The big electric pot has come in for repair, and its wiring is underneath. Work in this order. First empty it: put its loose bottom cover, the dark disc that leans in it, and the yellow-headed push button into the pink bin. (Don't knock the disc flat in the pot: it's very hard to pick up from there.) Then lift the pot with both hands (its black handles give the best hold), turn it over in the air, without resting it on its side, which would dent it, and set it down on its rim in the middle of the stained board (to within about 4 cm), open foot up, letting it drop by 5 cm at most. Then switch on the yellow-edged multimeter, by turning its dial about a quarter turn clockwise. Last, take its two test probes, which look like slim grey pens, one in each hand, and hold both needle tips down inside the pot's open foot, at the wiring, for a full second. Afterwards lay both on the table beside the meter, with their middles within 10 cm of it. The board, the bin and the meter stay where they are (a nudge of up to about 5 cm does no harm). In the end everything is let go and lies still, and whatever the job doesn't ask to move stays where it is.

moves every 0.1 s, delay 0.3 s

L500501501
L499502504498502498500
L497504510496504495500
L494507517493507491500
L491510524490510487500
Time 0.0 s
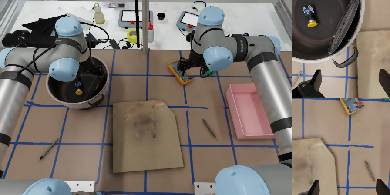C560 R552683384503600503600497502089 L437686378497600507600503503089

L487512531489513483500
L483514538488515479500
L479514544489516474500
L473515550490516470500
L466514555493516465500
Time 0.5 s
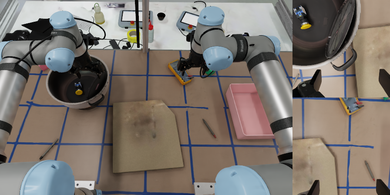C560 R552683384503600503600497502089 L436689384507600499600493495089

L458514560496514462500
L450513565501512459500
L441512568506509457500
L431512571510506457500
L422511571515502458500
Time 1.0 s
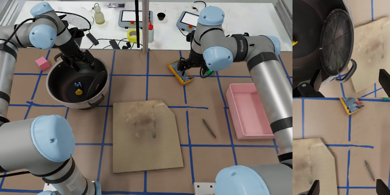C560 R552683384503600503600497502089 L428693399536592485590462481089

L413512570519498459500
L405512568522494462500
L399513564525490465500
L395514558526487470500
L395516552526485474500
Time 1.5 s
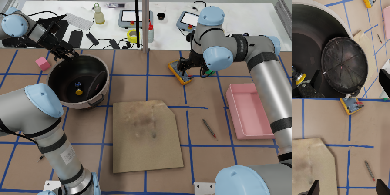C560 R552683384503600503600497502089 L409696420572569488564429471089

L398516544525484479500
L405517536522484483500
L416516529519485487500
L430514521516487490500
L448511515512491493500
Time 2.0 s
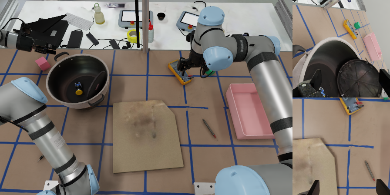C560 R552683384503600503600497502089 L379700438590543512544420459089

L466507509508494496500
L480504505504496498500
L489503503502498499500
L494502501
L497501501
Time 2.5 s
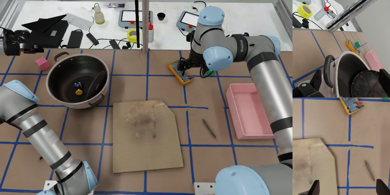C560 R552683384503600503600497502089 L361704445591530529541422452089

L498501500
hold
hold
hold
hold
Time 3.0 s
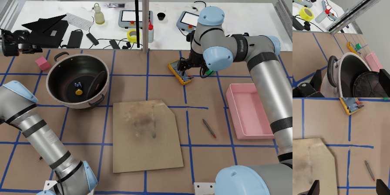C560 R552683384503600503600497502089 L359704445591529530541423451089

hold
R496500502
R484499509501502501500
R466498519501505502500
R442498529502508503500
R416498538503511505500
R391501542503514507500
R368505542503516508500
R391505532503513507500
R377509526502514508500
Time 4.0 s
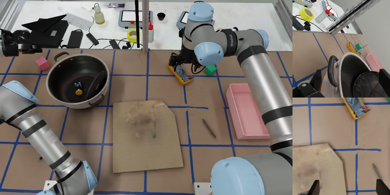C560 R541683391501600505600499496089 L358705445591529530541423451089

R365514518501514508500
R390512512501511507500
R375517505500513508500
R366521496500514508500
R392517494499511507500
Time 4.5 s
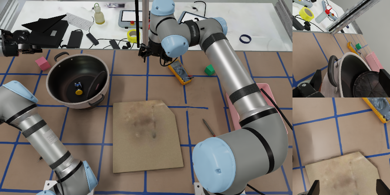C560 R505685402494600508598507481089 L358705445591529530541423451089

R383521486499512507500
R384523479498511507500
R385525473498511507500
R395524471498510507500
R418519475498508505500
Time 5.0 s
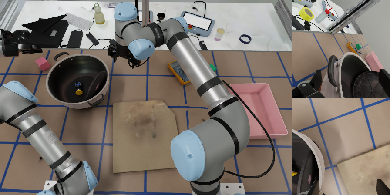C560 R470690403488599509594515469089 L358705445591529530541423451089

R445513482498505504500
R468508489499503502500
R483504494
R492503497
R496502498
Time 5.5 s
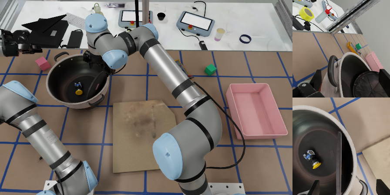C560 R442696397482598509590520460089 L358705445591529530541423451089

R498501499
hold
hold
hold
hold
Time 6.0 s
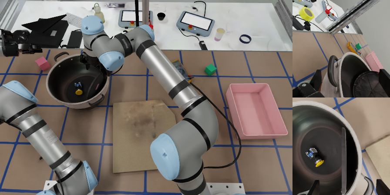C560 R439697396482598508589520459089 L358705445591529530541423451089

hold
R499505500500500500484
R497510501500500500484
R495515501500500500469
R494520501500500500469
R493522501500500500469
R493522502500501501470
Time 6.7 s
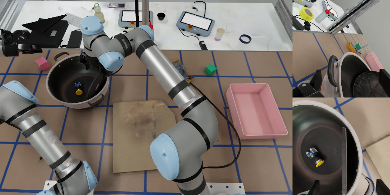C560 R438698396482598509589520459081 L358705445591529530541423451089

R494523502500501501480
R494524502500500500482
R495525502500500500495
R495525502
R495526502
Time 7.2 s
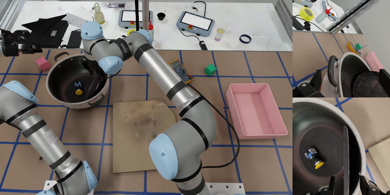C560 R436704396482598509589520459043 L358705445591529530541423451089

R496522501
R497516501500500500461
R498511500500500500461
R499506500500500500461
R499504500
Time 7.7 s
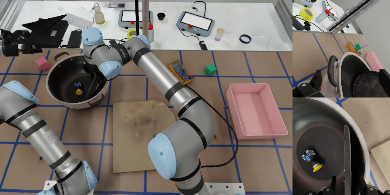C560 R435710397482598509589520459039 L358705445591529530541423451089

R500502500500500500477
R500502500500500500489
R500502500500500500489
R500502500500500500489
hold
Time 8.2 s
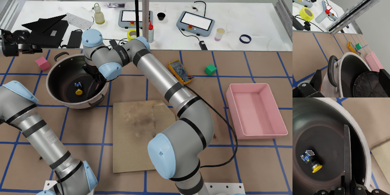C560 R435712397481598509589521459011 L358705445591529530541423451089

R501502499
R501502499
R501502499
R496479500503500505490
R491456501508500509490
R487434502512500514490
R483414503515500518490
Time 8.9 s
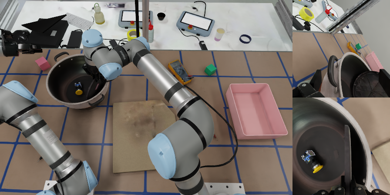C560 R434712397481598509589521459011 L358705445591529530541423451089

R487429502513500515490
R488426502513500515490
R490423502513500516490
R508421500511500513490
R525420499509500510490
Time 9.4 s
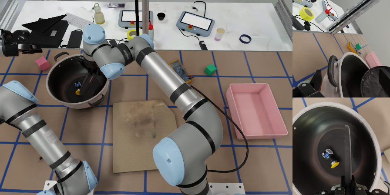C560 R431696398469593520585536462011 L358705445591529530541423451089

R527438499506500507490
R524457499504500504490
R515474499502500502490
R509485500
R505491500
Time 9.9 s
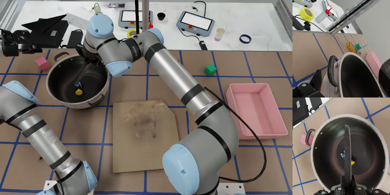C560 R433675398459586529580549467011 L358705445591529530541423451089

R503494500
R502496500
R501497500
hold
hold
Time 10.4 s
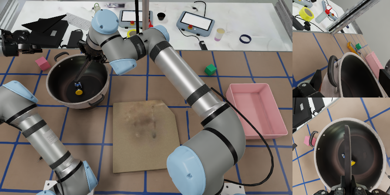C560 R436671398458586530580551467011 L358705445591529530541423451089

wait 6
R504503503
R515505511499501500490
R533508524499502500490
R557512539498503500490
R582514553497505500490
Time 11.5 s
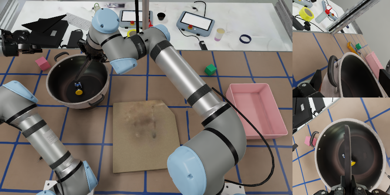C560 R436670398458585530580551467011 L358705445591529530541423451089

R608518565496506500490
R591515553497505500490
R610518556496506501490
R630521557496508502490
R608517545497506502490
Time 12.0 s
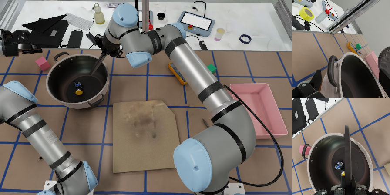C560 R454674410459586530578550463011 L358705445591529530541423451089

R632520546497508503490
R599515532498506502490
R626518533497508503490
R597514523498506503490
R629518522498508504490
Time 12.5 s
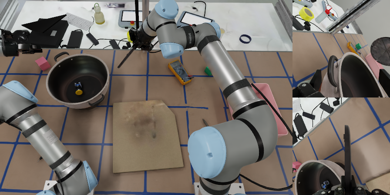C560 R489679424460587529575550456011 L358705445591529530541423451089

R600514515499506503490
R631518512499509505490
R602514507499507504490
R632518501500509506490
R602513498500507504490
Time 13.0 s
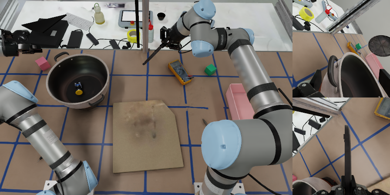C560 R520684431459586530570551450011 L358705445591529530541423451089

R630517490501510506490
R599513490501508505490
R625517480502511506490
R644519468504513507490
R619516471504511506490
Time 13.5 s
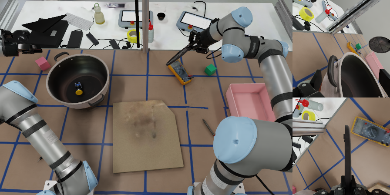C560 R554689432458584533564554445011 L358705445591529530541423451089

R632517459505513507490
R595512467504510505490
R607514456506512506490
R615516445508514506490
R593513453507512505490
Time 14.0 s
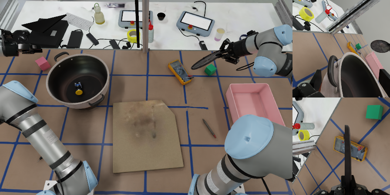C560 R595694423457580541552560439011 L358705445591529530541423451089

R598514444509514505490
R596514437510515505490
R598514430511517504490
R595514426512517504490
R586513428512517503490
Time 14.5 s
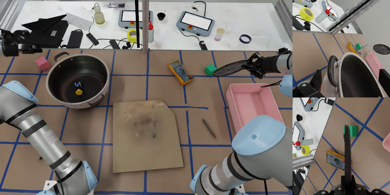C560 R625699408458574552540567438011 L358705445591529530541423451089

R573511433511516502490
R559510442510514501490
R545508453508512500490
R531505465506508500490
R519503478504505500490
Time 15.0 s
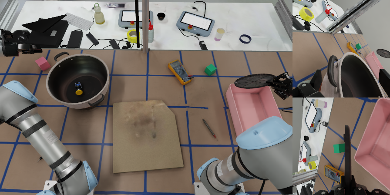C560 R652703386466566567527575440011 L358705445591529530541423451089

R511502487502503500490
R505501493
R502501496
R500501498
hold
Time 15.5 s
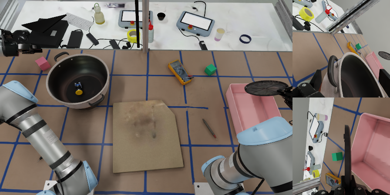C560 R661704376472562573523579442011 L358705445591529530541423451089

hold
hold
hold
hold
hold
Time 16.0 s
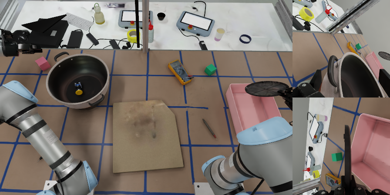C560 R661704376473562574522579442011 L358705445591529530541423451089

R500505501
R500511501
R500517502
R499522502
R499524503
R498525503
R499523502
R498523502
R498524502
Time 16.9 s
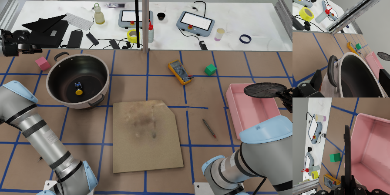C560 R661709376473562574522579443011 L358705445591529530541423451089

R498525502
R498525503
R498526503
R498526503
R499523502
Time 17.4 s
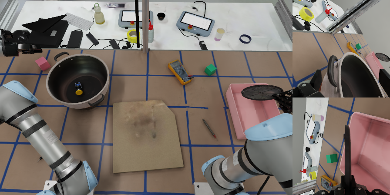C560 R661715376473562574522579443011 L358705445591529530541423451089

R499523502
R499524502
R498525502
R498526502
R498526503
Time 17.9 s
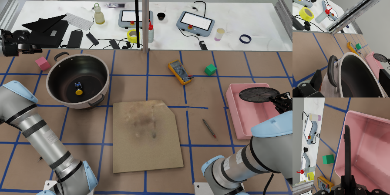C560 R661723377473562574522579443011 L358705445591529530541423451089

R498526503
R498523502
R498523502
R498524502
R498525502
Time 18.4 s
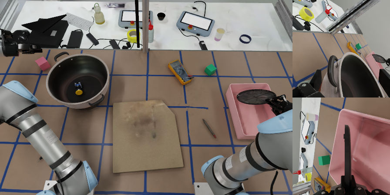C560 R661730378473562574522579443011 L358705445591529530541423451089

R498526502
R498526502
R498526503
R499523502
R499518501499500500514
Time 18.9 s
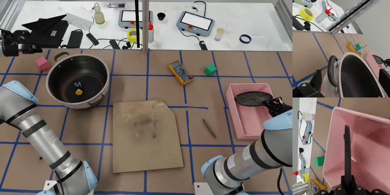C560 R660737378473562574522579443011 L358705445591529530541423451089

R499514500498500499509
R500515498496500498528
R501518496493500497528
R501517496493500497519
R502520495491500497534
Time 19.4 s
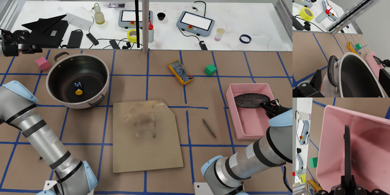C560 R660742379473562574522579442011 L358705445591529530541423451089

R502521495490500496519
R503523495490500496516
R503524495489500496515
R503525494489500496500
R502519496492500497500
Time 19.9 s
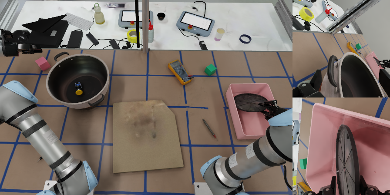C560 R661748377475568569525573436047 L358705445591529530541423451089

R502520496492499496507
R502520496491499496507
R502522496490499496507
R502524496490500496507
R502525496489500496500
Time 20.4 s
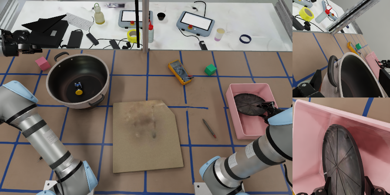C560 R661754376478576561527565429055 L358705445591529530541423451089

R502525496490500496500
R505502491492500496515
R507479486495500497515
R506452487497500498512
R505431489498500499511
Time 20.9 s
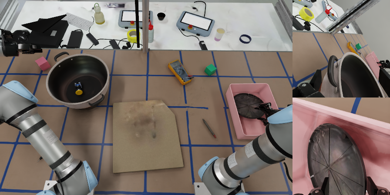C560 R662761374481582553530557423062 L358705445591529530541423451089

R504418492499500500494
R503410495499500500493
R502429496
R481438499501495498500
R462446502502491495500
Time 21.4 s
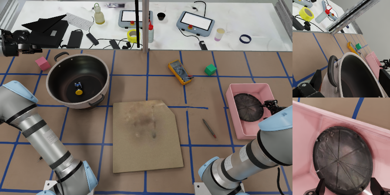C560 R663747371482585550531553421074 L358705445591529530541423451089

R443449504503486493500
R430449507503483491500
R423450506503481491500
R440462505502485493500
R439461504502485493500
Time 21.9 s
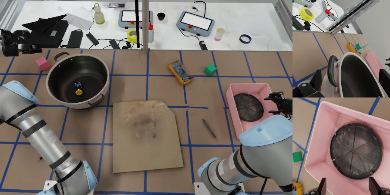C560 R659729371482585550535553423070 L358705445591529530541423451089

R437460505503485493500
R430456505503483492500
R425452506503482491500
R441462505503486493500
R440461505503485492500
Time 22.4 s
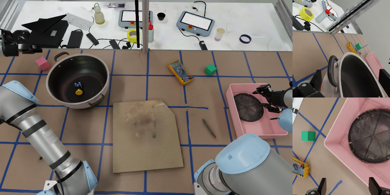C560 R637715374480585549553551433070 L358705445591529530541423451089

R438460505503485492500
R431455506503483491500
R425451507503482491500
R441461505502486493500
R440460505503486493500
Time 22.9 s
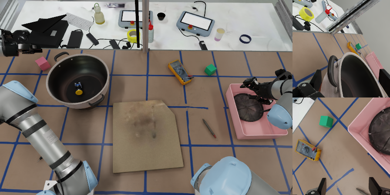C560 R620704376480585548566548443070 L358705445591529530541423451089

R438459505503485493500
R431455506503483492500
R445464504502487493500
R460474503502490495500
R477485501501495497500
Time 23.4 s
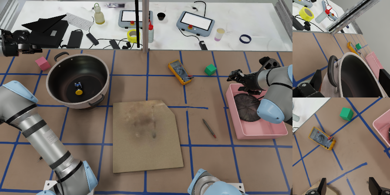C560 R598690379479585547579543457070 L358705445591529530541423451089

R488492501501497498500
R494496500
R497498500
hold
hold
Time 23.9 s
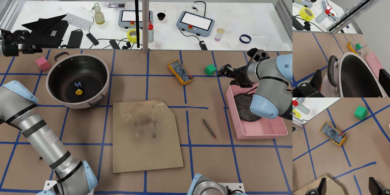C560 R587683380478586547585540466070 L358705445591529530541423451089

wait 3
R500500503
R494498511499498500500
R485496523498496498500
R471494539497493497500
R454494556497490495500
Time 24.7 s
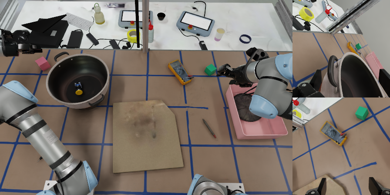C560 R586682380479586547586539467070 L358705445591529530541423451089

R434496571497487493500
R411501584497484492500
R424503568498487493500
R402510573499485493500
R377518574500484492500
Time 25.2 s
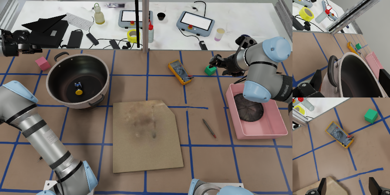C560 R577680393479588543589535473070 L358705445591529530541423451089

R397517559500487493500
R367526560501485492500
R397522541500489494500
R365533540501487493500
R394527527501490495500
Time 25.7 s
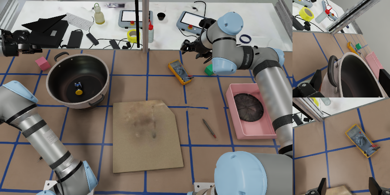C560 R548683416479590539595528487070 L358705445591529530541423451089

R357539524502487494500
R388532515502490495500
R352544507503488494500
R384536502503491496500
R351549489504488495500
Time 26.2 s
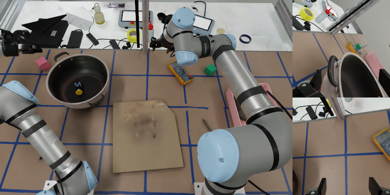C560 R517690428480591537598522498070 L358705445591529530541423451089

R384539488503491496500
R355551473504489496500
R389541476503491497500
R366551460505489496500
R398540466504492497500
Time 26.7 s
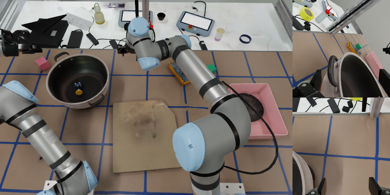C560 R474702430481590538598516511070 L358705445591529530541423451089

R381549452505491497500
R410539461503493498500
R399545449504492498500
R398547442504492498500
R420538452503494498500
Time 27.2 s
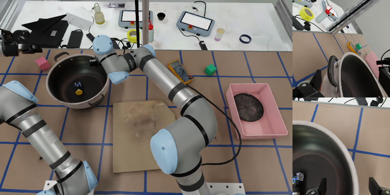C560 R438715421480589540597512521070 L358705445591529530541423451089

R427536452503494499500
R445529462502495499500
R463521473501497499500
R477514483
R487509490
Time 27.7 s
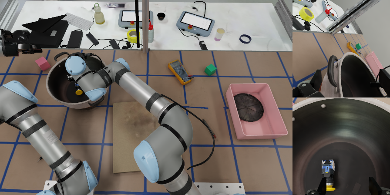C560 R411726408479588542595509528070 L358705445591529530541423451089

R494506495
R497505497
R499504498
R500504499
R500502499
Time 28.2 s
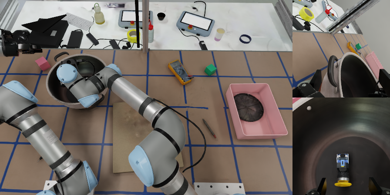C560 R404730403478588542595509530070 L358705445591529530541423451089

hold
hold
hold
hold
hold
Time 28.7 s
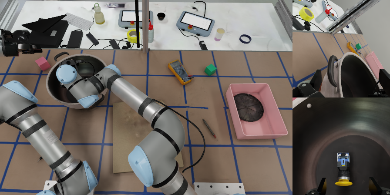C560 R403731402479588542595508530070 L358705445591529530541423451089

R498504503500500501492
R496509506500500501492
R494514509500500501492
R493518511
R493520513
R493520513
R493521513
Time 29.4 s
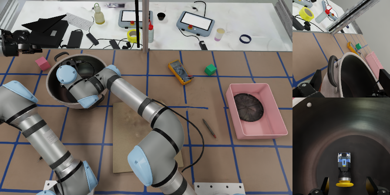C560 R402733403478588542595509530062 L358705445591529530541423451089

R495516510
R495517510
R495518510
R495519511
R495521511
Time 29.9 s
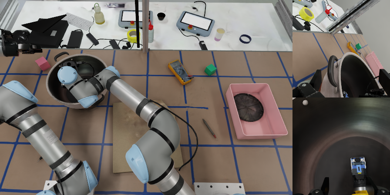C560 R400738406478588542595509530062 L358705445591529530541423451089

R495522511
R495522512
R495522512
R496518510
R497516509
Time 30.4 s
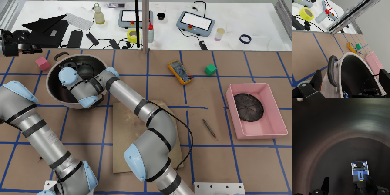C560 R399744409478588542595509530062 L358705445591529530541423451089

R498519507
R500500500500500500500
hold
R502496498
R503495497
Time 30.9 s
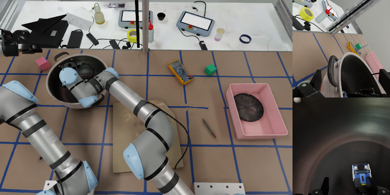C560 R397746412477587543595510530062 L358705445591529530541423451089

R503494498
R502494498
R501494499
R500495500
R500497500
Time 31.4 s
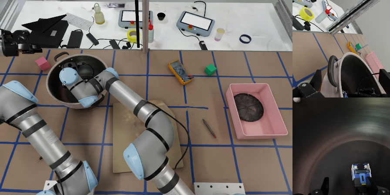C560 R397746412478588543595509530062 L358705445591529530541423451089

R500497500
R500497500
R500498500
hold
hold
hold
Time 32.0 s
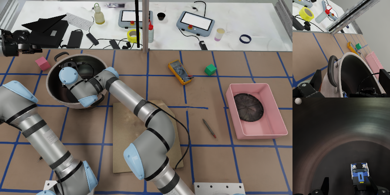C560 R398744412477588543595510530062 L358705445591529530541423451089

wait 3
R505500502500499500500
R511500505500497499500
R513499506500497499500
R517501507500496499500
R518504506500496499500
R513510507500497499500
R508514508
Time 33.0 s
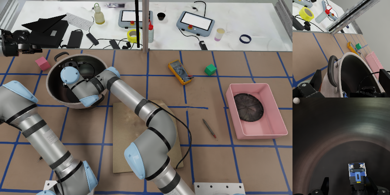C560 R399744412477588542594509532062 L358705445591529530541423451089

R503516508
R500515507
R498518507
R498513505500500500460
R499509504500500500460
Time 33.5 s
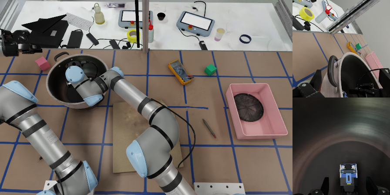C560 R403746414476588542593509535062 L358705445591529530541423451089

R500506503500500500460
R500504502
R500503502499500500460
R500503501499500500468
R501503501499500500468
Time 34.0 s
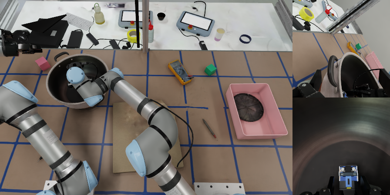C560 R402750415476588542593509535039 L358705445591529530541423451089

R501503500499500500468
R501503499
R501503499
R501503499
R501503499
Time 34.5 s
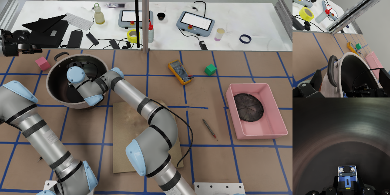C560 R402750415476588541593509535032 L358705445591529530541423451089

R508481494
R514459489
R520437484
R523418482
R519432485
R520430484
R521427483
R529421486501502500490
R536416488501503500490
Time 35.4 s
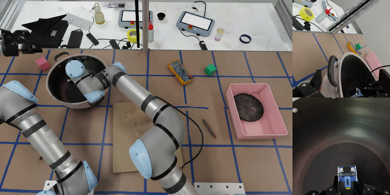C560 R407734411476588541593509535032 L358705445591529530541423451089

R531434492501503500490
R540439501500507500490
R549443508500510500490
R559443515500513500490
R568441520500516500490
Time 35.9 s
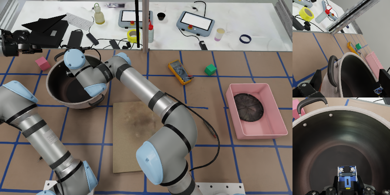C560 R415713408477588542594509533032 L358705445591529530541423451089

R554454516500513500490
R557454518500513500490
R559453519500514500490
R565449521500515500490
R570444523500516500490
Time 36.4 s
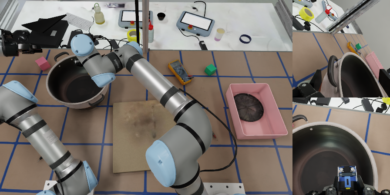C560 R431697411482588544597509521032 L358705445591529530541423451089

R555456517500513500490
R539467512501509500490
R523479506501505500490
R512487503
R506492501
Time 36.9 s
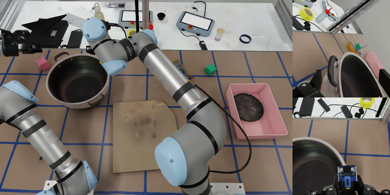C560 R449684417489588546599509507032 L358705445591529530541423451089

R503494500
R502496499
R501497499
R500498499
hold
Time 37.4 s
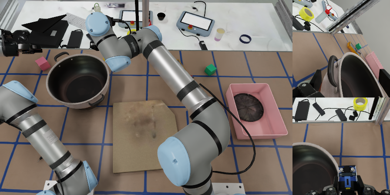C560 R453680418491588547600509504032 L358705445591529530541423451089

hold
R499502500
R499502500
R499502500
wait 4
R506503504500502500490
R526508517499506500490
R558515534499512500490
R600523554499520500490
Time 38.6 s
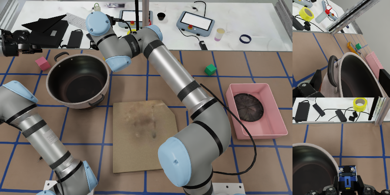C560 R453679418491588547600509503032 L358705445591529530541423451089

R590518547500518500490
R624525556500525500490
R597518541500519500490
R635527547500526500490
R607520535500521500490
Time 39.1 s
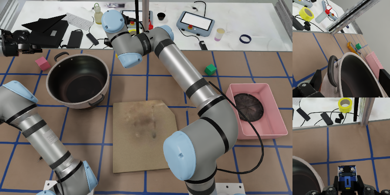C560 R471685428497588547599509491032 L358705445591529530541423451089

R650531537500529500490
R619523526500523500490
R663534523500531500490
R629526514500524500490
R671536505500532500490
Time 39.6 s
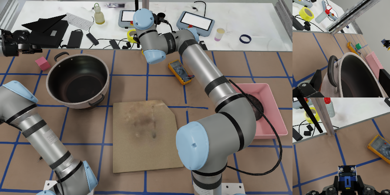C560 R506693439508589546594508468032 L358705445591529530541423451089

R634527500500525500490
R601520497500519500490
R633528484501526500490
R604521485501521500490
R651533467501531500490
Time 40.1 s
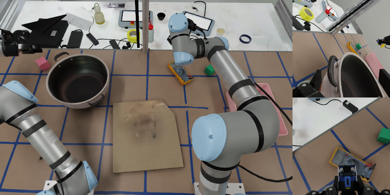C560 R546703443519589542583508444032 L358705445591529530541423451089

R620526470501525500490
R653536449501532500490
R617527457500525500490
R640534434500531499490
R606525446500524499490
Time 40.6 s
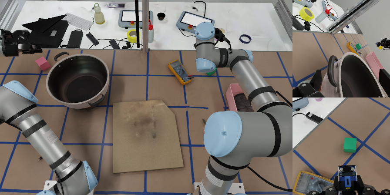C560 R586712436530589535564508424032 L358705445591529530541423451089

R622531426501530499490
R591523441501523499490
R601528423501527499490
R601530412501529499490
R580524427501523499490
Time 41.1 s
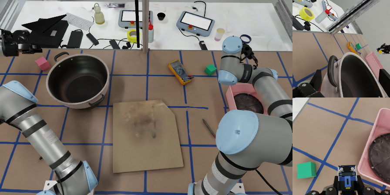C560 R619721420538589526543508410032 L358705445591529530541423451089

R575523423501523499490
R562520430501521499490
R548515442501517499490
R533510458500512500490
R520505474500508500490
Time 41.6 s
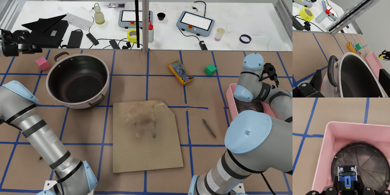C560 R648731395545588515516508402032 L358705445591529530541423451089

R511502486500504500490
R506500493
R504498497
R503498498
R502498499
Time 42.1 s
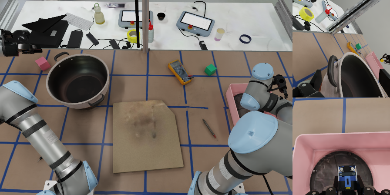C560 R657734383546588509504508400032 L358705445591529530541423451089

R501498499
hold
hold
hold
hold
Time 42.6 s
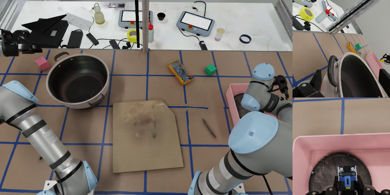C560 R658734382546588509503508400032 L358705445591529530541423451089

hold
R499507501
R499513501
R499518501
R499523501
R499525501
R499526500
R499522500
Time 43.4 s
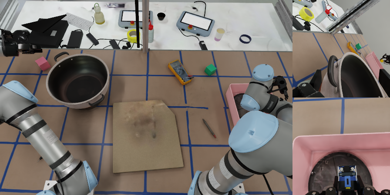C560 R658736382547588509503509400032 L358705445591529530541423451089

R499522500
R499522500
R499524500
R499525500
R499526500
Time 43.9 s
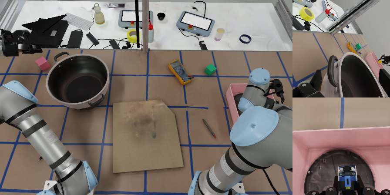C560 R658742382547588509503509400032 L358705445591529530541423451089

R499526500
R499522500
R499522500
R499522500
R500524500
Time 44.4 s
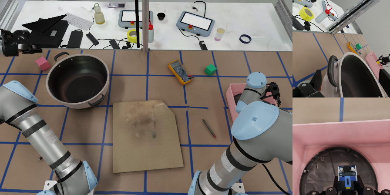C560 R658749382547588509503509400032 L358705445591529530541423451089

R500525500
R500526500
R499526500
R499522500
R499520500
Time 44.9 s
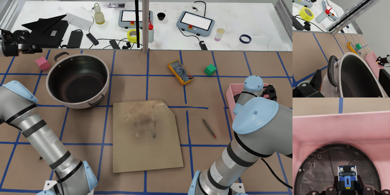C560 R658755382547588509503509400032 L358705445591529530541423451089

R499519500
R499514500500500500519
R499510500500500500519
R499506500500500500519
R499504500500500500519
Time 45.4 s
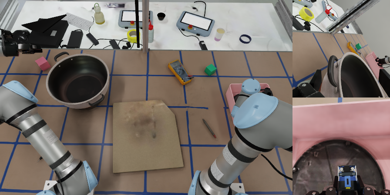C560 R658762382547588509503509400032 L358705445591529530541423451089

R499503500500500500512
R499502500
hold
hold
hold
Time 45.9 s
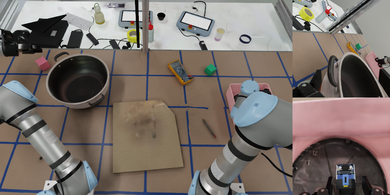C560 R658763382547588509503509400050 L358705445591529530541423451089

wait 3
R501478500
R501456500
R501435500
R501421501
R497414498500498498500
R493412496500496496500
R484416490499491490500
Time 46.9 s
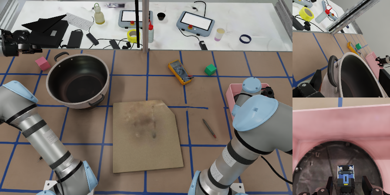C560 R658756382547588509503509400050 L358705445591529530541423451089

R476421486499486486500
R470428482499483482500
R466434478498481480500
R464437477499480478500
R462438477499479478500
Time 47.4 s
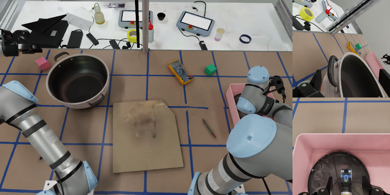C560 R655731380552585512510507401050 L358705445591529530541423451089

R462439476499479478500
R461439476499479478500
R461440476498479477500
R461440476498479477500
R471454482499484483500
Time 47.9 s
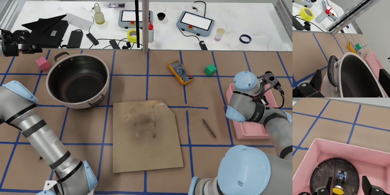C560 R644712374565572522532501405050 L358705445591529530541423451089

R480468487499489488500
R489482493500494493500
R494491496500497497500
R497495498
R499497499
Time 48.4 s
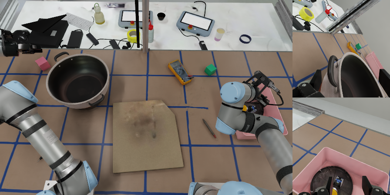C560 R634698369573560533547491412050 L358705445591529530541423451089

hold
hold
hold
hold
hold
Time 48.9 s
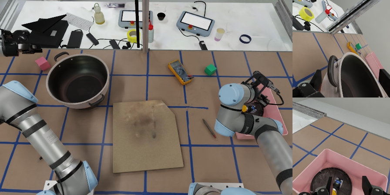C560 R633695368574557535549490414050 L358705445591529530541423451089

R499501502500499499500
R495500507499497498500
R487499515498493497500
R477499524496488495500
R465497535495483493500
R453496544494478490500
R440496552492473488500
R426497557492468485500
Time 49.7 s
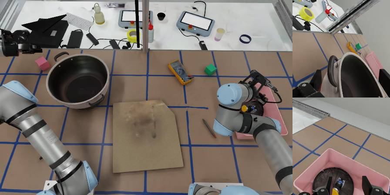C560 R630695371573557538554487417050 L358705445591529530541423451089

R412498561491465482500
R398499562491462479500
R384501560491459477500
R407501545494468481500
R397503540494467480500
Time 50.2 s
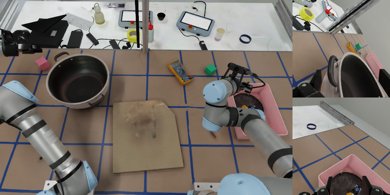C560 R612695387567552554572473436050 L358705445591529530541423451089

R385506535495465478500
R366509531496462474500
R390508522497469479500
R379510515499467476500
R369513506500466474500
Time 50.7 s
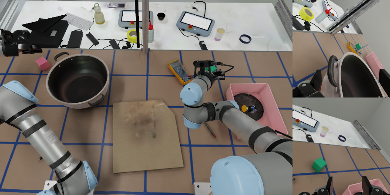C560 R581695402553544572582452469050 L358705445591529530541423451089

R395511502500473479500
R381514494502470476500
R371518484503469474500
R396515484503475479500
R384518474505473477500
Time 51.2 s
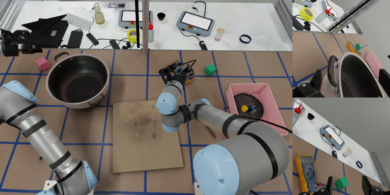C560 R548698408537536586574433496050 L358705445591529530541423451089

R377521463506471475500
R402517467505477480500
R394521456507475478500
R391523447509475477500
R385527435510473476500
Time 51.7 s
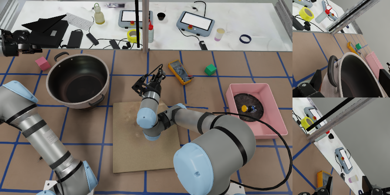C560 R515703405519527594555418513050 L358705445591529530541423451089

R409522446509479481500
R412523439510480481500
R417524435510481482500
R419525430511481481500
R423526427512481482500
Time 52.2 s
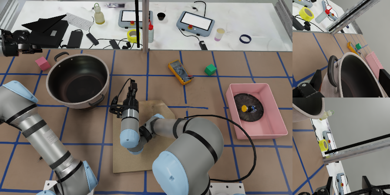C560 R479710390496518598527405518050 L358705445591529530541423451089

R432525430511483483500
R443522437510485486500
R455518447509488489500
R469513461506491492500
R480509474504495495500
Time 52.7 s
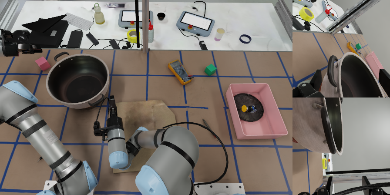C560 R455718371480510597505401511050 L358705445591529530541423451089

R489505485503497497500
R494503492
R497501496
R498501498
R499501498
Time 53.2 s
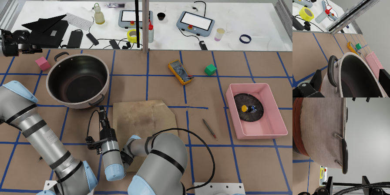C560 R445721360472506596496400505050 L358705445591529530541423451089

hold
hold
hold
hold
hold
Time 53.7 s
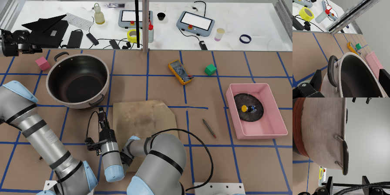C560 R445722359472505596496400504050 L358705445591529530541423451089

hold
R497499505 L501506501497499497486
R495499509 L503511501495498494486
R492498513 L504517501492497491486
R491499515 L505520502491497490490
R491499516 L505522502490497488479
R491499516 L506523502489497488487
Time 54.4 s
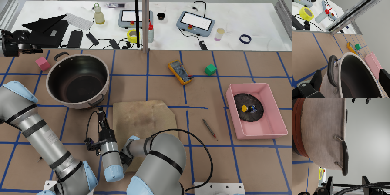C560 R444721360472505596496400504050 L359705445591528530540421453086

R492500517 L506524502489497487487
R493500516 L506523502489497488487
R494500515 L506523502489496488480
R495500514 L507523502489496488487
R495500514 L508523503488496488487
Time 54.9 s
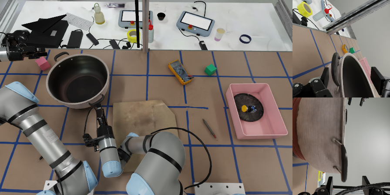C560 R442721363472505596496400504050 L360711445593521531533414462069

R496500513 L508522502489497488487
R496500512 L512517504490498489493
R497501512 L515513506491498491500
R497501511 L519508507492499492500
R497501511 L521506508493499493500
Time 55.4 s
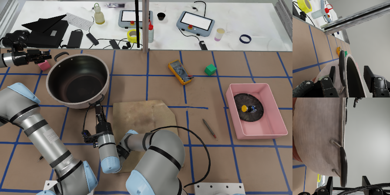C560 R440721368472505596496400504050 L362718446594513532522406474048

R497500511 L521505508493500494500
R497500511 L522504509494500494500
R497500511 L522504509494500495500
R498500511 L522503509494500495500
R498501510 L522503509494500495500
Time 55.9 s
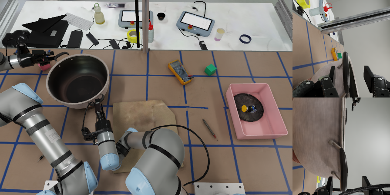C560 R439721371472505596496400504050 L368720448594508532515403483048

R498501510 L521502508494500495500
R498501508 L517502507495500496500
R499501506499500500460 L512502505497500497460
R499500504499500500460 L507502503498500498460
R500500503499500500460 L504502502499500499460
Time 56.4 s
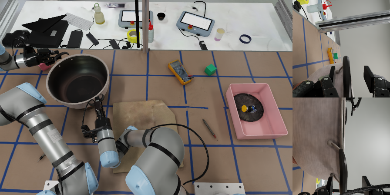C560 R438721373472505596496400504050 L374721450595506532510401488048

R500500502 L502501501
R500499502500500500466 L501501501500500500460
R501498501500500500481 L500501500500500500476
R501498501501500500487 L501500500500500500487
R501498501501500500487 L501500499500500500487
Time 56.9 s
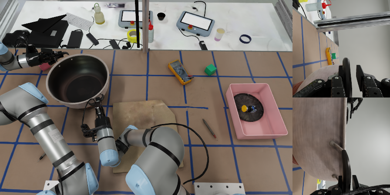C560 R438722375472506596496400505019 L376721451595505532508401491025

R500498501501500500487 L501500499500500500487
R500498500
R500498500
L500497499
L500497499
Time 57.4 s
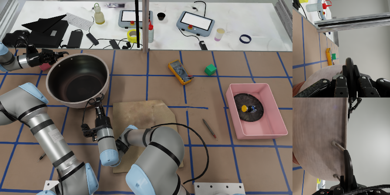C560 R438721375472506596495400505014 L376721451595504532508401491013

R500478500 L500477499
R500458500 L500457499
R500459500 L500457499
R500465500 L501463499
R500478499 L501475499
R500487499 L501485498
R500492499 L500490498
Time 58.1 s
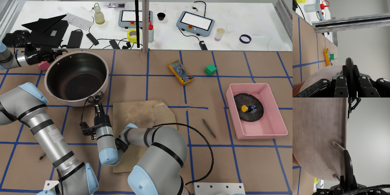C560 R438715375472506596495400505014 L376716451595504532507401491013

R500495499 L500493498
R500496499 L500494499
R499497499 L500495499
R499497499 L500495499
R499498499 L500496499
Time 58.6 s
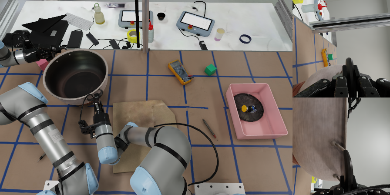C560 R438712375472506596495400505014 L376712451595504532507401491013

R499498499 L500496499
R500498499 L500497499
R500498499 L500497499
R504495497499500504490 L504495495497500501490
R509492495498499507490 L507492492493499502490
R513489493497499510490 L510490488490498503490
R517487492496498512490 L512488486488498504490
R519487492495498512490 L513488485487497505490
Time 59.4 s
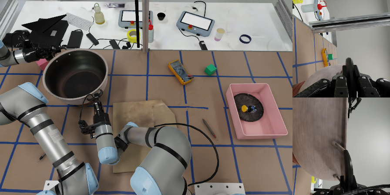C560 R438711375472506596496400505014 L377712451595505532508401492013

R520486492495498513490 L513488484487497505490
R517489493496498511490 L511490487490497504490
R517489493496498511490 L511490487489497504490
R518489493495498511490 L512490487489497505490
R519489493494498512490 L512490486488496505490
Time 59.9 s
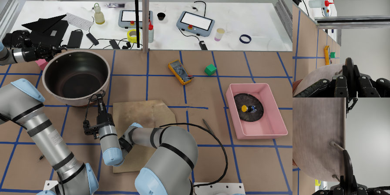C560 R443708372469506595507401509014 L379709447593513533512401504014

R516490495495499510490 L510492488490497505490
R517491495495499511490 L510492487489496505490
R518492495494499512490 L510493486488496506490
R520492494493498513490 L511493485487495506490
R517493495494498511490 L510494488490496505490
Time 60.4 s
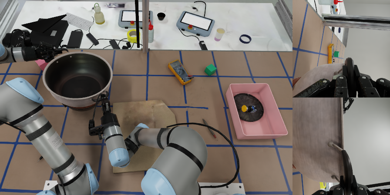C560 R447706370467507594517402514014 L382706444592520534517402514014

R518494495493498511490 L510495487489495506490
R519494495493498512490 L510496486488495507490
R521494495491497513490 L511496484487494508490
R518495496493498511490 L509497486488495507490
R519496496491497512490 L509498485488494507490
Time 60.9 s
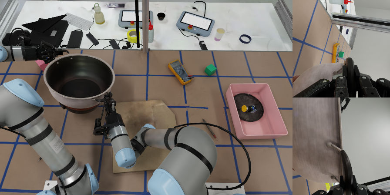C560 R453704368464509593529406520015 L385705439588531535522406527014

R520498496490497512490 L510498484487494508490
R522499496489497513490 L510499483486493509490
R519499497491497511490 L509499485488495508490
R519499497490497511490 L509500485487494508490
R520500497489497512490 L509500484486494509490
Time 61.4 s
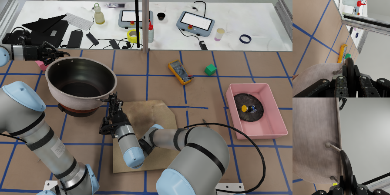C560 R458703367460512591539413529015 L387704435583543535528413540014

R522500497487496513490 L510501482485493510490
R518500498490497511490 L508501486488494508490
R519501498488497511490 L508501485487494508490
R519502498488496511490 L509502484486493508490
R520502498486496512490 L509502482485493509490
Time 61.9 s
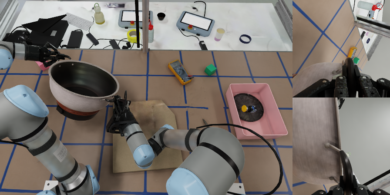C560 R464703366455517588549422540015 L390704430577555533533422553015

R522503498485496513490 L510503481483492510490
R523503498484496513490 L510504479482492511490
R523504498484496513490 L510504480483492511490
R523504498483495513490 L511505479482492511490
R523505498482495513490 L511505479482492511490
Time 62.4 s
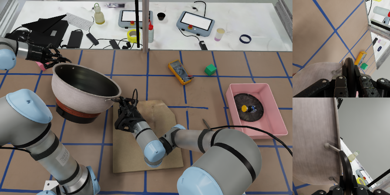C560 R470703365450522583556434551015 L392705425569567529536434566015

R522504498483495512490 L511505480482493510490
R522505498482495512490 L511506479482493510490
R522505498482495512490 L511506479481492510490
R521505499482495511490 L510505480482493510490
R521506499482495511490 L511505480481492510490
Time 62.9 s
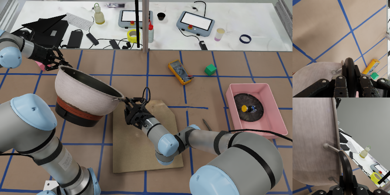C560 R476705365442529576561452564015 L395707419558579520537452580015

R521506499481495511490 L511506480481493510490
R520506499482496510490 L511506480482493510490
R520507498481496510490 L511507480481493510490
R520507498481496510490 L511507479481493509490
R520508498481496510490 L511508479481493509490
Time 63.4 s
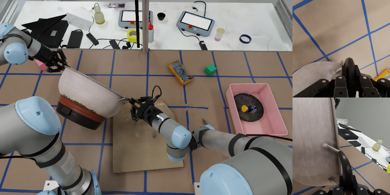C560 R483707364435535567561472574015 L397709413548588508535473590016

R520508498481496509490 L512509479481493508490
R520509498481496509490 L512510479481493508490
R520509498481496509490 L513510479481493508490
R516507498485497507490 L510508484485494506490
R515507498485497506490 L510509484485494506490
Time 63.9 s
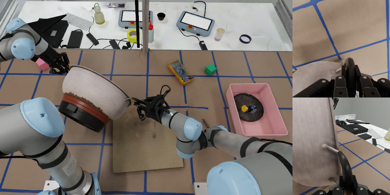C560 R488709364428540557560494580016 L400711407538592494530494595016

R515508497485497506490 L510509484485494506490
R516509497484497506490 L511510483484494507490
R514508497487497506490 L510509485486495506490
R515508497486497505490 L510510484485495506490
R515509496486498505490 L511511484485495505490
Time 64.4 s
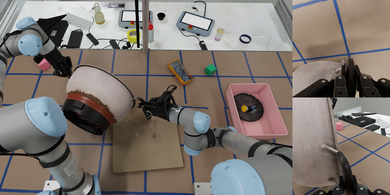C560 R493712363423543548557512581016 L403713401532593481524512596017

R516510496485498505490 L511512482484495506490
R515509496486498505490 L511511484486495505490
R515510496485498505490 L511511483485495505490
R515511496485498505490 L511511483485495505490
R516511495484498505490 L512512483485494506490
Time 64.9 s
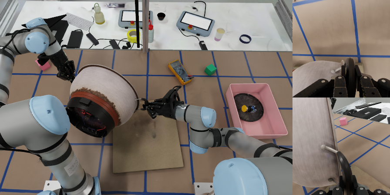C560 R498714362420545539554527580016 L406716396527591468518528594017

R516512495485499504490 L512512483485494506490
R516512495485499504490 L512513483485494506490
R516512495485499503490 L512513482485495505490
R516513495485499503490 L512514482485495505490
R516513495485499503490 L513514482485495505490
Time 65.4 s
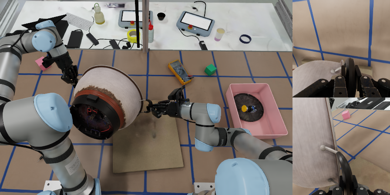C560 R502717361417546531551540576016 L409719392524587458512541591017

R512510496488499503490 L510511486489496504490
R512510496489499502490 L510511486489496504490
R512510496489499502490 L510511486489496504490
R514511496488499502490 L511512485488495504490
R515512496487499502490 L512513484487495505490
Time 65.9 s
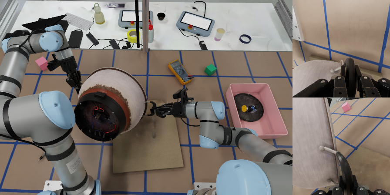C560 R507722359415547522548554569016 L413723386522581445504555583018

R512509497490499502490 L510511487490496504490
R512509496489499502490 L510511487490496504490
R513509496489499502490 L510512486490496504490
R514511496488499501490 L512513485489495504490
R515512496488499501490 L512514483488495504490
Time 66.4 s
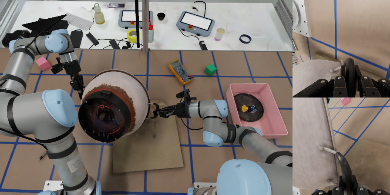C560 R511725358414548515546563562016 L416726382521575438498564577018

R514511496489499501490 L511513485489495504490
R514512496489499501490 L512513485488495504490
R514512496489499500490 L512513484488495504490
R515513496488499500490 L513514484488495505490
R515514496488499500490 L513514483488495505490
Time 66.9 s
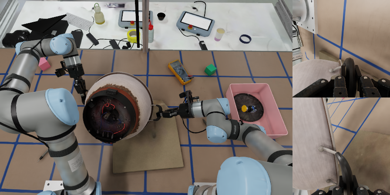C560 R514728356413548509545570556016 L419729378520570432492571570017

R516514496488499500490 L514515483488495505490
R516514496488499500490 L514515482488495505490
R516514496488498500490 L514515482488495504490
R516514496488498500490 L514515482489495504490
R515514496488498500490 L514514482489495504490
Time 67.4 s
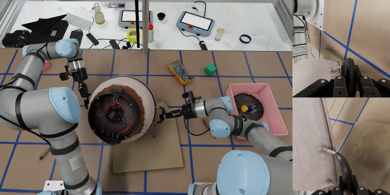C560 R519732355413548502544577547017 L422733373521562425484578560018

R515514496489498500490 L514514482489495504490
R513513497490498500490 L512512485490495504490
R513513497491498500490 L513513485490495504490
R514513497491498499490 L513513484491495504490
R514513497491498499490 L514514484490495504490
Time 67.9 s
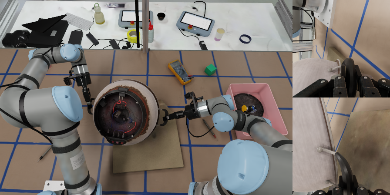C560 R523736353413548494543582538017 L426737368522555419478583551018

R515514497490498499490 L514514483490495504490
R515514497490497499490 L514514482490495504490
R515514497490497499490 L514514482490495504490
R515514497491497499490 L515514482491495504490
R515514497491497499490 L515514482491495504490
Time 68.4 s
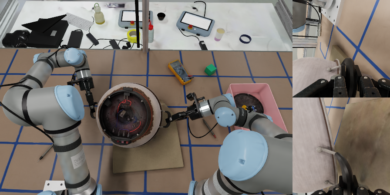C560 R527740352413548488542585531017 L430740364524548416472587542018

R515514497491497499490 L515514482491495504490
R515514497491497499490 L515514483491494504490
R515514497491497499490 L515514483491494505490
R515514497491497499490 L515515483491494505490
R513513498492497499490 L513513485492495504490
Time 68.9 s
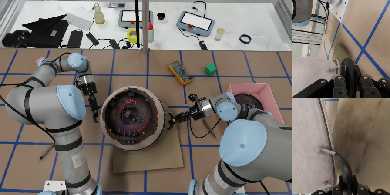C560 R532744351414547480542587524017 L434744359526542413466588532018

R512513498493497499490 L513513485492496504490
R512513498493497499490 L513513484493496503490
R513513498493497499490 L514513484492496504490
R513514497493497499490 L514514483492495504490
R514514497492497499490 L515514483492495504490
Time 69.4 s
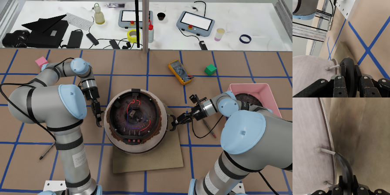C560 R536748350415546474543589518017 L437748354529536411461589523018

R514514497492497499490 L515514483492495504490
R513513497492497499490 L515514484493495504490
R511511498494497499490 L512511486494496503490
R510510498494497499490 L511510487494496503490
R509509498495497499490 L510510488494497502490
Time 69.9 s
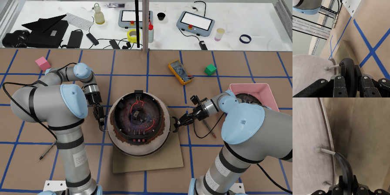C560 R540752349417545467543589513017 L441751349531530410456589515018

R509509498495497499490 L510509489495497502490
R508509498495498499490 L510509489495497502490
R508508499496498499490 L509509490495497502490
R507508499496498499490 L509508490496497502490
R506507499496498499490 L508507491496498502490
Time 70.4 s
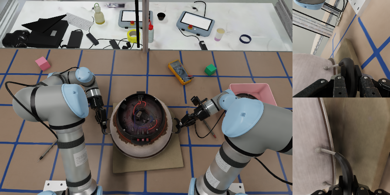C560 R543755349418544462544589509017 L444754346534526410453588508018

R506506499497499500490 L507507492496498502490
R505506499497499500490 L507506493496498501490
R505505499497499500490 L506506493497498501490
R504505499 L506505494497498501490
R504504499 L505505494497499501490
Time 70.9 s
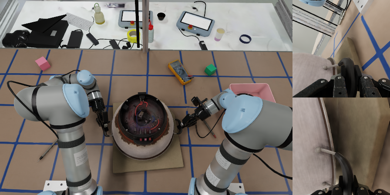C560 R545757349420543459544589507017 L446756343535524409452587504018

R503504499498499500490 L505504495
R503504499 L504504495498499501490
R503503499498499500490 L504504495
R502503499 L504504496498499501490
R502503499 L504503496
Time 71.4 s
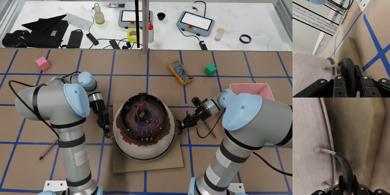C560 R546758348420542457544589506017 L447757342536522409451587501018

R502503498498499500490 L504503496
R502503498 L504503496498499501490
R502503499 L504503496
R502503499498500499490 L504503496498498501490
R502503499 L504503496
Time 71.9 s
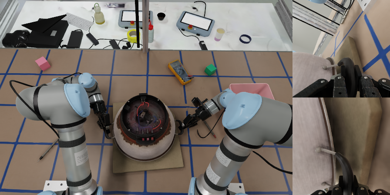C560 R547759348421542456545589505017 L448758341536521409450586500018

R502503499498500499490 L504503496
R502503499 L504503496498498501490
R502502499 L503503497
R501502499 L502502498
L502502498
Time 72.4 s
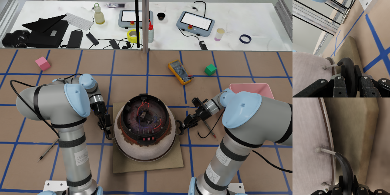C560 R547760348421542455545589504017 L449759340537520409449586498018

L501502499
L501501499
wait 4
R500502500499500498490 L501503499499500504490
R500504499499500495490 L501505499498500509490
R501506500500500493490 L501506499498500513490
R500507499500500491490 L500507499498500516490
R500507499500500493490 L500507499498500513490
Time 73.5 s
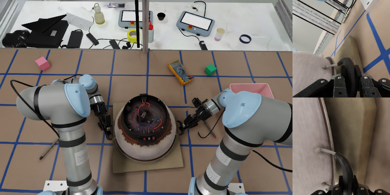C560 R548760348421542455546589503017 L449759339538520409448585497018

R500507499500500495490 L500506499499500509490
R499505499 L500504499500500506490
R499503498 L501503499500500503490
R502502499500500499514 L498502499500500502514
R505501499500500500512 L495501499500500501512
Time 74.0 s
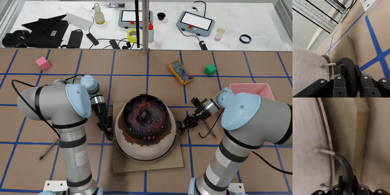C560 R548762348425548455552585503018 L449761339535523409437578496018

R517485500500500500525 L482485498500499500524
R529470501500500500525 L470469497500500500524
R530448502500500500517 L470447497500499500523
R500500500500500500511 L500500500500500500510
R500500500 L500500500500500500506
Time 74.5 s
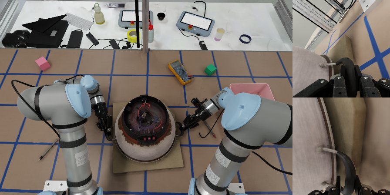C560 R549763348425549455553585503025 L449762339534524409436577496019

R494511499 L498496500
R496509498 L497496500
R498505498 L497496500
R499503498 L498498500
R499502498
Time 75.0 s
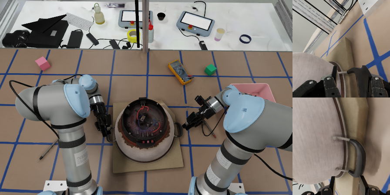C560 R553758349425549455553585504042 L447760339534524409436577496042

R499502498
R499502498
hold
hold
hold
R505486501 L495484499
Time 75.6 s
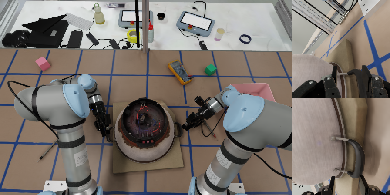C560 R552758348425549455553585504042 L446760339534524409436577496042

R509471501 L489468499
R514457501 L484452498
R518447502 L480441497
R515457502 L484452498
R511469502 L488466498
R507481502 L493480499
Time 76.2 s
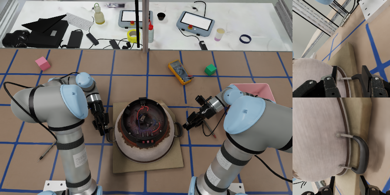C560 R554754348425548454553585503042 L444754339534524409436577496042

R504489501 L496489500
R503494501 L498495500
R502497501 L499497500
hold
hold
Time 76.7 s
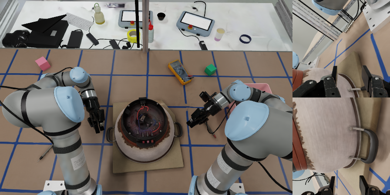C560 R556745348425548454553585503042 L441744338534524409436577496042

hold
hold
hold
hold
hold
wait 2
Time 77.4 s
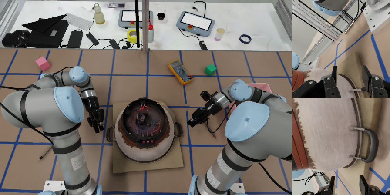C560 R557744348425549455553585504042 L441743338534524409436577496042

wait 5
R501500501500499500500
R502501504503497501500
R504503510507494501500
R507505517512490502500
R510508525517486502500
R512510533522481503500
R514512540526477504500
R516514548530472504500
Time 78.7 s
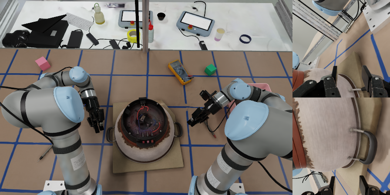C560 R558745350427550454552585509042 L441743338534524409436577496042

R517515555533468505500
R517516562536464506500
R517516569538460506500
R515516575539457506500
R514515581539454506500
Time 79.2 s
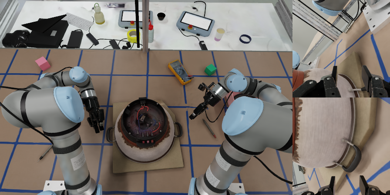C560 R562749362437561452543579544042 L441743338534524409436577496042

R511514585539452506500
R509512589538449505500
R505510592538447504500
R502508593537446503500
R499505594535446502500
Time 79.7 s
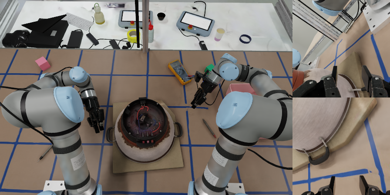C560 R567754383454577455509554584042 L441743338534524409436577496042

R495502593533446501500
R492499592531446500500
R489497589529447499500
R486494585527449498500
R484493580524452497500
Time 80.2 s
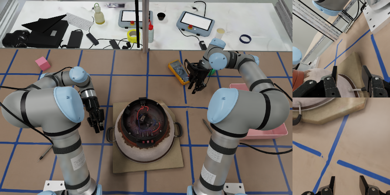C560 R568756411474591467459520589042 L441743338534524409436577496042

R483491574522455496500
R483490567520459495500
R483489560517463495500
R484490552515468495500
R485490543512473495500
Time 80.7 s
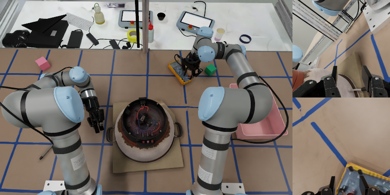C560 R565755435490598484419501559042 L441743338534524409436577496042

R488492534510479496500
R491494525507485497500
R495496516505490498500
R497497510503494499500
R499498506502497499500
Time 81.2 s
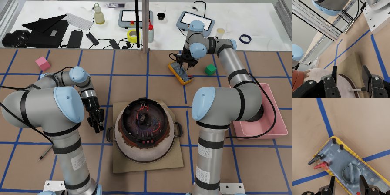C560 R561752450498600497405499530042 L441743338534524409436577496042

R500499504
R500499503
R500499502
hold
hold
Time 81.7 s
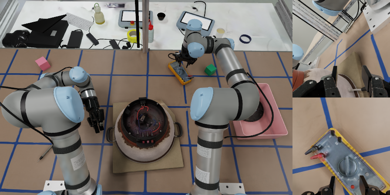C560 R560751453500600500403500524042 L441743338534524409436577496042

hold
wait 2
R500506499500500500489
R499512498500500500489
R499518497500500500489
R498520497
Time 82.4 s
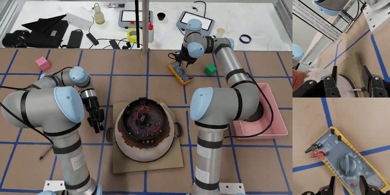C560 R560751453500600500403500524042 L441743338534524409436577496042

R498521497499500500489
R498522497499500500489
R498524496499500500489
R498521496
R499518497
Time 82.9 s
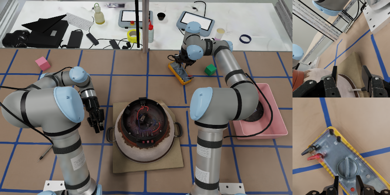C560 R560755453500600501403500524031 L441743338534524409436577496042

R499513498
R499510498
R500508498
R500506498500501500488
R500505499500501500488
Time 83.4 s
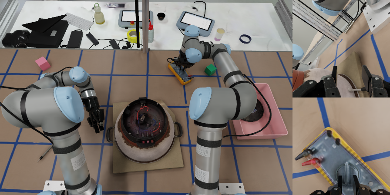C560 R559761453500600500403500523020 L441743338534524409436577496042

R500503499500501500488
R500502499
R500502499
R500502499
R500502499
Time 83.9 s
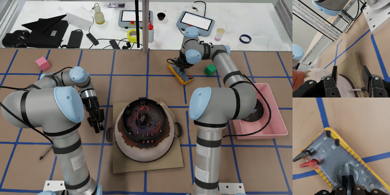C560 R559762453500600500403500524008 L441743338534524409436577496042

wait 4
R500499500500515500500
R500499500500532500500
R500499500500547500500
R500499500500557500500
R500499500500562500500
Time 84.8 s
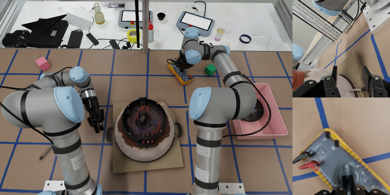C560 R559763452500600500404500528008 L441743338534524409436577496042

R500499500500565500500
R500499500500566500500
R499498500500567500500
R499498500500567500500
R499498501501567500500
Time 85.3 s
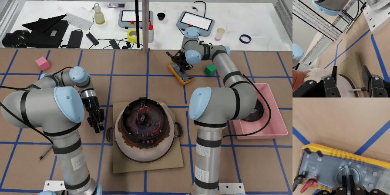C560 R559763452500600500429500570008 L441743338534524409436577496042

R500498501501567500500
R500498501501567500500
R500497501501551500500
R500497501501535500500
R500472501500520500532
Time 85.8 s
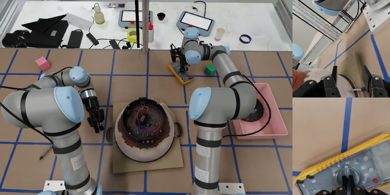C560 R559763452500600499491501600008 L441743338534524409436577496042

R500448501500510500532
R500449501500504500532
R500457501501502500531
R500472501501500500516
R500483501
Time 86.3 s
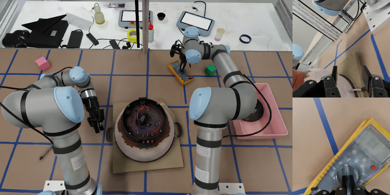C560 R559759452500600499534501594016 L441743338534524409436577496042

R500489501
R500492501
R500494501
R500496501
hold
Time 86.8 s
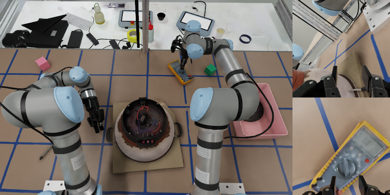C560 R559752452500600499534500594040 L441743338534524409436577496042

hold
hold
R500502500
R500502499
R500502499
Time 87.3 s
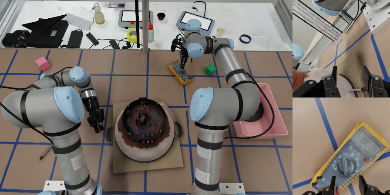C560 R559750452500600500534500594040 L441743338534524409436577496042

R500502499
R500502500
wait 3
R502501497499502500500
R508502488498504499500
R518502474497509498500
R530503456495514496500
R542501438494519495500
R551503418493524493500
R556505400491528492500
R559507383491531490500
R545506405493524492500
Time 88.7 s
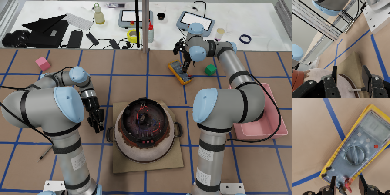C560 R565752443503600496544503590040 L441743338534524409436577496042

R544508396492525491500
R542510387492525491500
R542512374492527489500
R533509398494522491500
R530511394494522491500
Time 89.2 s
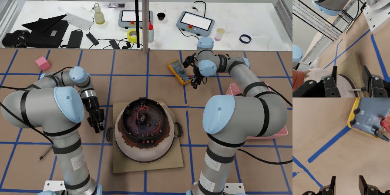C560 R579754412508599485567505574040 L441743338534524409436577496042

R526511396494521491500
R523512397494520492500
R519511407495518492500
R514509427496513494500
R509506451498509496500
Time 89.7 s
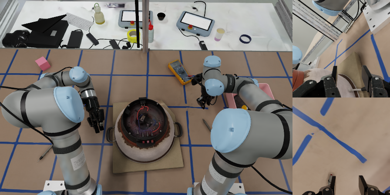C560 R588757379513596475583503556040 L441743338534524409436577496042

R505503471499505498500
R503501485499503499500
R502500493
R501499497
hold
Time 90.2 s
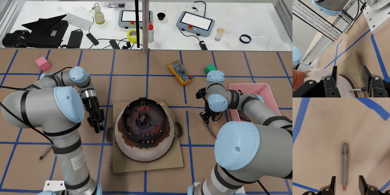C560 R591760359515594470589500545040 L441743338534524409436577496042

hold
hold
hold
hold
hold
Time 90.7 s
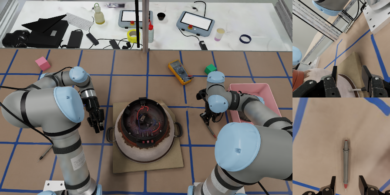C560 R591760358515594469590500543040 L441743338534524409436577496042

L498501500501500500500
L492504499504500500500
L484509498508500501500
L474515496513501502500
L463521494518502503500
L453526493523503504500
L443530492527503506500
L435532492530504509500
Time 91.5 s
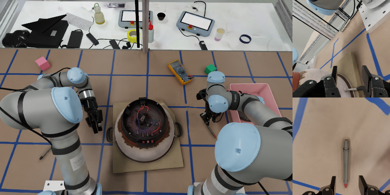C560 R591760358514594469590501543040 L438745338534529411436576500042

L427533492532504512500
L422532491534504515500
L417529491534504518500
L415525490534504520500
L414519488532504522500
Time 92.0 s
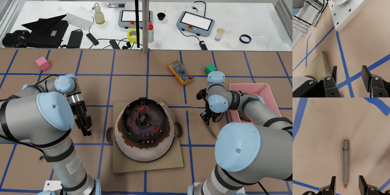C560 R591760358515594469590500543040 L421754336528555421431569523042

L415513486530503524500
L418507484528502525500
L423502482525501526500
L430497480522500525500
L438494480518500524500
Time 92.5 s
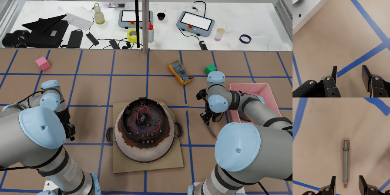C560 R591760358515594469590500543040 L396762334512583445422542546042

L448492480515499521500
L459492483511499517500
L470493487508499513500
L481495491505499508500
L489497494503500505500
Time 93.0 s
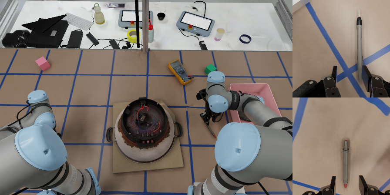C560 R591760358515594469590500543040 L375761329490593465416511553042

L494499497
L497500498
hold
hold
hold
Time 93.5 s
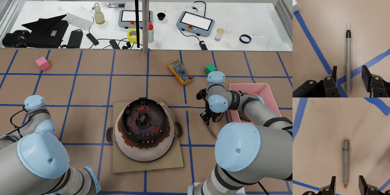C560 R591760358515594469590500543040 L369760327483594471415501553042

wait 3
R501506498 L499505499
R503511496 L498511497
R504517494 L497516495
R505520493 L496520494
R506522492 L496522493
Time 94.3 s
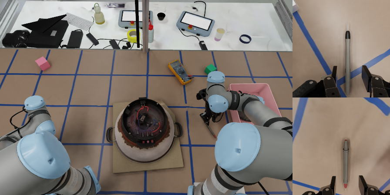C560 R591760358515594469590500543040 L369760326482594471415500553042

R506522491 L495523493
R506523491 L495524492
R505522491 L495524492
R504519493 L496520494
R504515495 L497516495
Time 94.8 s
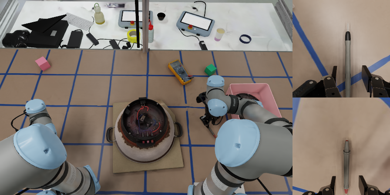C560 R592766355514594469590501543040 L367765325482594471415500553042

R503510497500500500460 L498510497500500500460
R502506498500500500460 L499506498500500500460
R502503499500500500460 L500504499500500500460
L500502499
R501501500500500500476 L501502499499500500466
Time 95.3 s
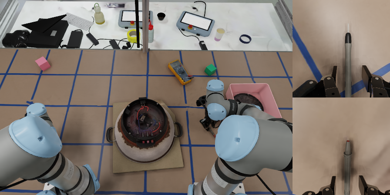C560 R593771353514594469590501543040 L366771323482594471415500553042

R501500500500500500491 L500501499499500500482
R501500500500500500491 L500501500499500499490
R500500500500500499491 L501501500500500499490
L501500500500499499490
hold
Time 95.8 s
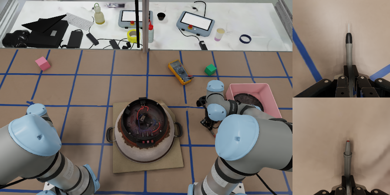C560 R593771353514594469590501544009 L366771323481594471415499553010

hold
hold
hold
R500476500 L501476500
R500452500 L501452500
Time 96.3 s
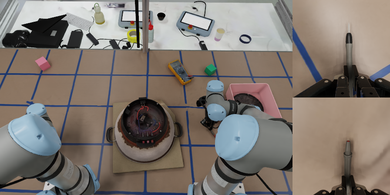C560 R594771353515594469590500544009 L366771323482594471415500553010

R500452500 L500453500
R500460502 L500461501
R499474501 L500476500
R499486501 L500487500
R499492501 L500493501
R499495501 L500496501
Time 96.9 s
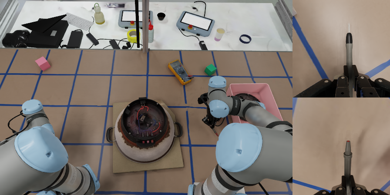C560 R594762353515594468590500544009 L366762323482594471415500552010

R499497501 L500497501
R499498501
hold
hold
hold
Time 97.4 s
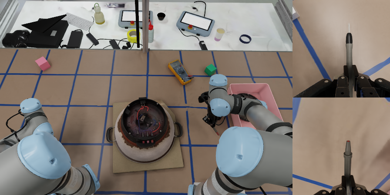C560 R594759353515594469590500544009 L366760323482594471415500552010

hold
R490489498499496507491 L514489512505501497490
R479477496498492514491 L528477525511502494490
R469465494498488521491 L542466536516503491490
R463457493498486525491 L551458543520504489490
R459453492499484528491 L557453546521504487490
R457451492500484529491 L560451546522505486490
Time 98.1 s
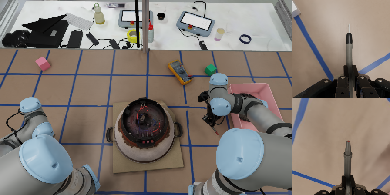C560 R591757353512594469589504546009 L369757325484595474415500553010

R456450492502484529491 L562450546522506485490
R455449492503484530491 L563449545522506485490
R455449493504485530491 L564449543521507484490
R455449493505485530491 L564449541521507484490
R455450493507485530491 L565450539521508483490
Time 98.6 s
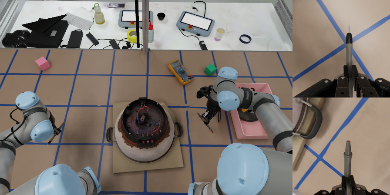C560 R579743351490594469576528559009 L386744338497600496417500557010

R455450493508486529491 L566450537521508483490
R455451493509486529491 L567450534520509482490
R455451494510487529491 L567451531520510482490
R455451494511487529491 L568451528520510482490
R455451494512488529491 L568451525520511481490
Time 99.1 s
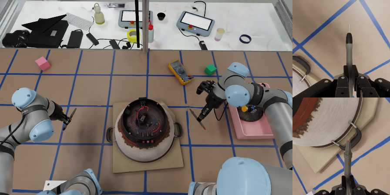C560 R565729349466589471554544572009 L405729350515597517422501563010

R456451494514489529491 L569451521519511481490
R456452495515490529491 L569451517519512480490
R456452495516491528491 L570451513518513480490
R456452496517492528491 L570452510518513480490
R456452496518493528491 L570452506517514479490
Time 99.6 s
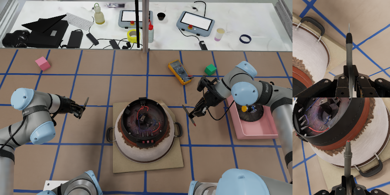C560 R551714348444579476530547583009 L426715358536587533430503571010

R457453496519494527491 L570452502517514479490
R457453495520495527491 L571452497516515478490
R457453495521496526491 L571452494516516478490
R458453496522497526491 L571452490516517478490
R458452496522498525491 L570452487515517478490
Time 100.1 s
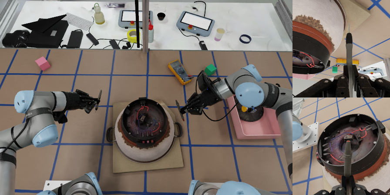C560 R538700347425564483510535593009 L447700361559570540441503580010

R459452496523500524491 L570452484515518478490
R459452496524501524491 L569451481514518478490
R469464497518501518491 L552463485511514483490
R479475498513501512491 L535475489507510488490
R489486499507501507491 L520486493504506493490
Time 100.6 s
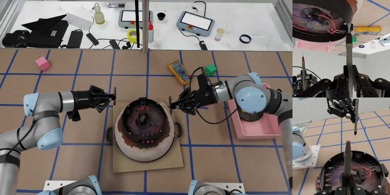C560 R525685346411545494500514599009 L468686357580547538456502590010

R494494499503500503491 L510494496502503497490
R497498499 L505498498
L502499499
hold
hold
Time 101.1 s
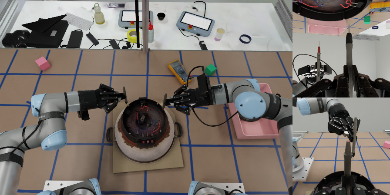C560 R519678346406535500500500600009 L479678354588535532466500594010

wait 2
R499506500 L503506499
R496511500 L506510498
R494515500 L510514496
R492518500 L513517495
R491519500 L514518495
R491520500 L515519494
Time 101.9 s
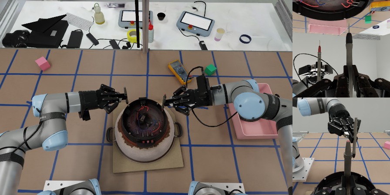C560 R518679345406534500500500600009 L480679353588534532466500594010

R491519500 L514518494
R492520500 L513519495
R493520500 L512520495
R494521500 L511521495
R495522500 L511522496
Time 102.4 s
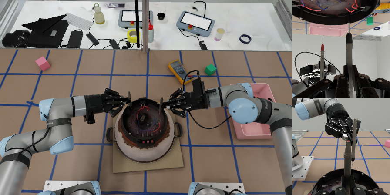C560 R515684345406535500500501600009 L484684352588534532466500594010

R495522500 L511523496
R495522500 L511522496
R495520500 L510521496
R496519500 L507520497
R498518500 L505519498
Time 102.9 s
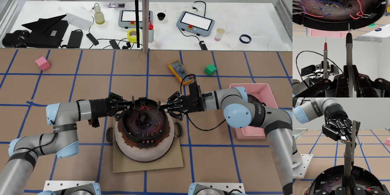C560 R513691345406535500500501600009 L487690350588534532466500594010

R499516500 L502518498
R499515500 L501516499
R500514501 L500515499
R500512501 L500514500
R500511501 L500513500
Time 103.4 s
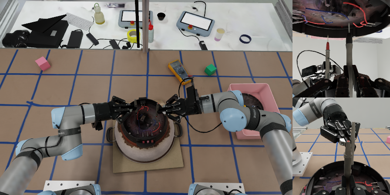C560 R512697345406535500500501600009 L489696349588534532466500594010

R500510501 L500511500
R500509501 L500510500
R500508500 L500509500
R500507500 L500508500
R500507500 L500508499
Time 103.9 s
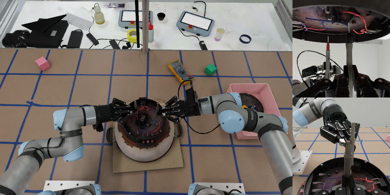C560 R512700345406535500500501600009 L489700349588534532466500594010

R500506501 L500507499
R500505501 L500506499
R500505501 L500506500
R500504501 L500505500
R500504501 L500505500
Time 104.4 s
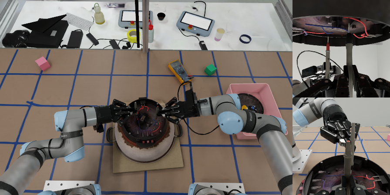C560 R512703345406535500500501600009 L489702349588534532466500594010

R500504501 L500505500
R500504500 L500504500
R500503500 L500504500
R500503500 L500504500
R500503501 L501504500
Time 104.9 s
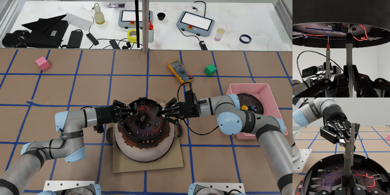C560 R512704345406535500500501600009 L489704349588534532466500594010

R500503501 L501504500
R500504501 L500504500
R500504501 L500504500
R500503501 L500503500
L500502500
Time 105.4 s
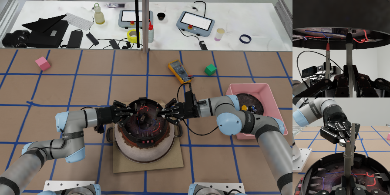C560 R512705345406535500500501600009 L489705349588534532466500594010

hold
hold
hold
hold
hold
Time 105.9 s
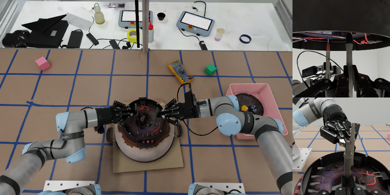C560 R512706345406535500500501600009 L489706349588534532466500594010

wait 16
R500480500 L500480500
R500460500 L500460500
R503444505503498499491 L503444505501502502490
R506435511506496498491 L507435510503503505490
R511439522510492497491 L514440520505506510490
R516447531514488495491 L519447529508509515490
R520454538517486494491 L523454536509511519490
R523460543519484493491 L526459540510513521490
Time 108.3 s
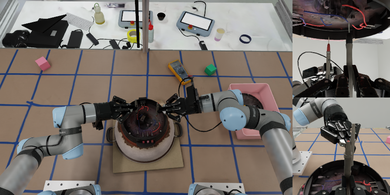C560 R513697346406535500499499600009 L489697350588535531467499594010

R524463546520483492491 L527463542511513522490
R525465547521483492491 L528464543511514522490
R519474536516487494491 L522473533508510517490
R513483525511491496491 L515482523506507512490
R508491514506494498491 L509490513503504507490
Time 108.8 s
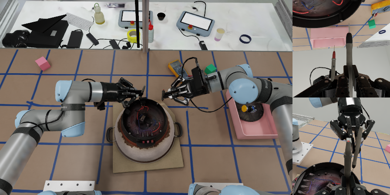C560 R518682356409541493486484598009 L496682360584547526478486597010

R504496507503497499491 L504496507502502503490
R502498503 L502498504
L501500502
hold
hold
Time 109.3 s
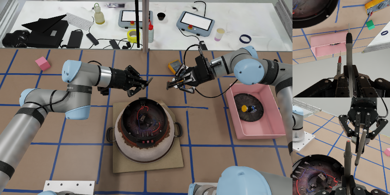C560 R523675365413547489474472592009 L501675367579557523489476597010

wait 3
R501502503501499499491
R505507512505497498491
R511516527512493497491
R519526545521489495491
R527538564529484492491
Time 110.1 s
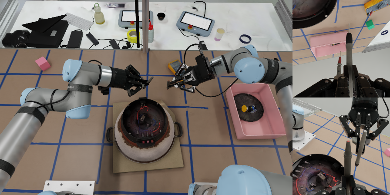C560 R523675365413548489473472592009 L501675368579557523489476596010

R535551582537479490491
R544563598543474488491
R536552580535478490491
R541561589537475488491
R547571598540472486491
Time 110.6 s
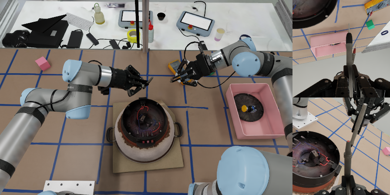C560 R530684379418556490459455579009 L501676368579557523489476596010

R538559580532478488491
R545571592536474486491
R550580600538471484491
R541565581531476487491
R547575589533473484491
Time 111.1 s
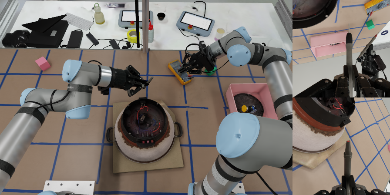C560 R542702405429570494435438544009 L501675368579557523489476596010

R550582593534471482491
R540566574527477486491
R544573578528475484491
R544574577527475483491
R546577576527474482491
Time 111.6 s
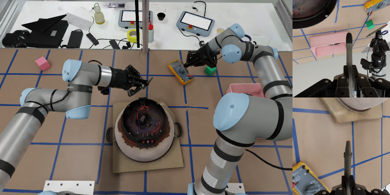C560 R556724431442581502419442502009 L501675368579557523489476596010

R544574572525475482491
R538564560522479484491
R529548545516484488491
R519531529510490492491
R512518517506494495491
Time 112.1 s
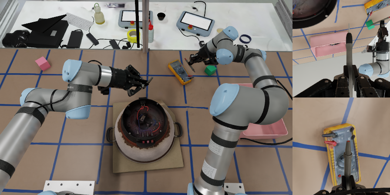C560 R570746453455589512414462466009 L501675368579557523489476596010

R507509509503497497491
R504505505
R503502503
R502501502
hold
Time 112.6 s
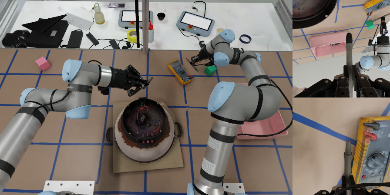C560 R575756462462591517416473453009 L501675368579557523489476596010

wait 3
L500502503500501502490
L502506513502502505490
L505514529504504510490
L510524548508507516490
L515537567511510523490
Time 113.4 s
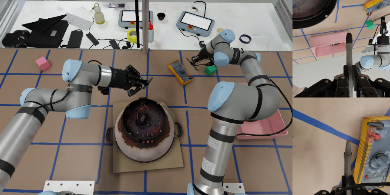C560 R576756463462591518416474453009 L501676368579557523490476596010

L522551584514513529490
L529565597517517534490
L537580606519520538490
L531565583515516530490
L538575585515518532490
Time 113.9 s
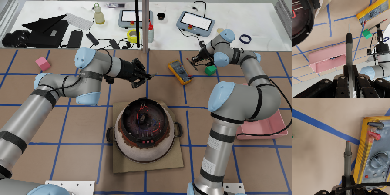C560 R576756463462591518416474453009 L505684383569568523502466594010

L545585584516520534490
L537569566513516528490
L544581567514519531490
L549590564515521533490
L556600563516523536490
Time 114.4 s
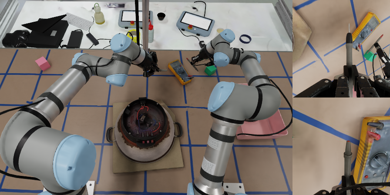C560 R576756463462591518416474453009 L516706410548584526533456583010

L545581548512519529490
L547582541512519529490
L545579533511518528490
L544577527511517527490
L539569521510515524490
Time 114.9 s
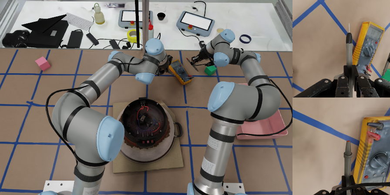C560 R576756463462591518416474453009 L530729427526591532561459568010

L530554514507512518490
L520536508505508512490
L512521504503505507490
L506511502501502504490
L503505501
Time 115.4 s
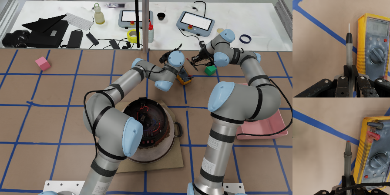C560 R576756463462591518416474453009 L543751436508591540581471551010

L501502501
hold
hold
hold
hold
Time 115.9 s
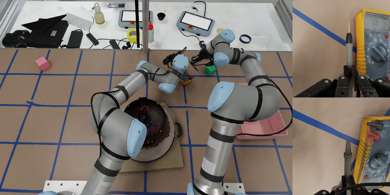C560 R576756463462591518416474453009 L546756437504591541584474548010

hold
R500506500 L500506500
R500512500 L500512500
R500518500 L500518500
R500524499 L500522500
R500527499 L500524500
R500528499 L500525500
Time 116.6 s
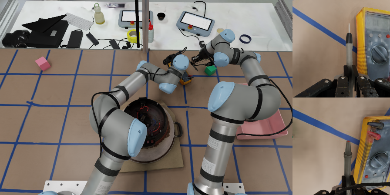C560 R576756463462591518416475453009 L546757437504591541584475548010

R500529499 L500526500
R500527499 L500524500
R500524499 L499521499
R500521499 L499518499
R500516499500500500517 L499513499500500500516
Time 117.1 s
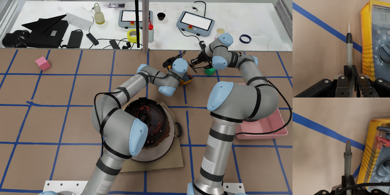C560 R576763463462591518416475453009 L546764437504591541584475548010

R500511499500500500517 L500508500500500500516
R500508499500500500517 L500505500500500500516
R500506499499500501517 L500503500500500500516
R500505499499500501506 L500501500500500499514
R500504499
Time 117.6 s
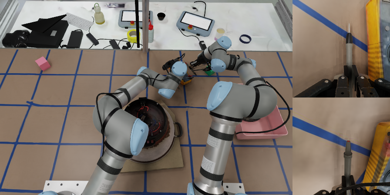C560 R576768463462591518416475453009 L546769437504591541584475548010

R500502500
hold
hold
hold
L500498501
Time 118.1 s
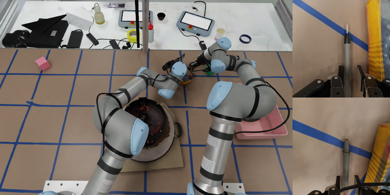C560 R576769462462591518416474453026 L546770436504591541584474548026

L500497501
R500479500 L500477500
R500460500 L500457500
R500441500501500499514 L495441493501500500513
R500427500501500499514 L490431486501500500513
R500427500501500499530 L483431476500500501530
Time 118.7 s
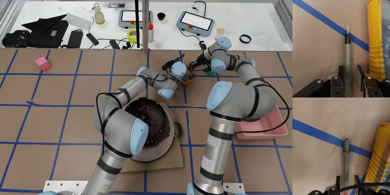C560 R576769462462591517416473453026 L546769437505591541584474548026

R500430500500500500530 L477435468500500501530
R499434500500500500534 L474438464500500501540
R499437499500500500532 L472441461500500501533
R499438499500500500534 L471442460500500500540
R499439499501500500532 L470443459500501500533
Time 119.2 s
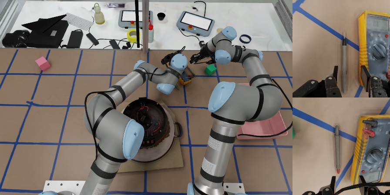C560 R576750463462591518416474453047 L542749432505591542584474548043

R499453500501500500518 L477457468500501500526
R499467500501500500516 L484471478500501500517
R499480500 L491484487500500500510
R499489500 L496493493
R499493500 L498498497
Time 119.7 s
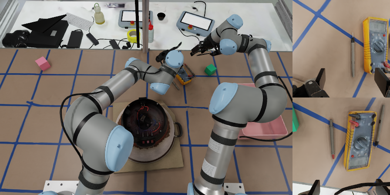C560 R576733463462591518416474453088 L534732421505591542584474547083

R499496500
R499498500
hold
hold
hold
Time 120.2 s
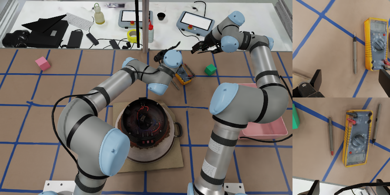C560 R576729463462591518416474453088 L532729419505591542584474547089

hold
hold
L501502500
hold
hold
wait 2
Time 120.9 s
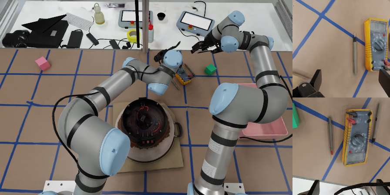C560 R576729463462591518416474453088 L532729419505591542584474548089

hold
hold
hold
hold
hold
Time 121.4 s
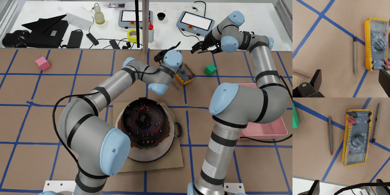C560 R576729463462591518416474453088 L532729419505591542584474548089

hold
hold
hold
hold
hold
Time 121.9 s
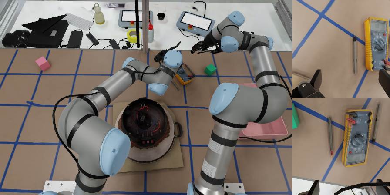C560 R576729463462591518416474453088 L532730419504591542584474548089

hold
hold
hold
hold
hold
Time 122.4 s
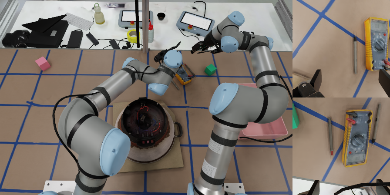C560 R576729463462591518416474453088 L532730419504591542584474548089

done
